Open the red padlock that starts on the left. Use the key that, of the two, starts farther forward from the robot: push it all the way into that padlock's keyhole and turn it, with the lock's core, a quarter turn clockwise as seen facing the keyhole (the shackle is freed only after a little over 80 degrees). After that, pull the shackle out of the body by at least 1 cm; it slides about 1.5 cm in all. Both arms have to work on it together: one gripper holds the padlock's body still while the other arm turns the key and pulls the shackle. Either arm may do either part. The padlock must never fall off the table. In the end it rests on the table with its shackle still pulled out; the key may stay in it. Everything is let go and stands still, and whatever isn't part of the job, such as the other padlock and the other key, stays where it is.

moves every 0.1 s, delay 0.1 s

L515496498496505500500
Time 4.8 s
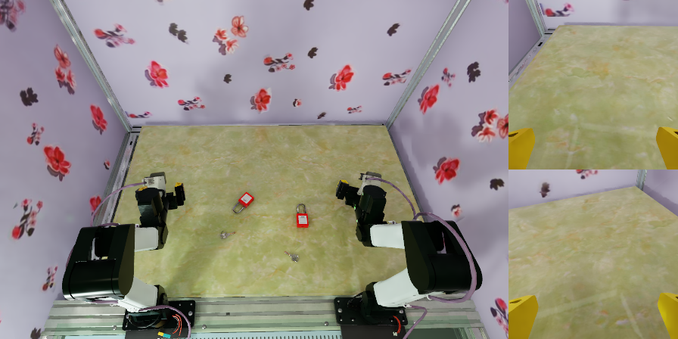C556 R591701372520541589597504476094 L418700368482539590598505517094

L530493497492509500500
L533489497492511500500
L537485500491512500493
L538489500489512500493
L537493498489512500500
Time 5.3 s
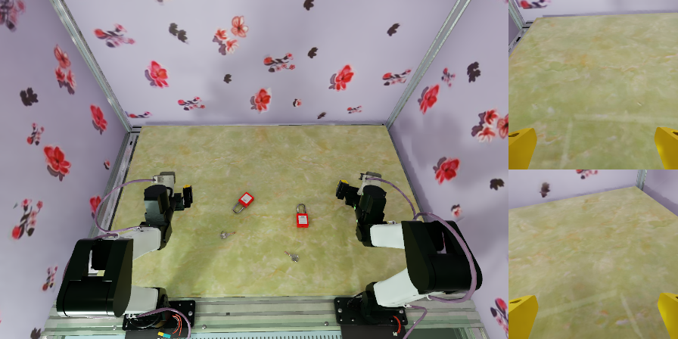C556 R591701372520541589597504476094 L430699367493549587600506505088

L539495496488513500500
L540496495488514501500
L537494497490513500500
L540492497490514501493
L541493496489514501493
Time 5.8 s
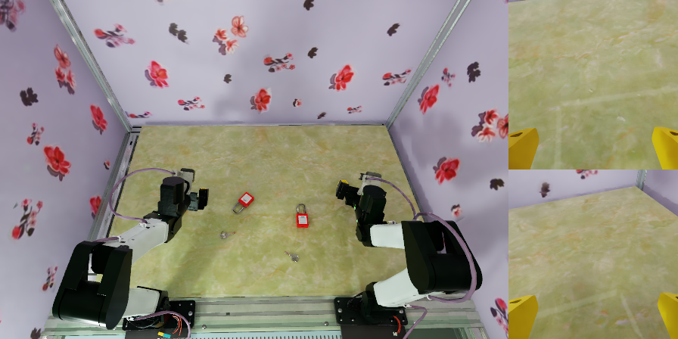C556 R591701372520541589597504476094 L444700365506562579599506488085

L539493496490514501500
L540497495489514501500
L541503493486515502500
L538505494487514503500
L540503493487514503492
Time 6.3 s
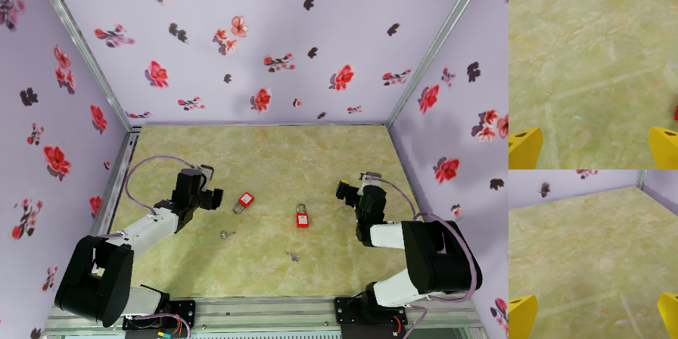C556 R591701372520541589597504476094 L461698364518571568595505470082

L541504492487515503492
L537503493488513503500
L539504493487514503500
L537505492487514504500
L537505492488514504500
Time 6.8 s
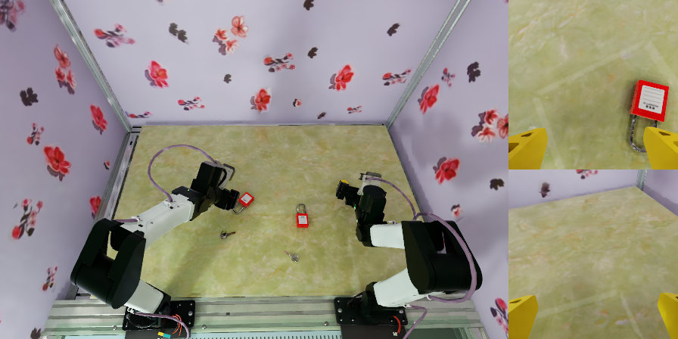C556 R591701372520541589597504476094 L475700363524580555589503455074

L525504492491510503500
L519506491491508502492
L517507493492507502492
L519507495493508502500
L519505495494508501500
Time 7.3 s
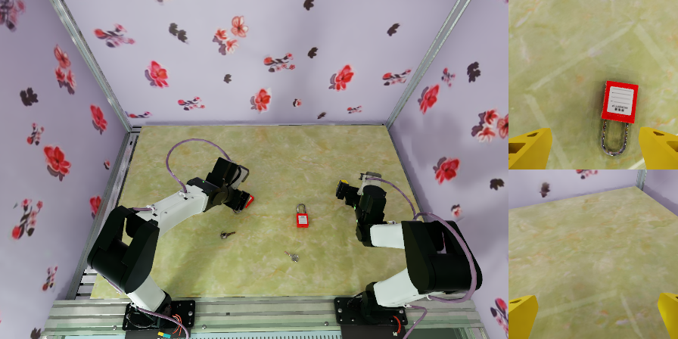C556 R591701372520541589597504476094 L483703362526585545585502447067

L516503496495507501500
L514502497495506501500
L514502497496506501500
L514502497496505501500
L513503496495505501500
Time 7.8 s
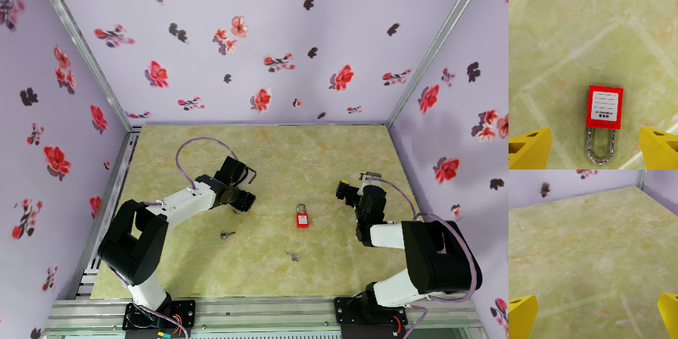C556 R591701372520541589597504476094 L487704361527587541582501443067

L511501497496505500500
L508500498497504500500
L506499497497503500500
L506499498497503500500
L506499498498503500500
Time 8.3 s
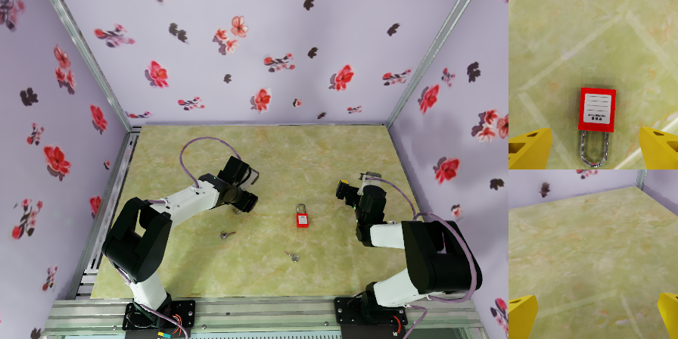C556 R591701372520541589597504476094 L489705361527588539581501442067

L506499498498503500500
L504500498498502500500
L503500498
hold
hold
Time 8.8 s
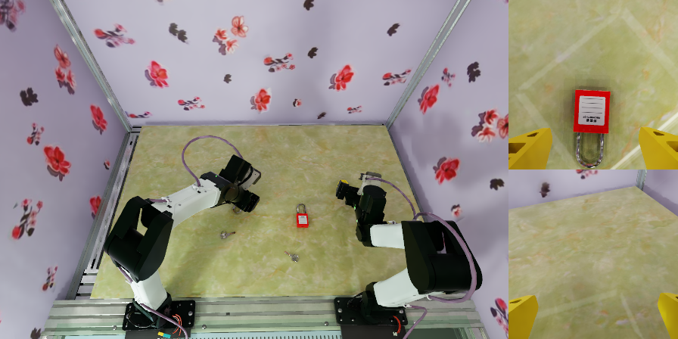C556 R591701372520541589597504476094 L490705360528589537580500440067

hold
hold
hold
L502505505500502500500
L504510509501503500500
L505515511501504500500
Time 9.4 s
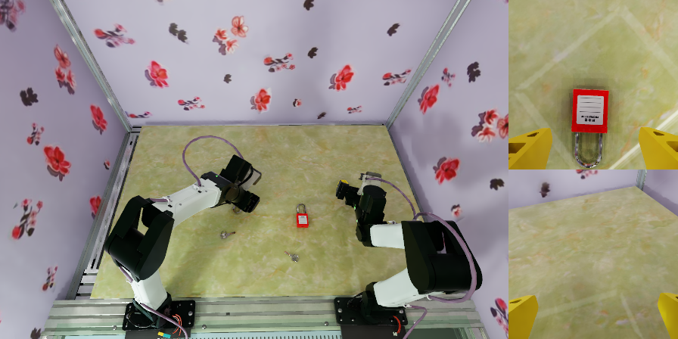C556 R591701372520541589597504476094 L491706361528590535579500439067

L504517512501503499500
L505508513503502497500
L506505514505502496500
L505503514506501496500
L504506514505500497500
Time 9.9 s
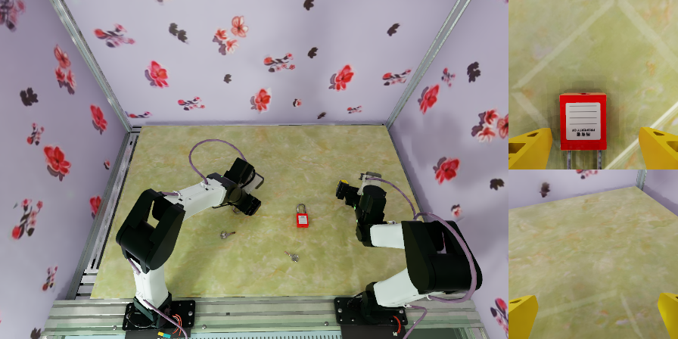C556 R591701372520541589597504476094 L492712361528591532576499435067

L502506511504500498500
L500507509503500498500
L500505509504499497500
L500507509504499497500
L499510508503499498500
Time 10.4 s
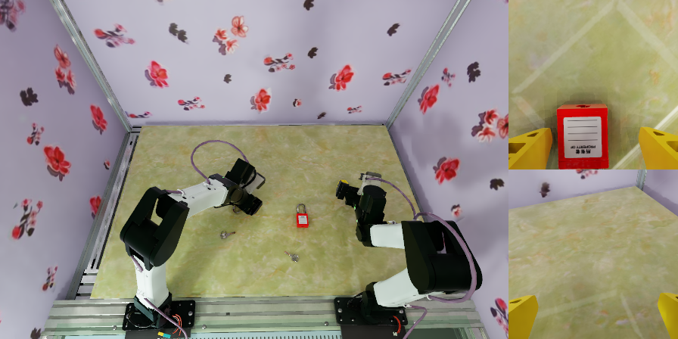C556 R591701372520541589597504476094 L494715363529590533575499434067

L497512505
L496510504
L496507503
L496506503
L495506502
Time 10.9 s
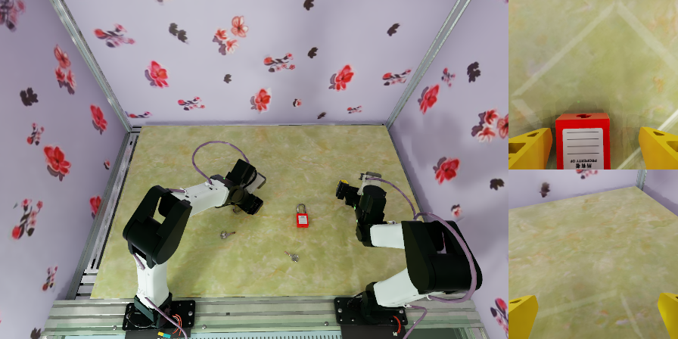C556 R591701372520541589597504476094 L494716364530590533575499434067

L495506502
L495506502
L496505502
L497502503
L499501502
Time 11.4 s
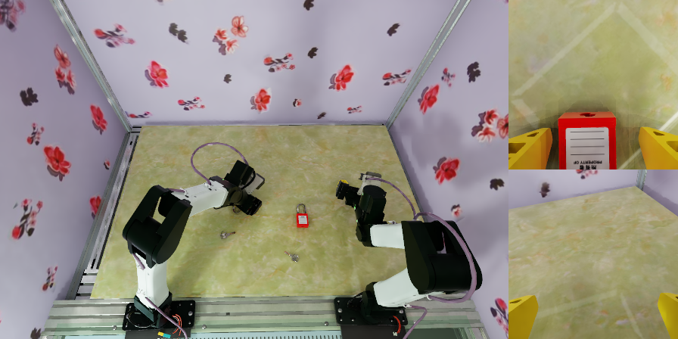C556 R591701372520541589597504476094 L493717364530589534576499435067

hold
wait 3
L499500499
L497500500
L497500500
L497500500
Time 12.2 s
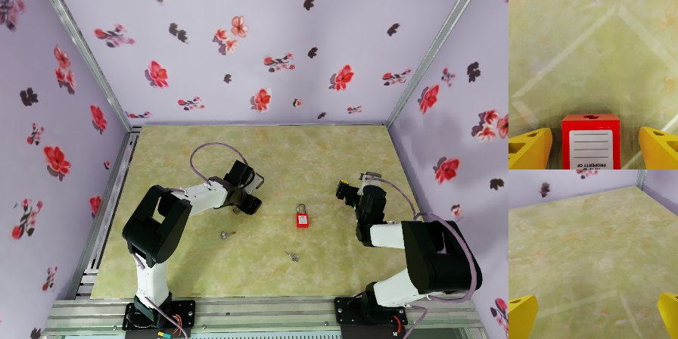C556 R591702372520541589597504476094 L493718364530589535576499435067

L498500500500499500460
L499499500500499500460
L499499500500499500460
L499499500500499500463
L499499500500499500463
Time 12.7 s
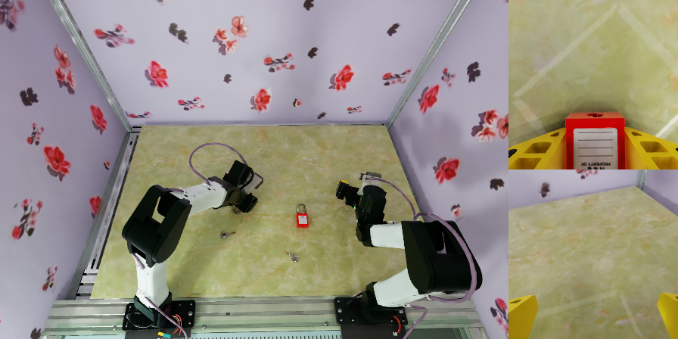C556 R591702372520541589597504476094 L492718364530589535576499435038

L500499500500499500463
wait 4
L506482507500496500490
L512464515499493500490
L521460525500489501490
L526462535501486501490
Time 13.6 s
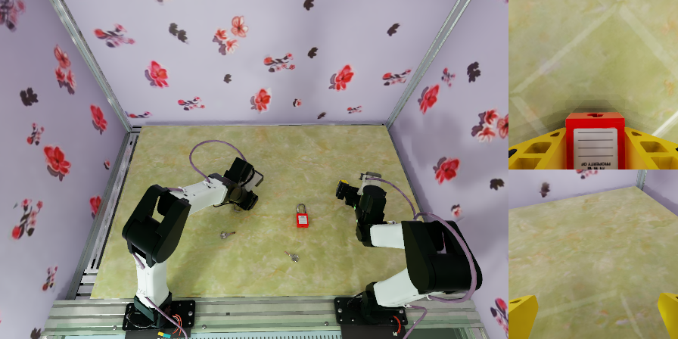C556 R591702372520541589597504476094 L495711369530588536580498439038

L524479528499486502490
L521498522496484504490
L520505522495483505490
L520504525497483504490
L517506521499485503490
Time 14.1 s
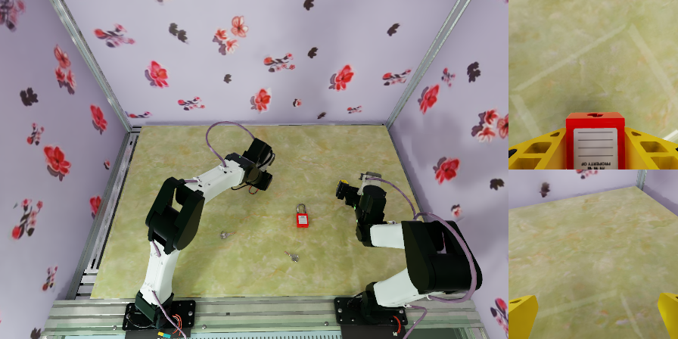C556 R591702372520541589597504476094 L506708382523589540589497454038

L511509515500488503490
L507512510500490503490
L507511509501492503490
L507507509502494503490
L508502509503495502490
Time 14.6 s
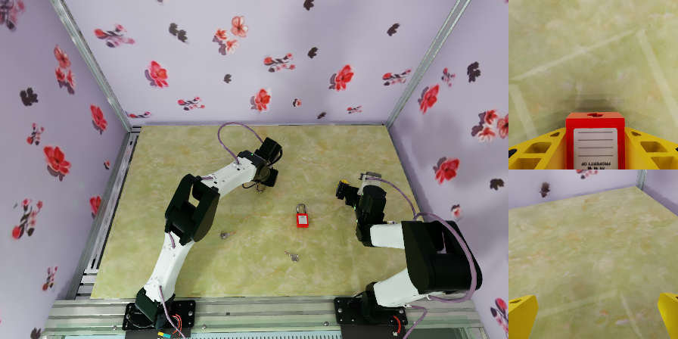C556 R591702372520541589597504476094 L509715386518590540594498465038

L507498508503497502490
L505498506503498502490
L504499505503499502490
L504501504503499502490
L504502504503499501490
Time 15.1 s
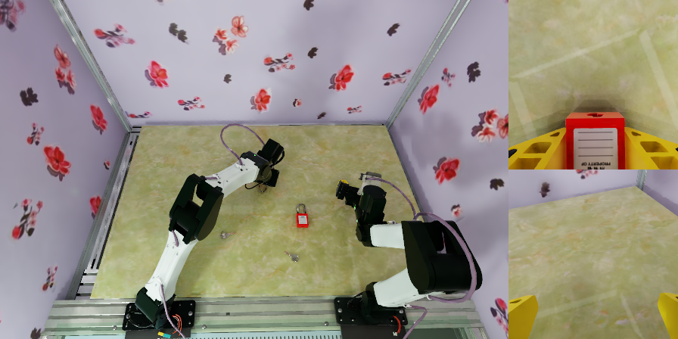C556 R591702372520541589597504476094 L510717387516590541594498467038

L504503504503499501490
L504502504503499501490
L504501504503500501490
L504502504503500502490
L504501504503500502490
L504501504503500502490
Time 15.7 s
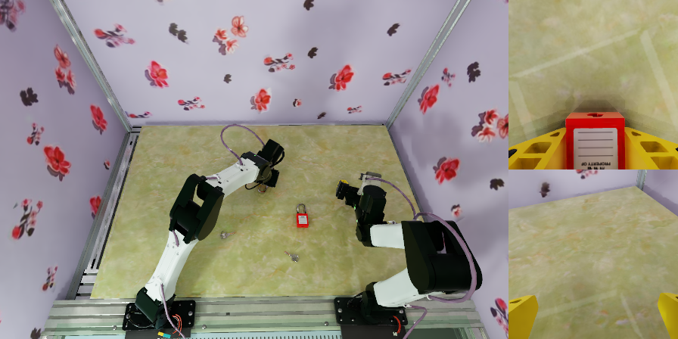C556 R591702372520541589597504476094 L510718387516590541595498467038

L504499504503500501490
L504498503
L503498503
L502498502
L501498502
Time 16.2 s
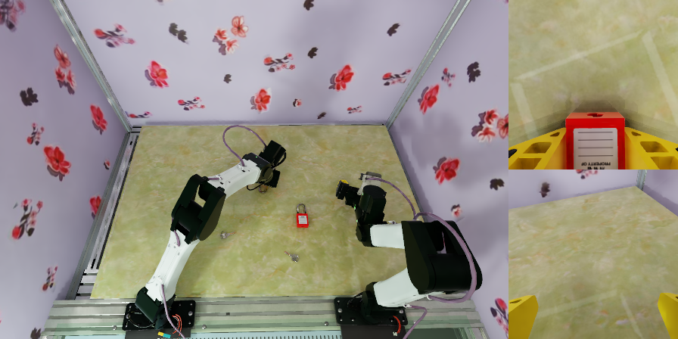C556 R591702372520541589597504476094 L511718388515589543595500467038

hold
hold
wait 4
L500499500500500500524
L499499500500500500524
L499499499500500500522
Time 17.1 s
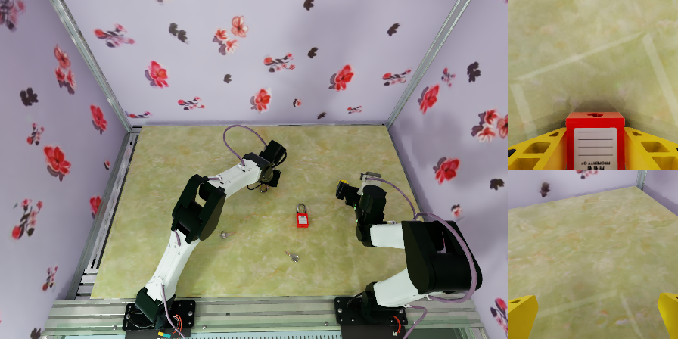C556 R591702372520541589597504476094 L511717388515589544595500468061

hold
L499501498
L499501498
L499493498
L499485499
L499476499
L499467498
L490465486498505500500
L481465473496510499500
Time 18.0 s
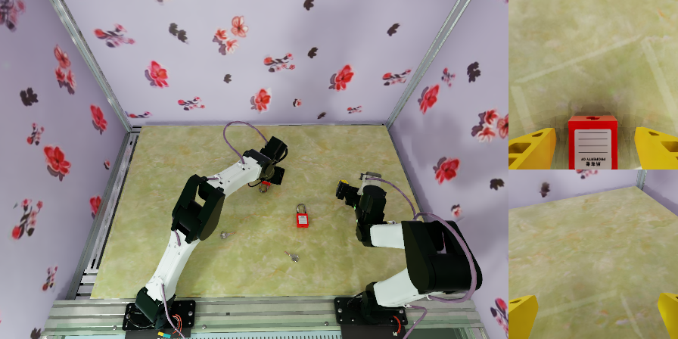C556 R591702372520541589597504476094 L512713389516588544594500467061

L479468470495512499500
R500500500500500500494 L479470465495516497500
R500500500500500500494 L476476465496518495500
L477486467495516495500
L480486469498518492500
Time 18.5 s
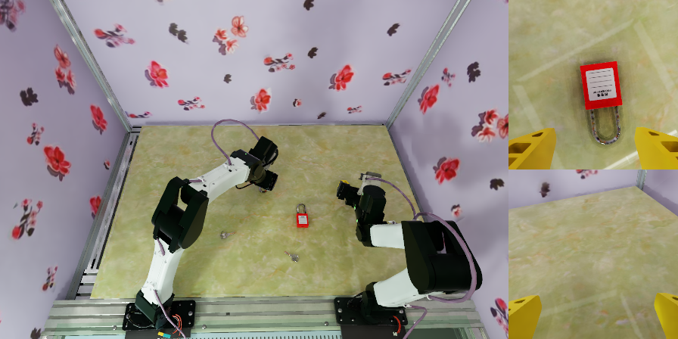C556 R591702372520541589597504476088 L502707376520591535588498453061

L484484470501520489500
L488484472501518490500
R485496501498500502495 L490481475503518489500
R471493502495501504495 L492481477505519488500
R463488504494502505500 L488486473504518488500
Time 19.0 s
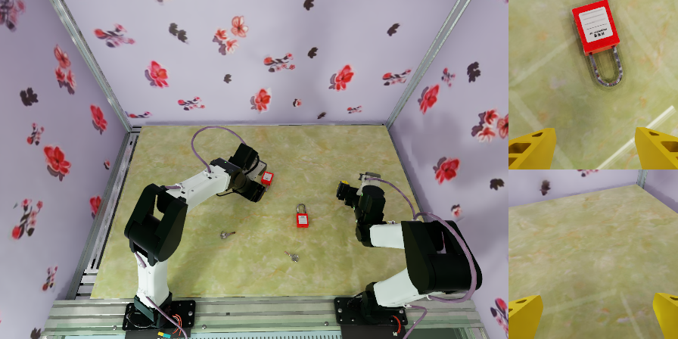C556 R587704371518545587597504478084 L494706365532590529578492438061

R462482507495504506500 L487486472504518488500
R465484505495507505500 L488486473506519487500
R467491502493508505500 L489487472506519487500
R467495500492509504494 L489487471507519487500
R467496501493510503494 L490487471508519486500
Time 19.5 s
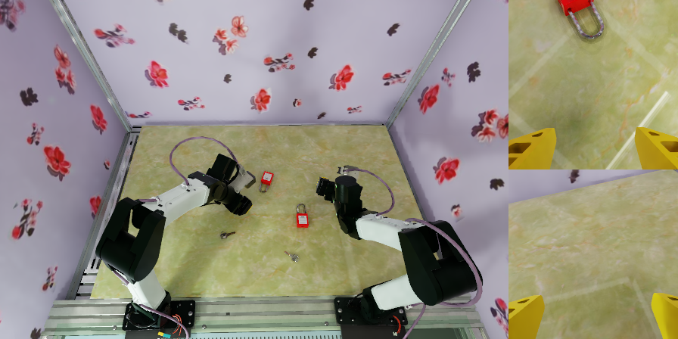C556 R568698374513552585597509479081 L486705355544586525566488426061

R468499501492509502500 L490488471508518486500
R467504500492509500500 L490489471509518486500
R468505499492509499500 L490490471510518486500
R468503500493509498500 L491491471510518486500
R468502500494509497495 L491492471511517486500
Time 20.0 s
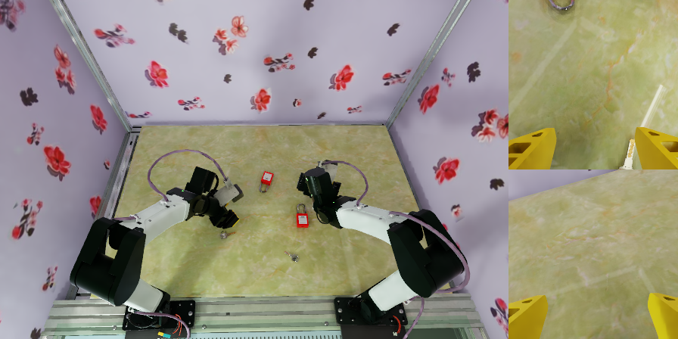C556 R550698375514558580596510475078 L478706344556580523552488415061

R468502500495509496495 L491492471512517485500
R469503500496508496500 L491493470512517485500
R468504499496508495500 L492496471512517486500
R468504499497507494500 L493499471513516486500
R469503500498507493500 L494502471513516486500
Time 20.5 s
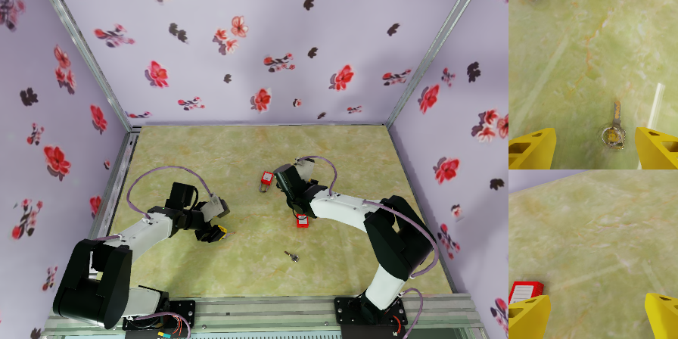C556 R533698377517561577596508472074 L471708335566572522539493408061

R469504499499506492495 L499498478510513488496
R470504499500506492495 L504492487508510490500
R473504499501506492500 L508488493507508491500
R484503498501506492500 L507489493504505492500
R489505498501505492500 L506491492503504493500
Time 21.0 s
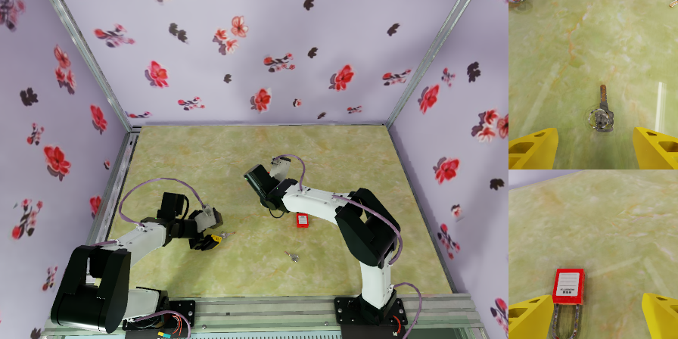C556 R516700378520561577596505471069 L469710332571567522531499405058

R493506499501505493500 L505492492501503493500
R491506500502504493500 L504493493501503494500
R491506499502503493500 L503495495500502495500
R493504498502503493500 L503497496500501497500
R495503499502503494500 L502499498
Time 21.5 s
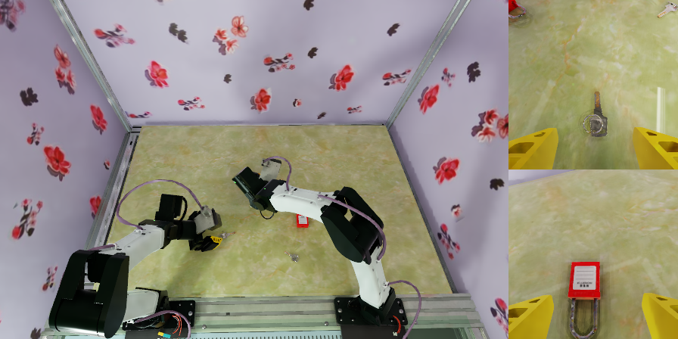C556 R511702378522560577595503470069 L470708330576562521528499404058

R496502500502503494500
R496503499502503494500
R496503499502503494500
R497503498501503494500
R500502498501503494500
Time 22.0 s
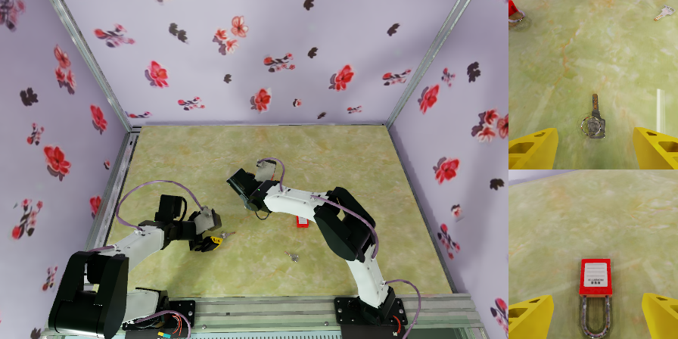C556 R508703378523559578595502470069 L470707330576561521528499404058

R502501498501503494500
R504501498501503494500
R504501498501503495500
R503501498501502495500
R503501498501502495500
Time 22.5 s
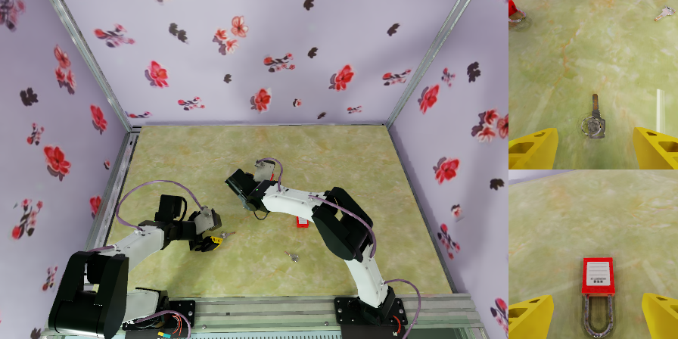C556 R508703378524558578595502469069 L470707330576561521528499404058

R503501498501502495500
R502500499500501497500
R502499500
hold
hold
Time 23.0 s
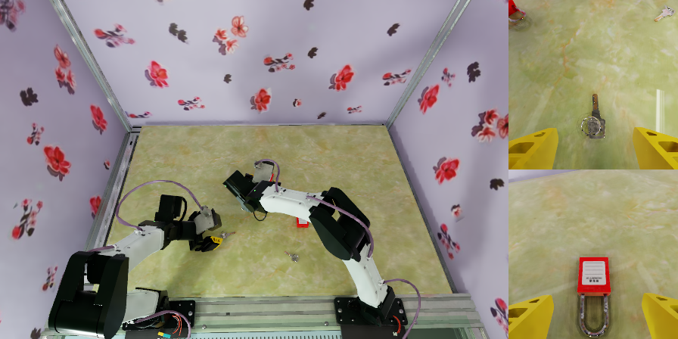C556 R509704378528557577595498468069 L470707330576561521528499404058

hold
hold
R502502506 L502503501
R503506512 L505506502499499501500
R504510516500501500500 L507509503
R503513519 L508513502499498501500
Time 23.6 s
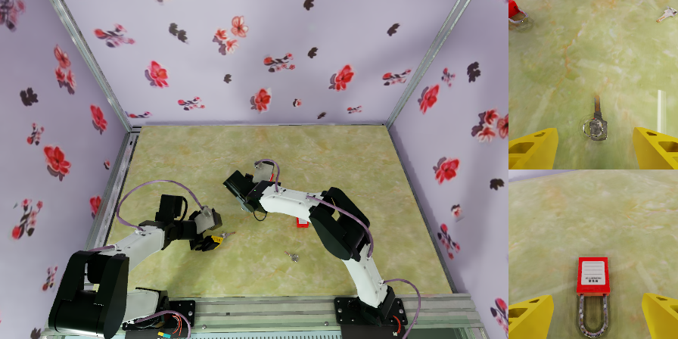C556 R509705379528557577594497467069 L472708330576561522529499404058

R504516520 L506514502
R503516519 L505514504
R500515516 L504512505501498500500
R498514513501498502500 L503510505
R497512511501498503500 L503508504
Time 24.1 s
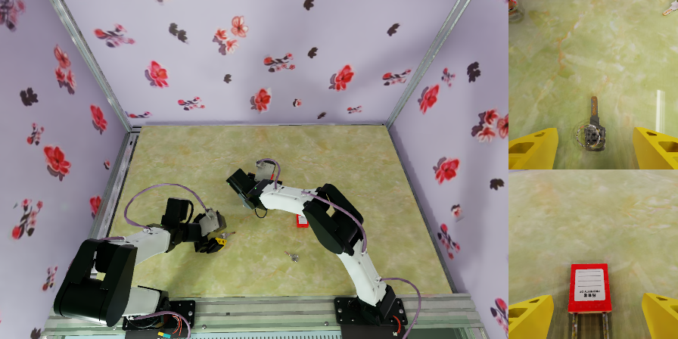C556 R511711383531557576594496465069 L473713330575562522530497405058

R497509509501498503500 L502506504
R498510508501498502500 L502506503
R499511507 L501507501
R500514506 L501508500
R501516505 L501508500
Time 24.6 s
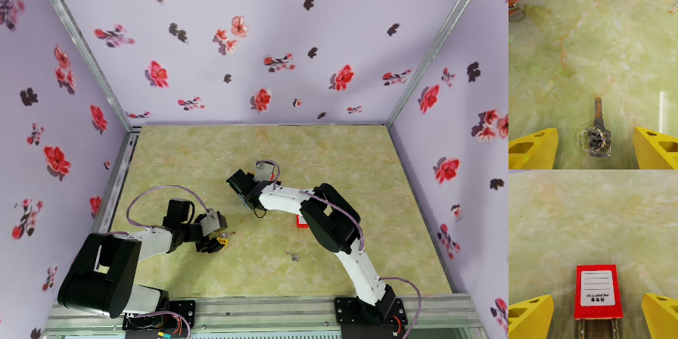C556 R510713385530556578594498466069 L474715331576561523531498405058

R502515505 L501507500
R503512504 L501505500
R503510503 L501504500
R503509503 L500504500
R503509502 L500504500
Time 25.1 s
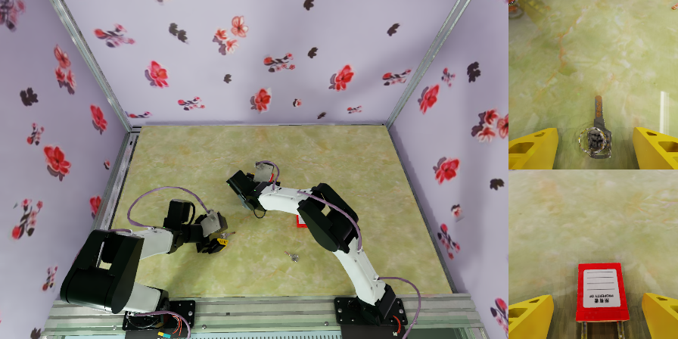C556 R509714385529555578594499466069 L474716331576561524531499405058

R503509502 L500504499
R503509501 L500503499
R502509499
R500506499
R499504498
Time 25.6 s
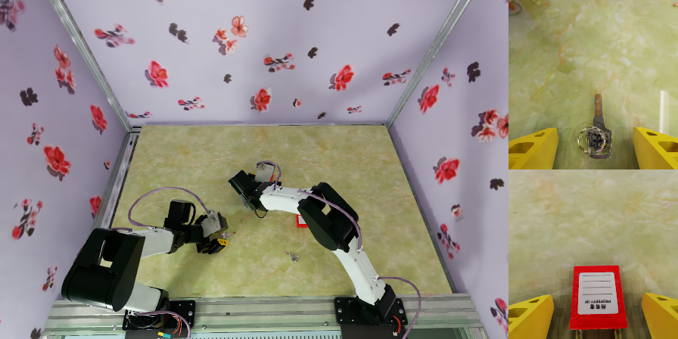C556 R511716386529556578594498467069 L474717331575562524531499405058

R499501499
hold
hold
hold
hold
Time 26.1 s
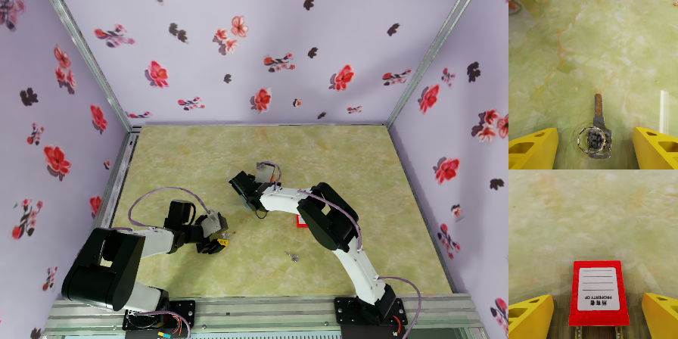C556 R510717386528556578594498467069 L474717331575562523531498405058

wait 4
L500501500
L500503499
L499505498
L498506498
L498504499
L498504498
L498504497
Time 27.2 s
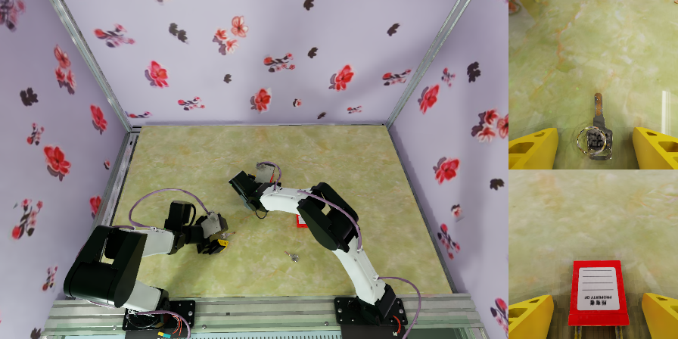C556 R510717386528556578594498467069 L474717331576561524531500405058

L498504497
L498504497
L498504497
L498504497
L498504497
L498503496
L499503496
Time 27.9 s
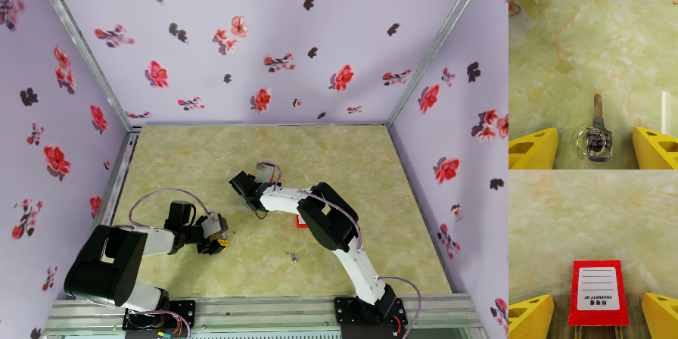C556 R510717386528556578594498467069 L474717331576560524530500405058

L499503496
L498503496
L498503497
R500499500500500500460 L498503496498499501460
R500499500500500500460 L499503497498499501460
R500499500500500500460 L498503499498499502463
R500499500500500500462 L498503500498499502480
R500499500500500500462 L498502500498498502480
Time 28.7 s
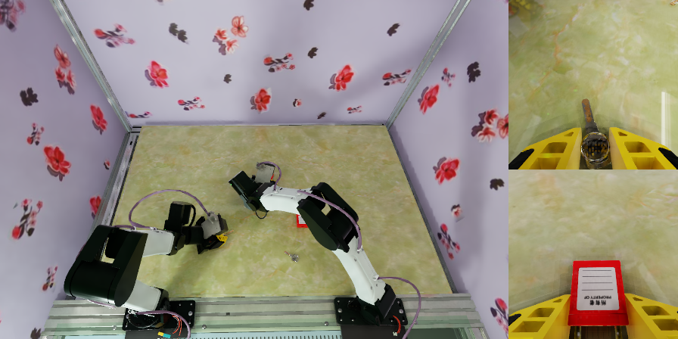C556 R510717386528556578594498467038 L474717331577560524530500404021

R499499500500500500462 L498503500498498502480
L498502500
L497502500
L497502500
L498502500
L498502499
L498502500
L497502500
L498502500
L498502500
L498502500
L498502500
L498502500
L498502500
R501483496495495500490 L498492501498500502490
R502468490491491499490 L498482502498501502490
R503461484487485499490 L499473505498504503490
R504457482486482500490 L503464510500506503490
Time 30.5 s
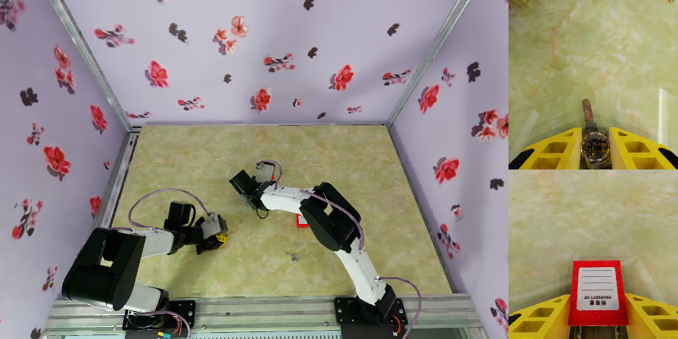C556 R511713383525562574596494473038 L473717329574564520529496404021

R505464481486479500490 L507458516502510501490
R506475479485477499490 L509456518504512500490
R505484477484475499490 L509458517504513499490
R503487476485474499490 L510462513502514499490
R501485477487473501490 L511466512501514498490
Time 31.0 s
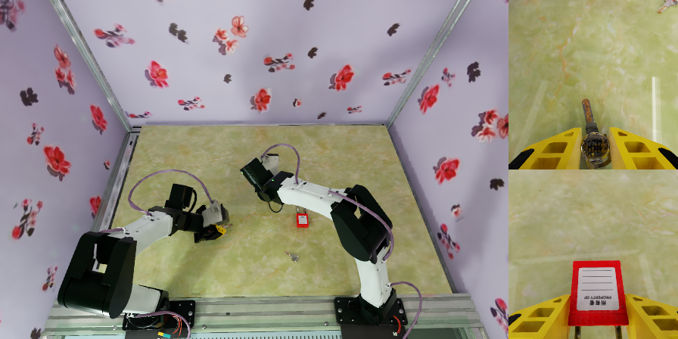C556 R514702376509575566600491498038 L474706335572569512518498402021

R500482477489472503490 L511468511500514497490
R499481477491471504490 L512468511501514496490
R498481477493470505490 L513467511501514494490
R497482477494470506490 L514466511501514493490
R496483477495469507490 L516466510501515492490
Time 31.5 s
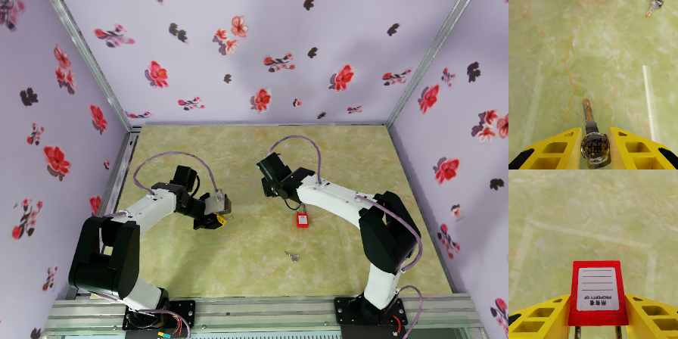C556 R516696368489583554596494528038 L475701339570572499503496400021

R495483477497469508490 L517466510501515491490
R494483477498469509490 L518466509500515491490
R493483477500469511490 L519466508500514490490
R492482477502468512490 L520466507499514490490
R492482477503468513490 L520467507499514489490
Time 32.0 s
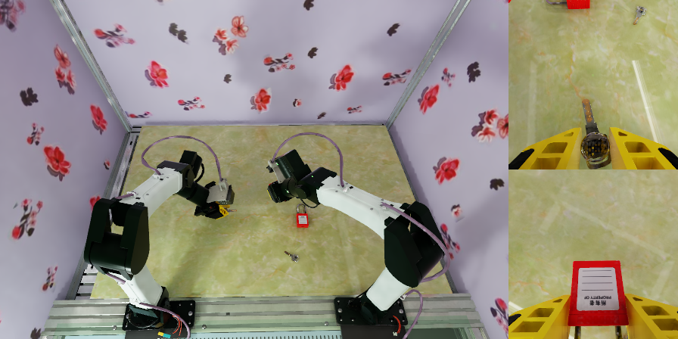C556 R519693360470586542583502555038 L478695343569571487487495401021

R490480478505468514490 L521467507499513489490
R489479479507468515490 L521468506498513488490
R489479478509468516490 L522467505498512488490
R488478479511468517490 L524468505497512487490
R487476480512469519490 L526469504497512487490
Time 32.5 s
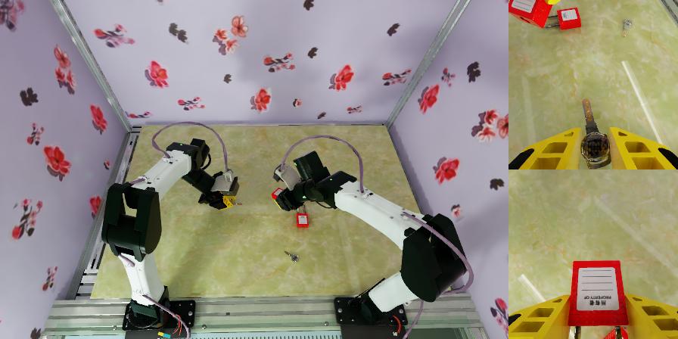C556 R522691351451582529562510578038 L483690348569568475470495405021

R485475483514470519490 L529470502497511487490
R485475485514473519490 L529472500497509488490
R485477487514476518490 L527474498496507489490
R485479489513479517490 L524476498496504490490
R486480491512482516490 L521479498497502490490
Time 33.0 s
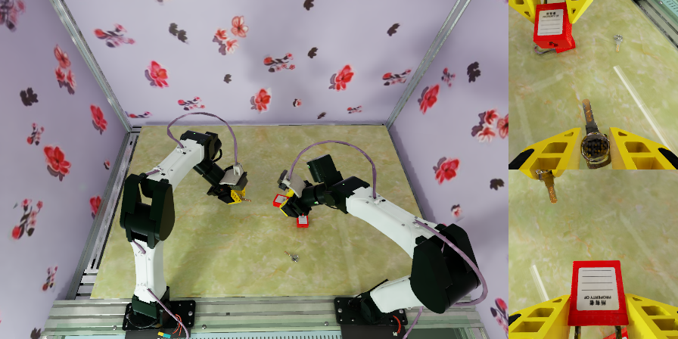C556 R521689346436574520541511591038 L490687349568564464458495410021

R486480493512484515490 L520481498497500491490
R487480494511486514490 L520481499498500491490
R488481494511487514490 L520481501498499491490
R488481494511487514490 L521482502498499491490
R489482495510488513490 L519482503498498491490
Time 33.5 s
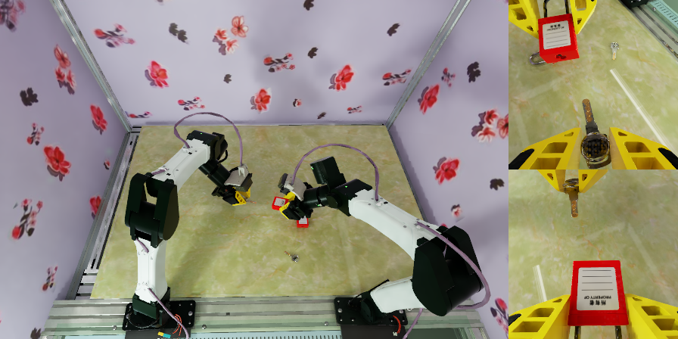C556 R520688343429569516531509595038 L494687347568562461455494411021

R489482497509490512490 L516482504498498492490
R490482498508492511490 L514482505499497492490
R491484498508493510490 L513482506499497492490
R491484498507494509490 L513482506499497492490
R492484498507494509490 L513482506499497492490
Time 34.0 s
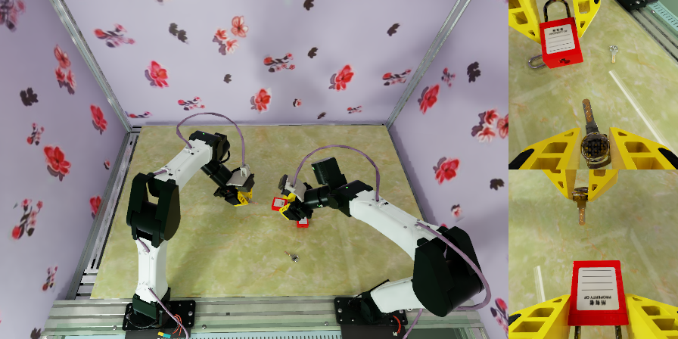C556 R520687343427567515527508596038 L495686347568562461455494411021

R492485499506495509490 L511484505499498493490
R493488500505496507490 L508489502499499494490
R495493500503497505490 L505495501498499496490
R497496500501498502490 L502498499
hold
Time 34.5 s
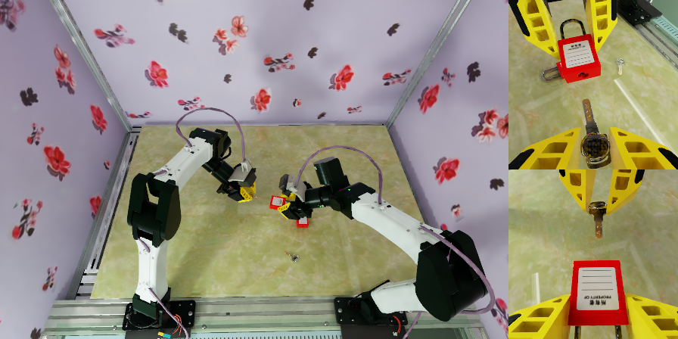C556 R518683343421560515522504598038 L498682348573557462456497410021

hold
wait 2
L501501497
L503501495499499501490
L504501494
L505501494
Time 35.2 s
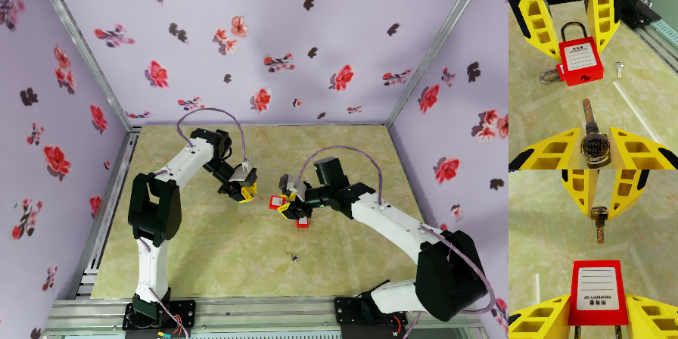C556 R518683342421560514521504598038 L499682347573556461456494410021

L507499496500499500490
L507498498
L505497500503499498490
L502497501504499498490
L500497502504499498490
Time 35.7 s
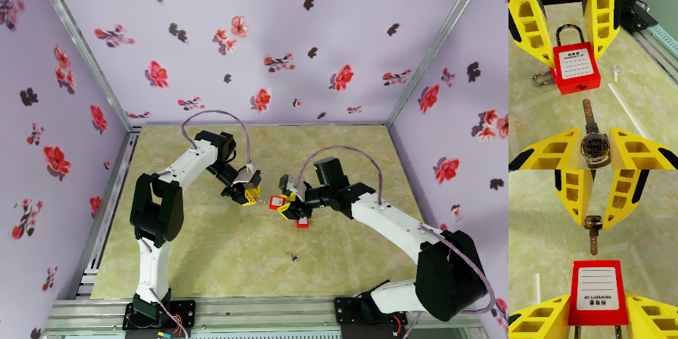C556 R518683342421560514521505598038 L501683346573555459457490410021

L500497502504500498490
R500500502 L500496502504500498490
R500499502 L500496501504500498490
R500499502 L499495501504500499490
R500500502 L499494501503500499490
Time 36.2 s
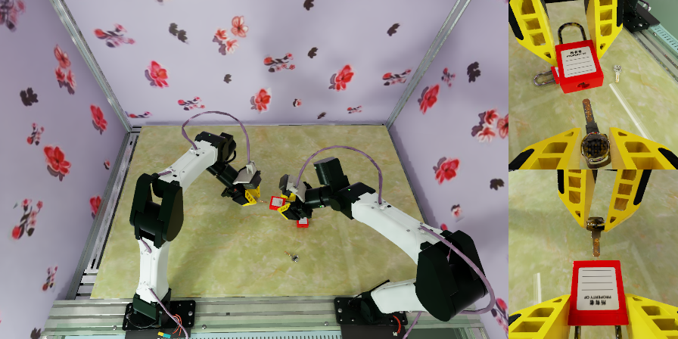C556 R518683342421560514521505598038 L501684346573555460457492410021

L500494501
L500497501
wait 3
L502499500
L504499500
L505499500
L507498500
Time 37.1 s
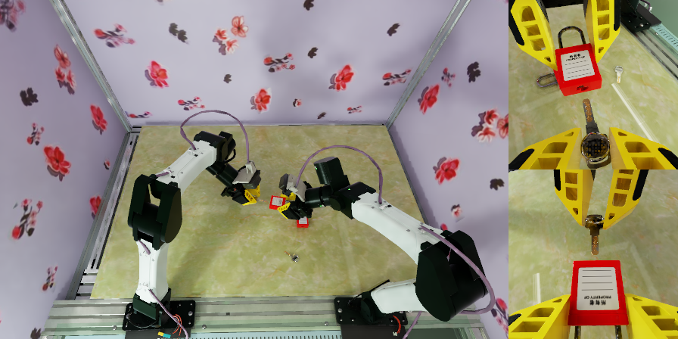C556 R518683342421560514521505598038 L501682346574556461457494410021

L508498499
L508498499
L508498500
L508497500
L508497500
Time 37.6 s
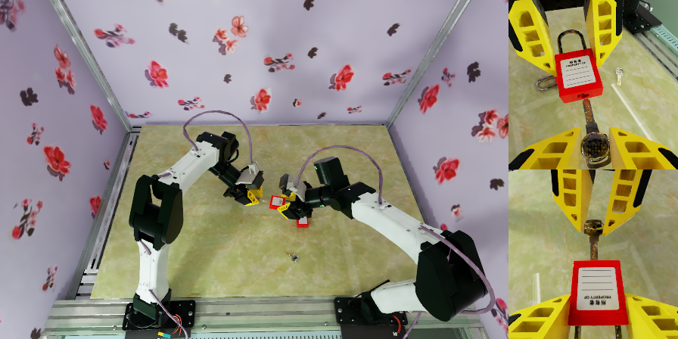C556 R518683342421560514521505598038 L503682345573556461457493410021

L508497500
L507497501
L505497501
L504497501
L503497501
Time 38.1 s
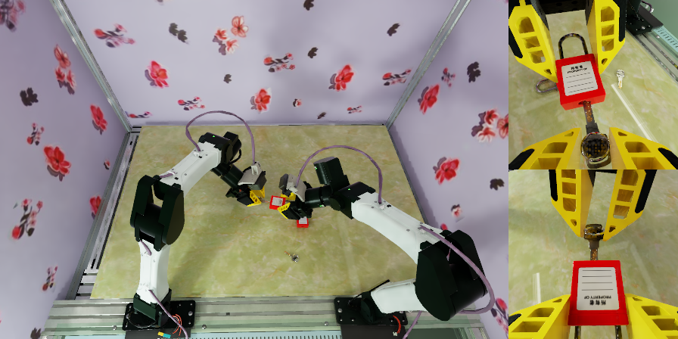C556 R518683342422560514521505598038 L505683345573556461457493410021

L503497501
L503497501
L503497501
L502497501
L501497501
L501498501
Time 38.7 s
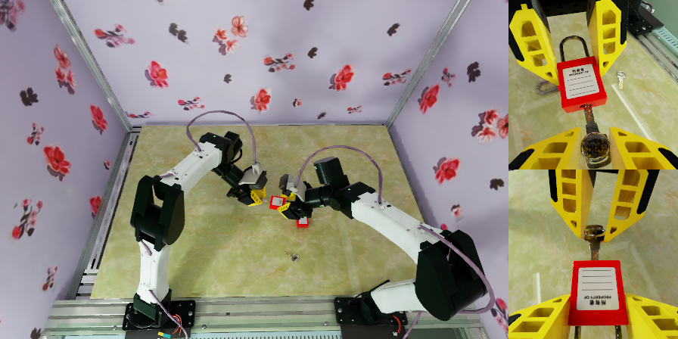C556 R518683342422560514521505598038 L505682345573556461457493410021

hold
hold
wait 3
L503500499499499498490
L507501498499499496490
L509501496499499496490
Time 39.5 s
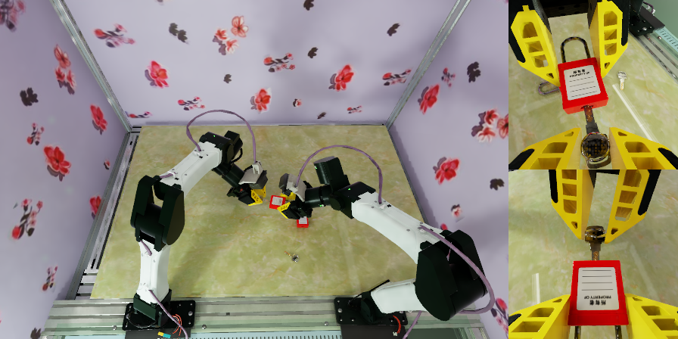C556 R518683343421560515522504598038 L506682346574556462458494410021

L510501495499499497490
R499501498 L509501495
R499501498 L509500495
R499501498 L509500494500500498490
L508500494
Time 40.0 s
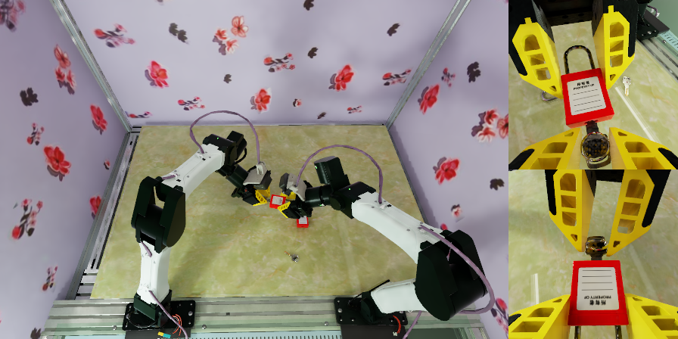C556 R518683343421560515522504597038 L510682345575555463458496409021

L506501495503499498490
L506501494505500497490
L505501494504500498490
L505501495503501498490
L505501495
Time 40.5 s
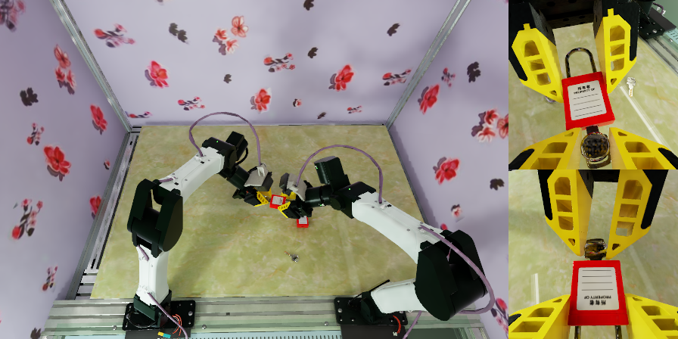C556 R518683343422560515522504597038 L510682345576556466460499408021

L505501494
L504501495
L504501495
L504500496
L503499496
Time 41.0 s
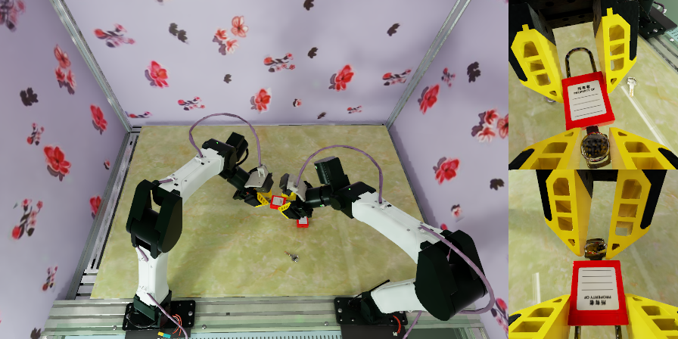C556 R518684343422561515522505597038 L510682345576556467460500408021

L503499497
R499498501 L503499497
R499498501 L502499497
R499498501 L502499497
R499498501 L502499498
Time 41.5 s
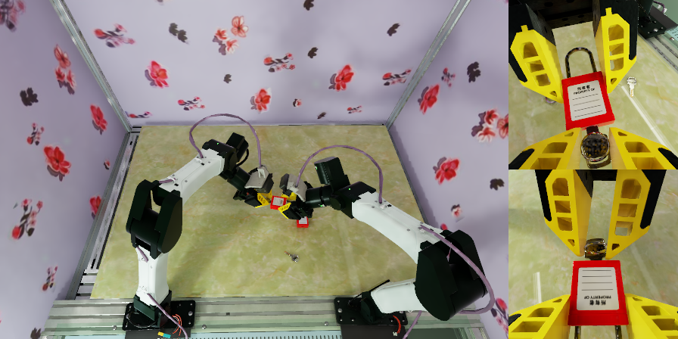C556 R519684343422561514522505597038 L510682344576556467460501409021

R499498502 L502498498
R499498501 L502499498
R499498501 L502498498
R499498501 L502499498
R499498501 L502499498
R499498501 L502499498
R499498501 L502498498
R499498501 L501499498507500498490
R499498501 L501499497515499496490
R498498501 L501499498522499495490
R499498503 L502499500525498495490
R500499504503501500490 L503500502525497495490
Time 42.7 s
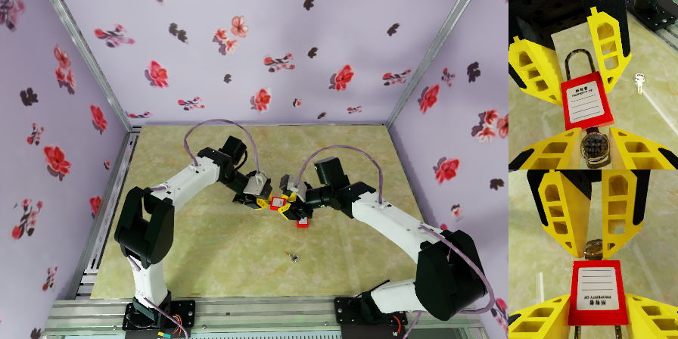C556 R518683342421560512521507598038 L510682343579557478460520410021

R500499505503501500490 L503500503525497495490
R500499505503502500490 L503500504525497495490
R501500506503502500490 L503500504526497495490
R501500506503502500490 L504501504526497494490
R501499506504502500490 L504500505526497494490
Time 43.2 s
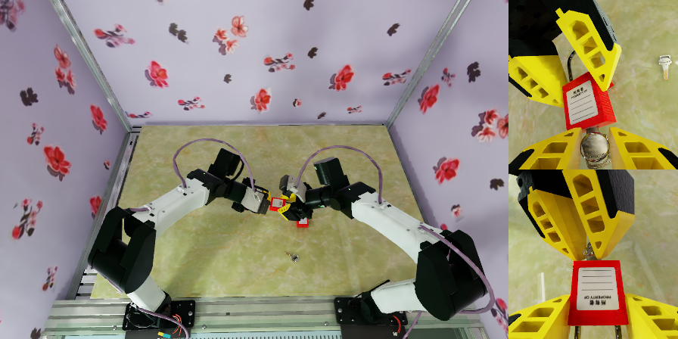C556 R518684341421560512520508598038 L510682342583556500465551421021

R501498507504502500490 L504499506527497494490
R501498508504502500490 L504499507528497494490
R501497508504502500490 L503498507529497494490
R501497508504502500490 L503498508529497494490
R501497508504502500490 L504497508530497494490
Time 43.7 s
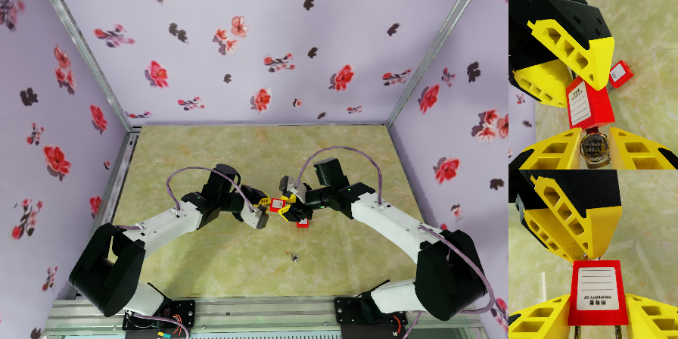C556 R518684341421560511520508598038 L510683341586547519471575441021

R501497508504502500490 L503497508530497494490
R501497508504502500490 L503497508531497493490
R500496508504502500490 L503496508531497493490
R500496507504502500490 L503496508531497493490
R500496507504502500490 L503496508531497493490
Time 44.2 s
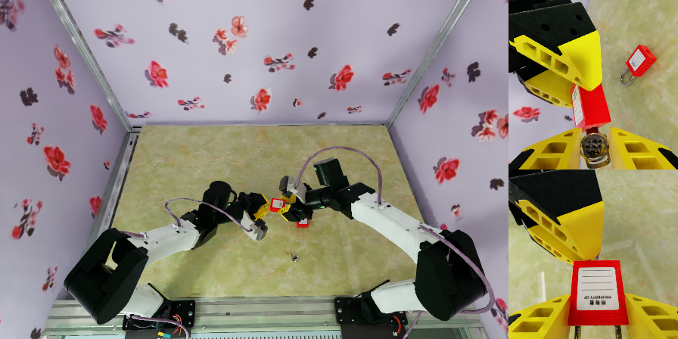C556 R518684341421561512520507598038 L510683341588533535478592469021

R501497507503502500490 L504496508532497493490
R501497506503502500490 L504497507532497493490
R500496505 L503496507524497495490
R499495504 L502495505517498496490
R498494504 L501494505511498498490
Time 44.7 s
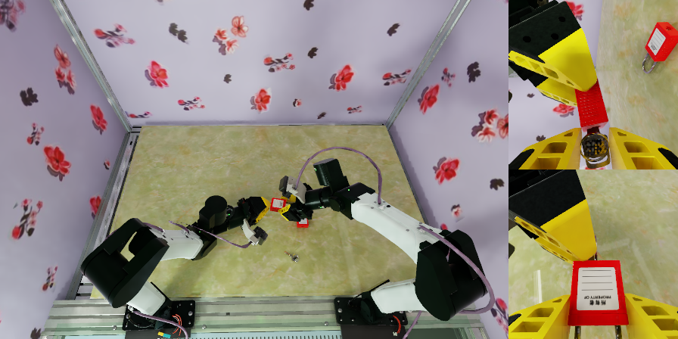C556 R518685342422562514521504598038 L510684343588518543484598494021

R499495503 L502495504509499498490
R499495502 L502496503508499498490
R499496502 L502496503507500498490
R499496502 L502496502507500498490
R499496502 L503496502507500498490
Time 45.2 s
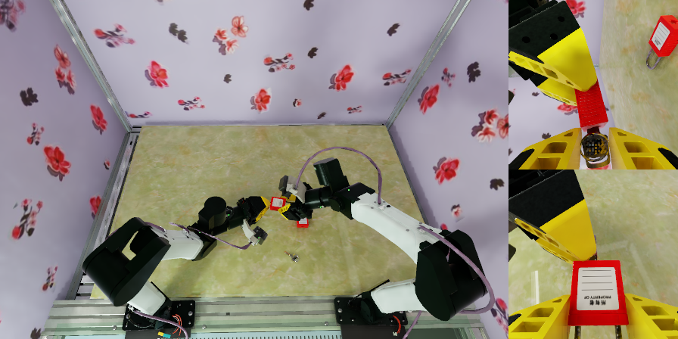C556 R518684342422561514520503598038 L510683343588516544484599496021

R500496502 L503496502507500498490
R500496502 L503497502507500498490
R500496502 L503497502506500498490
R499496501 L503497502506500498490
R499496501 L503497502506500498490
R499496501 L503497502506500498490
R500496501 L503497502506500498490
R500496501 L503497502506500498517
R500496501 L503497502506500498517
R500496501 L503497502506500498515
R502501494495500500490 L491502517503492500500
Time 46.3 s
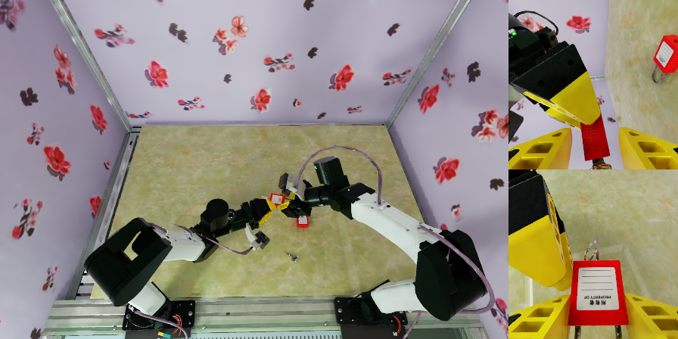C556 R517682345421558519522499597038 L515682336593512534486599502036

R503504491494499499490 L485503524501488501500
R502504490494499499490 L486503522500488501500
R502504490494499499490 L480502510500489501500
R502504491494499499490 L473503497500491501500
R496497495490501503490 L468498488501491500500
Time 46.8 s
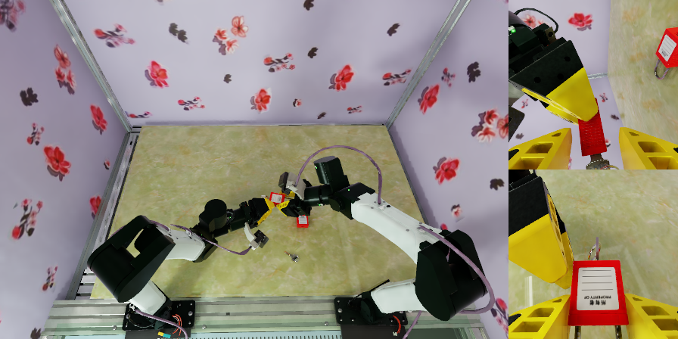C556 R518683344421559518523502597038 L510685339590514540484599501036

R488488501485505507490 L467484487504491497500
R482480507482507511490 L469473490507489495500
R478477511479508514490 L469472493507487495500
R476479510477507514490 L473474497506485495500
R475479510477507514490 L475477501505484495500
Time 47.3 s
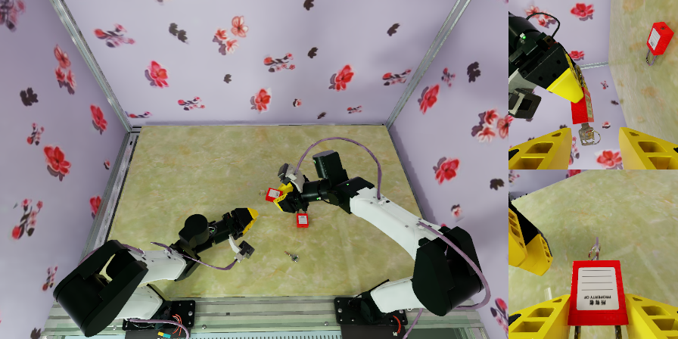C556 R514677347417555514532524592038 L499678332587506549489599508036

R473476511478506514490 L479482505502483495500
R472474511478506515490 L481485506500483495500
R471474512478505515490 L483485508499483494500
R471474512478504515490 L484486508498484494500
R471474512477503514490 L486487510497484494500
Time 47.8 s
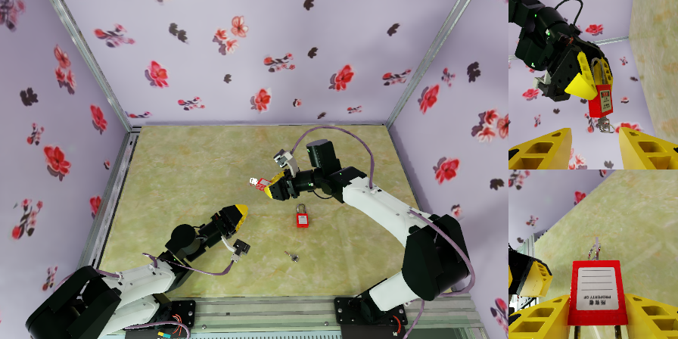C556 R506670351411546509536554576038 L492668333578495563495599515036

R472473511477502513490 L487487511497484493500
R472473511477501513490 L489486513497484492500
R472473510477501512490 L489483515498483491500
R472475510477500511490 L490476517499483490500
R472475510476499511490 L492470518500484488500
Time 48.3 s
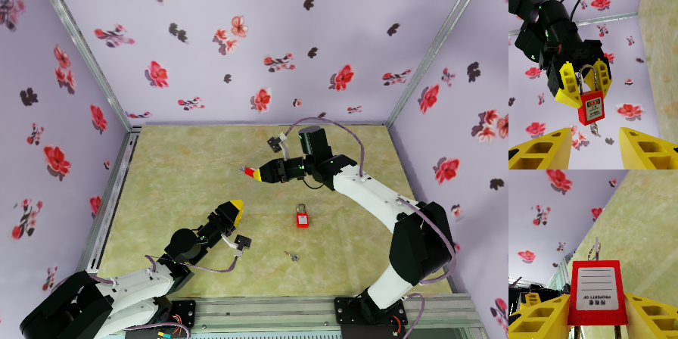C556 R498660356407536502531578554038 L490666335567492574498599513036

R472475511476498510490 L494464522501484486500
R473476511476498510490 L496464523501484485500
R473476510475497509490 L498464526501485485500
R473477509475497508490 L499461528502485484500
R479483505483496506490 L500465525502488486500
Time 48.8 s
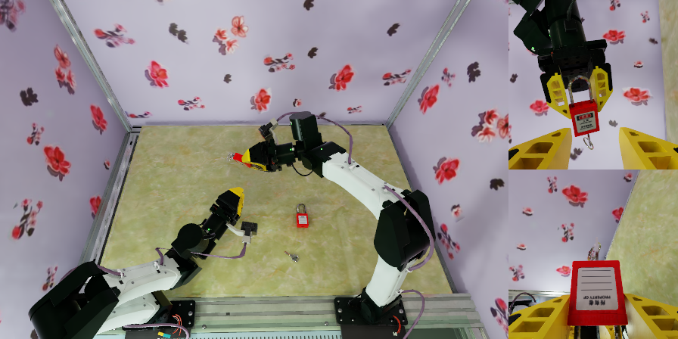C556 R489651362403525494523594525038 L490658343554485583505599514036

R485491501491497504490 L500471519502492488500
R491497499496497503490 L499477513501494490500
R492499500499497502490 L500480511501496492500
R492500500501497502490 L500481509501496493500
R492501501503498502490 L500481509501496493500
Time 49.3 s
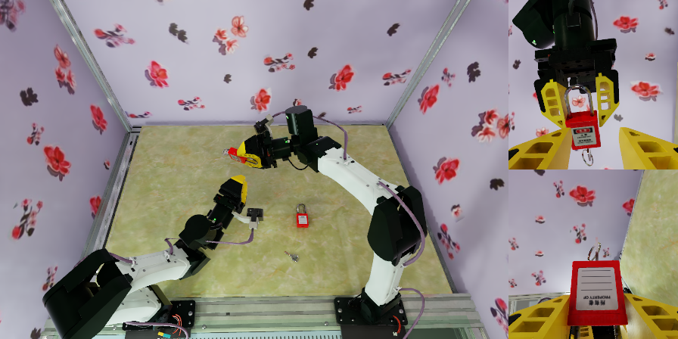C556 R487648362403522490521597515038 L492654348549482585510598516036

R494502500502498502490 L500482509501497493500
R496501500 L500482511501497493500
R498501501 L500483508501497493500
L498483507501497494500
L497484505501497494500
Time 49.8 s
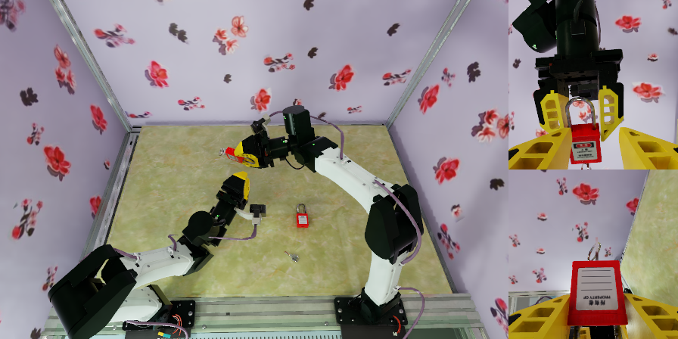C556 R485648362403521489519597517038 L493653350548481586511598516036

L497484505501497494500
L497485505501497494500
L497484505501497494500
L497487504500497495500
L497493502500498497500
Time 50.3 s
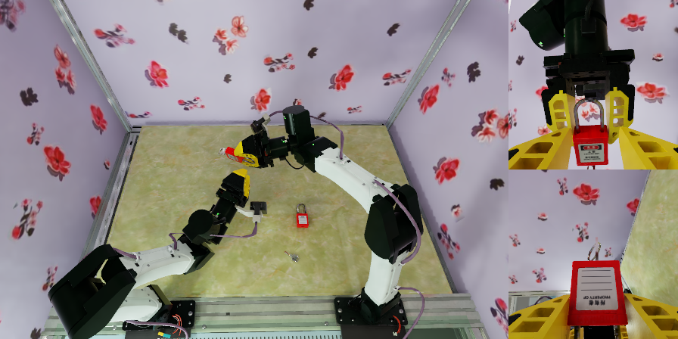C556 R485648362403520489518597518038 L493649351546478586514597517036

L498498501
hold
hold
hold
L498500501499501500464
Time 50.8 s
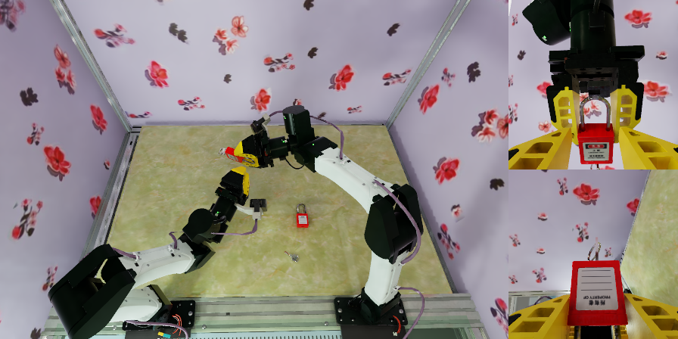C556 R485648362403520489518597518038 L492649351544478587516597517036

L496501503499501499464
L495501504498501499486
L497501504
L504500507499503500500
L509498512499503501500
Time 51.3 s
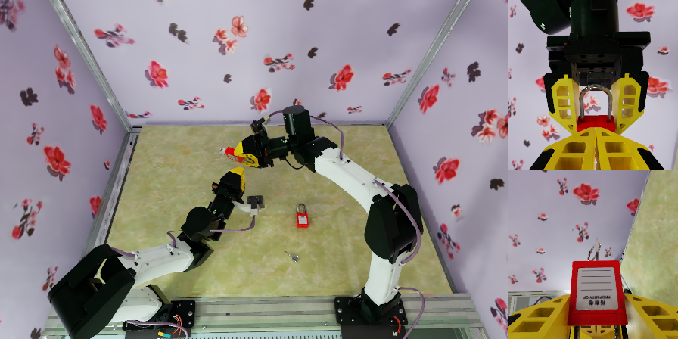C556 R485648362403520489518597518038 L489649354541477588518597517000

L513498515499504501500
L516504517498504503500
L516510516497504504500
L516511516496504505500
L514511510497504504500
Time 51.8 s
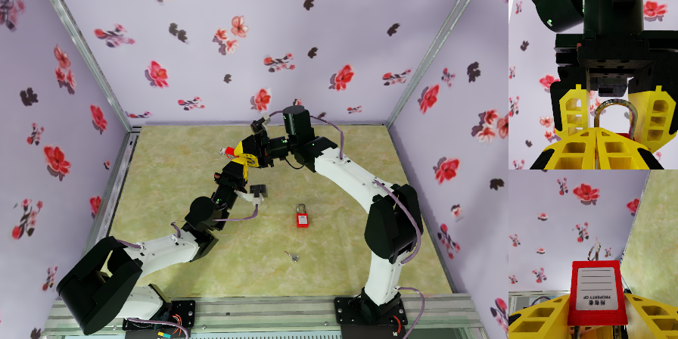C556 R486648363403521490519597517038 L492645359541475588520596518000

R499501497 L513510506497504504500
R497501494 L513510501497504504500
R497500494 L515510499497504504500
R497501494 L517510497497503504500
R497501494 L517510497497503504500
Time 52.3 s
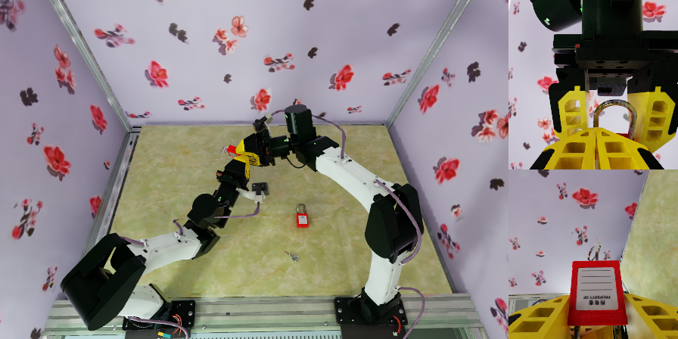C556 R486649364403521491519597518038 L493645360541475588520596518000

R497500494 L517510497497502504500
R498501495 L515510498497501504500
R498501495 L514510499497500504500
R499501496 L512510501498500505500
R499501496 L511510501498501505500
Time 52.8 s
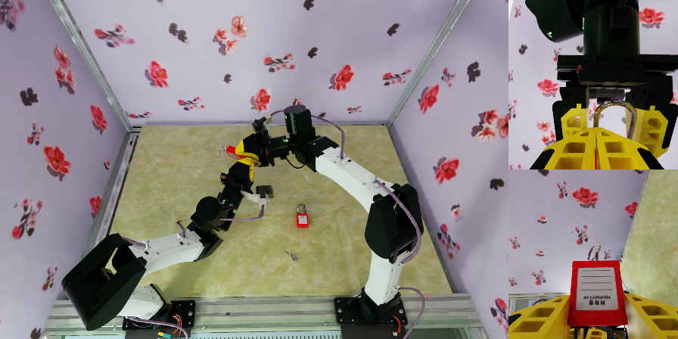C556 R486649363403521491519597518038 L496644358541475588522596517000

R499501497 L512510501498502506500
R499501497 L512510501498503506500
R499500497 L512510501498503506500
R499500497 L512510501498503506500
R499500497 L511510501498503506500
R499500497 L511510501498503505500
R499500497 L511510501498503505500
R499501497 L511510501498503505500
R499500497 L511510501498503505500
R499500497 L511510501498503505500
R499500497 L511510501498503505500
R499501497 L509511496498503505500
R499500497 L506513491498503505500
R499500497 L502515483498503505500
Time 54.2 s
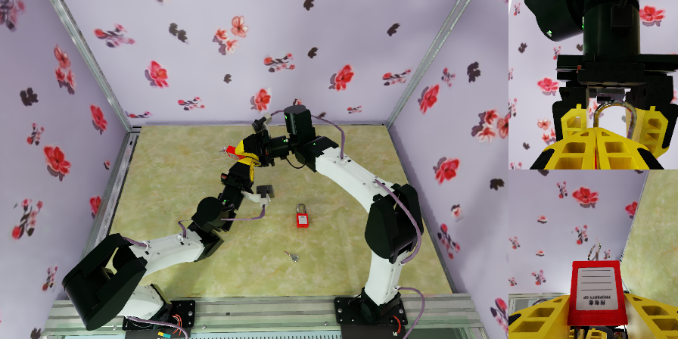C556 R486649363403521491519597518038 L496644358540475588521596517000

R499500497 L498517476498503506500
R500511500507502498490 L484521474495502502500
R504521509515507495490 L470522477491499498500
R511518519516510496490 L473518485492499497500
R512517526522513495490 L471514492491498493500
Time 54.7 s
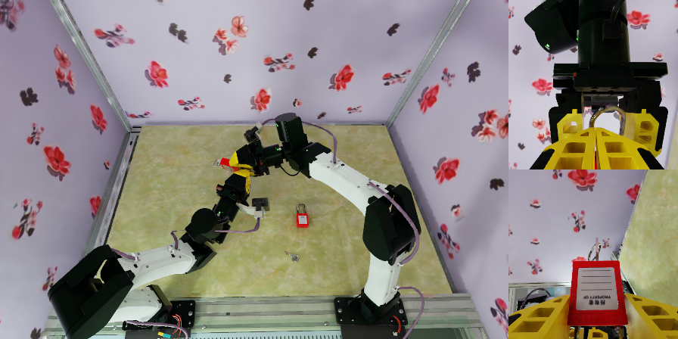C556 R482656356404524483520596520038 L491648349542479588522597512000

R511515527528514495490 L468521499487496491500
R510519528532515493490 L462531503483495491514
R509518528536515493490 L461532504481495489509
R508510530539514493490 L462532505481495488514
R509506532541513493490 L465534505481495488506
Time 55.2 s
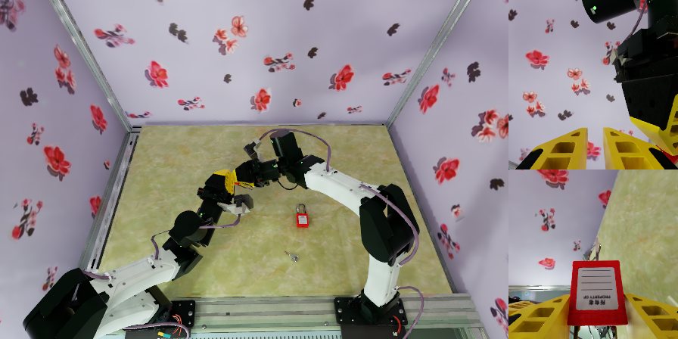C556 R482673355407537492532587537038 L477649351532484593537593503013

R509503534542512493490 L467536504481496487514
R510503534542512493490 L469536504481496487510
R510504535541511492490 L471535504481497486513
R509504535540511491490 L473534503482497486509
R508503536540510491490 L474534503483497485514
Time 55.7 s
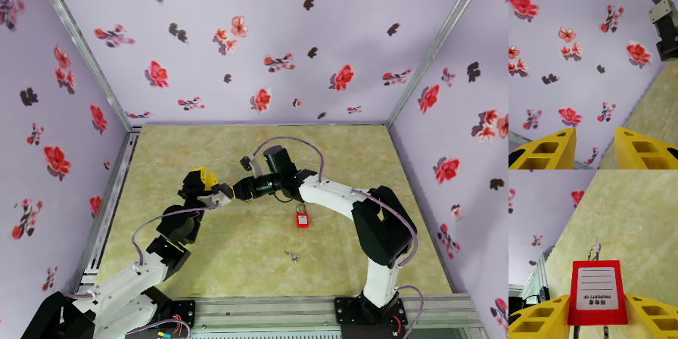C556 R481687354413549505541566563038 L463655355520495598554584494034

R508505536540510490490 L475533503483497485509
R508509536539510489490 L475531504484496484513
R508513537538510488490 L476529503485496484509
R506517536537509488490 L477526504487496483514
R505522536536509487490 L477522504488495482509
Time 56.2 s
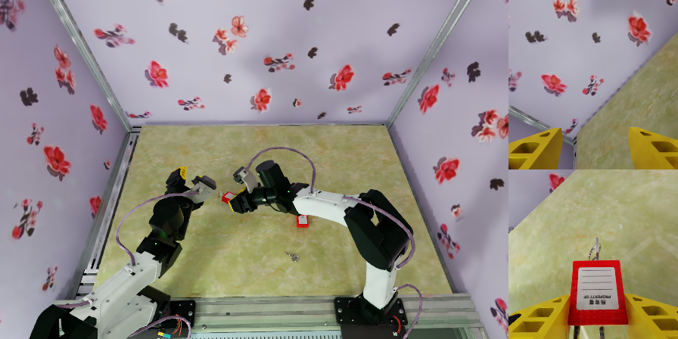C556 R479697352420557520545535582038 L451663358509508599569571488055

R503529532532510487490 L480519504489495483513
R503529528528510489490 L484517504491496485509
R503523528526511492490 L488514504492497487505
R506507533522511496490 L494512502494499490500
R505499534518512500490 L499510501495501494510
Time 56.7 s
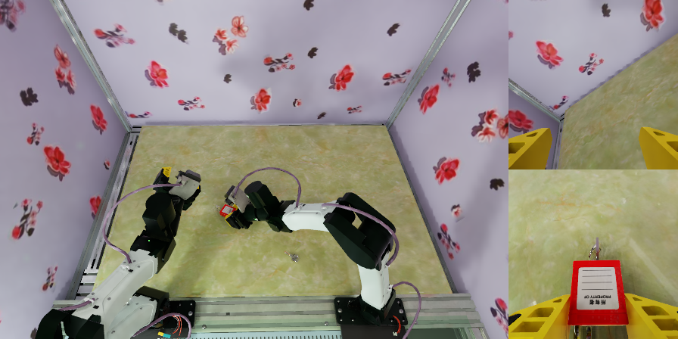C556 R477713347428564528544510589038 L442667360502515599582557490068

R504496533515513502490 L502507500497502496510
R504500529512513502490 L502506500497502498505
R504502526511512501490 L502505500498502499509
R507503527509512501490 L502505500498502499509
R508501529509513501490 L502505500498502499505
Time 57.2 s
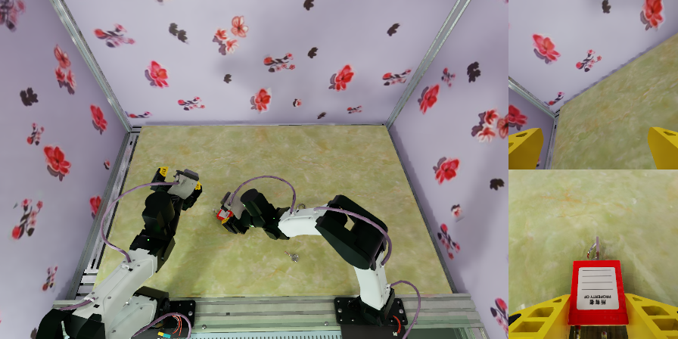C556 R474715345428562531543506590038 L442668360503517599583554488085

R508499530509513502490 L502504499
R508496531509513502490 L501502499
R508498529508513502490 L500501499500500500509
R508500528507513502490 L500500500500500500509
R509501528507513501490 L499500500500500500505
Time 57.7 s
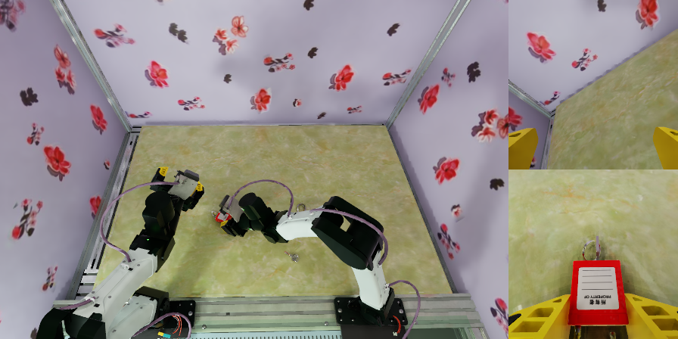C556 R473716344427560533544504590038 L443669360504518598583554486093

R510500529506513501490
R512500530505513501490
R513500530505513501490
R513500530505513501490
R513500530505513500490
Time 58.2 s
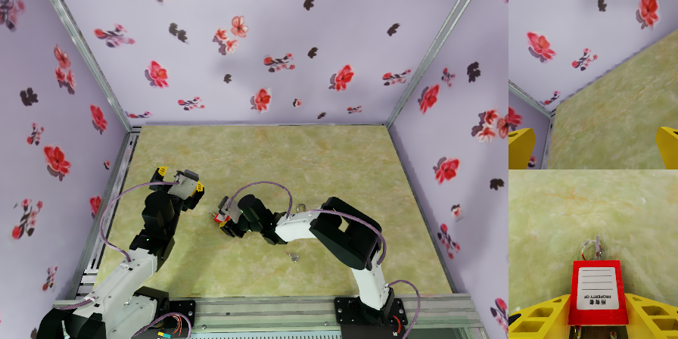C556 R472716344427559534544503590038 L443669360504518598583554486093

R513500528504512500490
R512500523504510499490
R510499519503508499490
R507499512502506499490
R502499504
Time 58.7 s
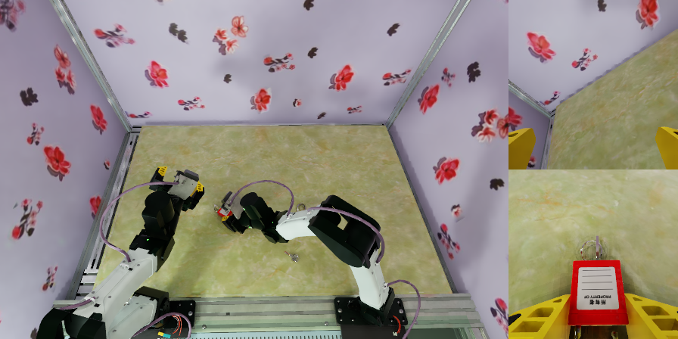C556 R475717351431558543553499585038 L443669360504518598583553486093

hold
R498499498
R498499498
R498499498
R498499498
R499499498
hold
R499499499500499500524
R499499499500499500524
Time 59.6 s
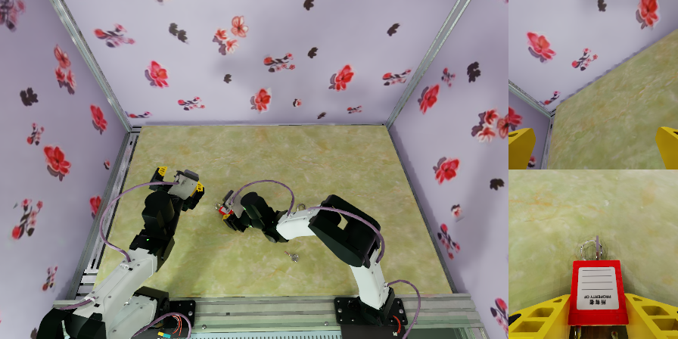C556 R475717351432558545554499584039 L443669360504519598583554486093

R499499499500499500522
hold
hold
hold
R502486499
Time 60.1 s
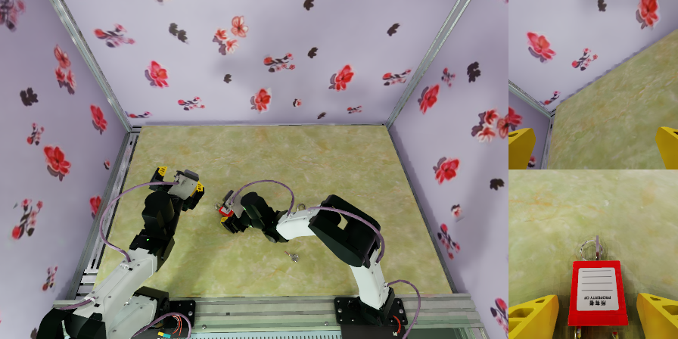C556 R475717351432558545554499584061 L443669360504519598583553486093

R505473497
R511464493500499500532
R517453489501499501532
R524456483501499501517
R530467479
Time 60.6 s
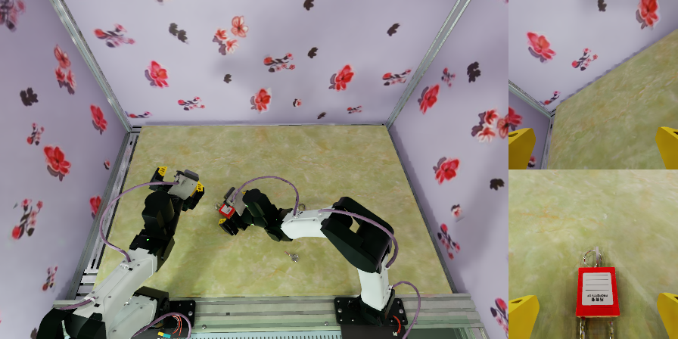C556 R478705349430556545554499584093 L443669360504519598583553486093

R529483481498499498500
R524492485498499497500
R518495489498499498500
R515495490
R513493490
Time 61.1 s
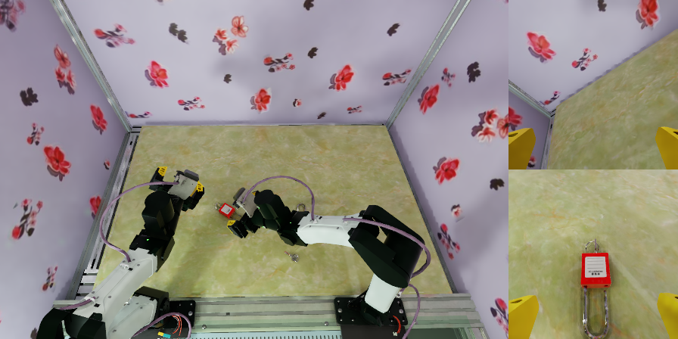C556 R486702345432557545555499584093 L443669360504519598583553486093

R512491491
R512490491
R511491492
R509493493
R506494494
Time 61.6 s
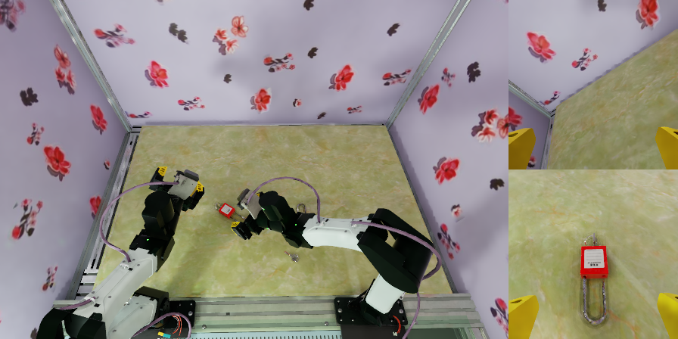C556 R488700344432557546555499583093 L443669360504519598583553486093

R505496494
R505496494
R505496494
R504496495
R502497497
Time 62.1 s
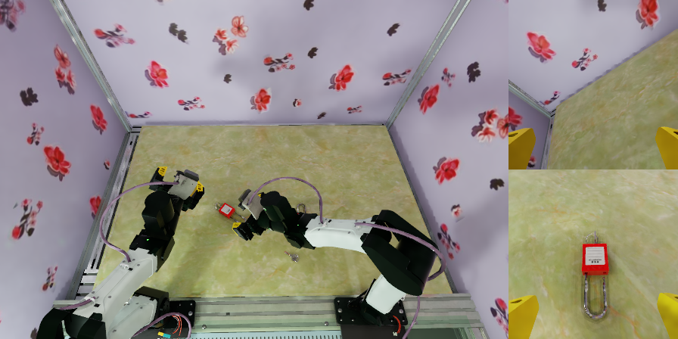C556 R489699342431557545554499584093 L443669360504519598583553486093

hold
hold
hold
hold
hold
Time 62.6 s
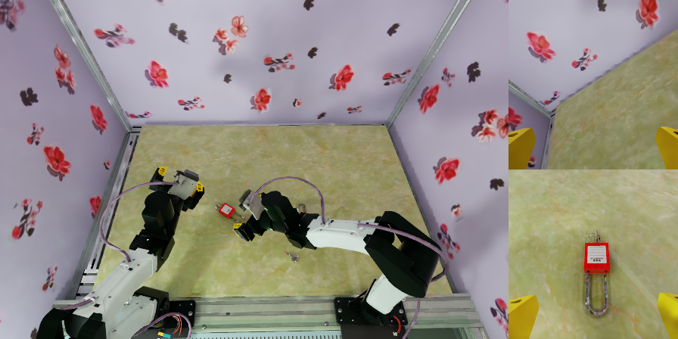C556 R490699342431558544553499585093 L443669360504519598583553486093

hold
hold
hold
hold
hold
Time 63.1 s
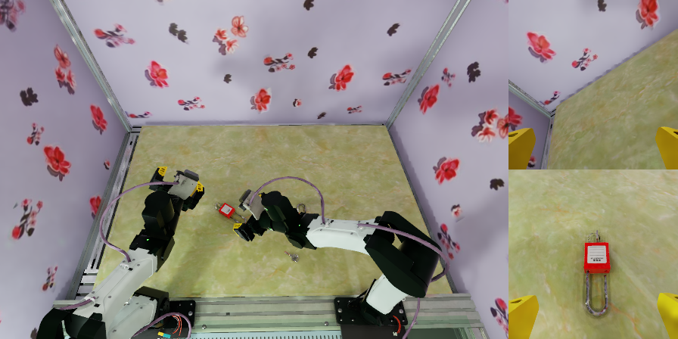C556 R490699342431558544553499585093 L443669360504519598583553486093

hold
hold
hold
hold
hold
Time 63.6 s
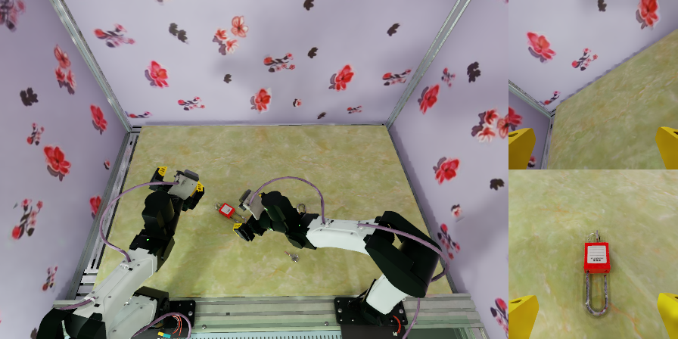C556 R490699342431558544553499585093 L443669360504519598583553486093

done
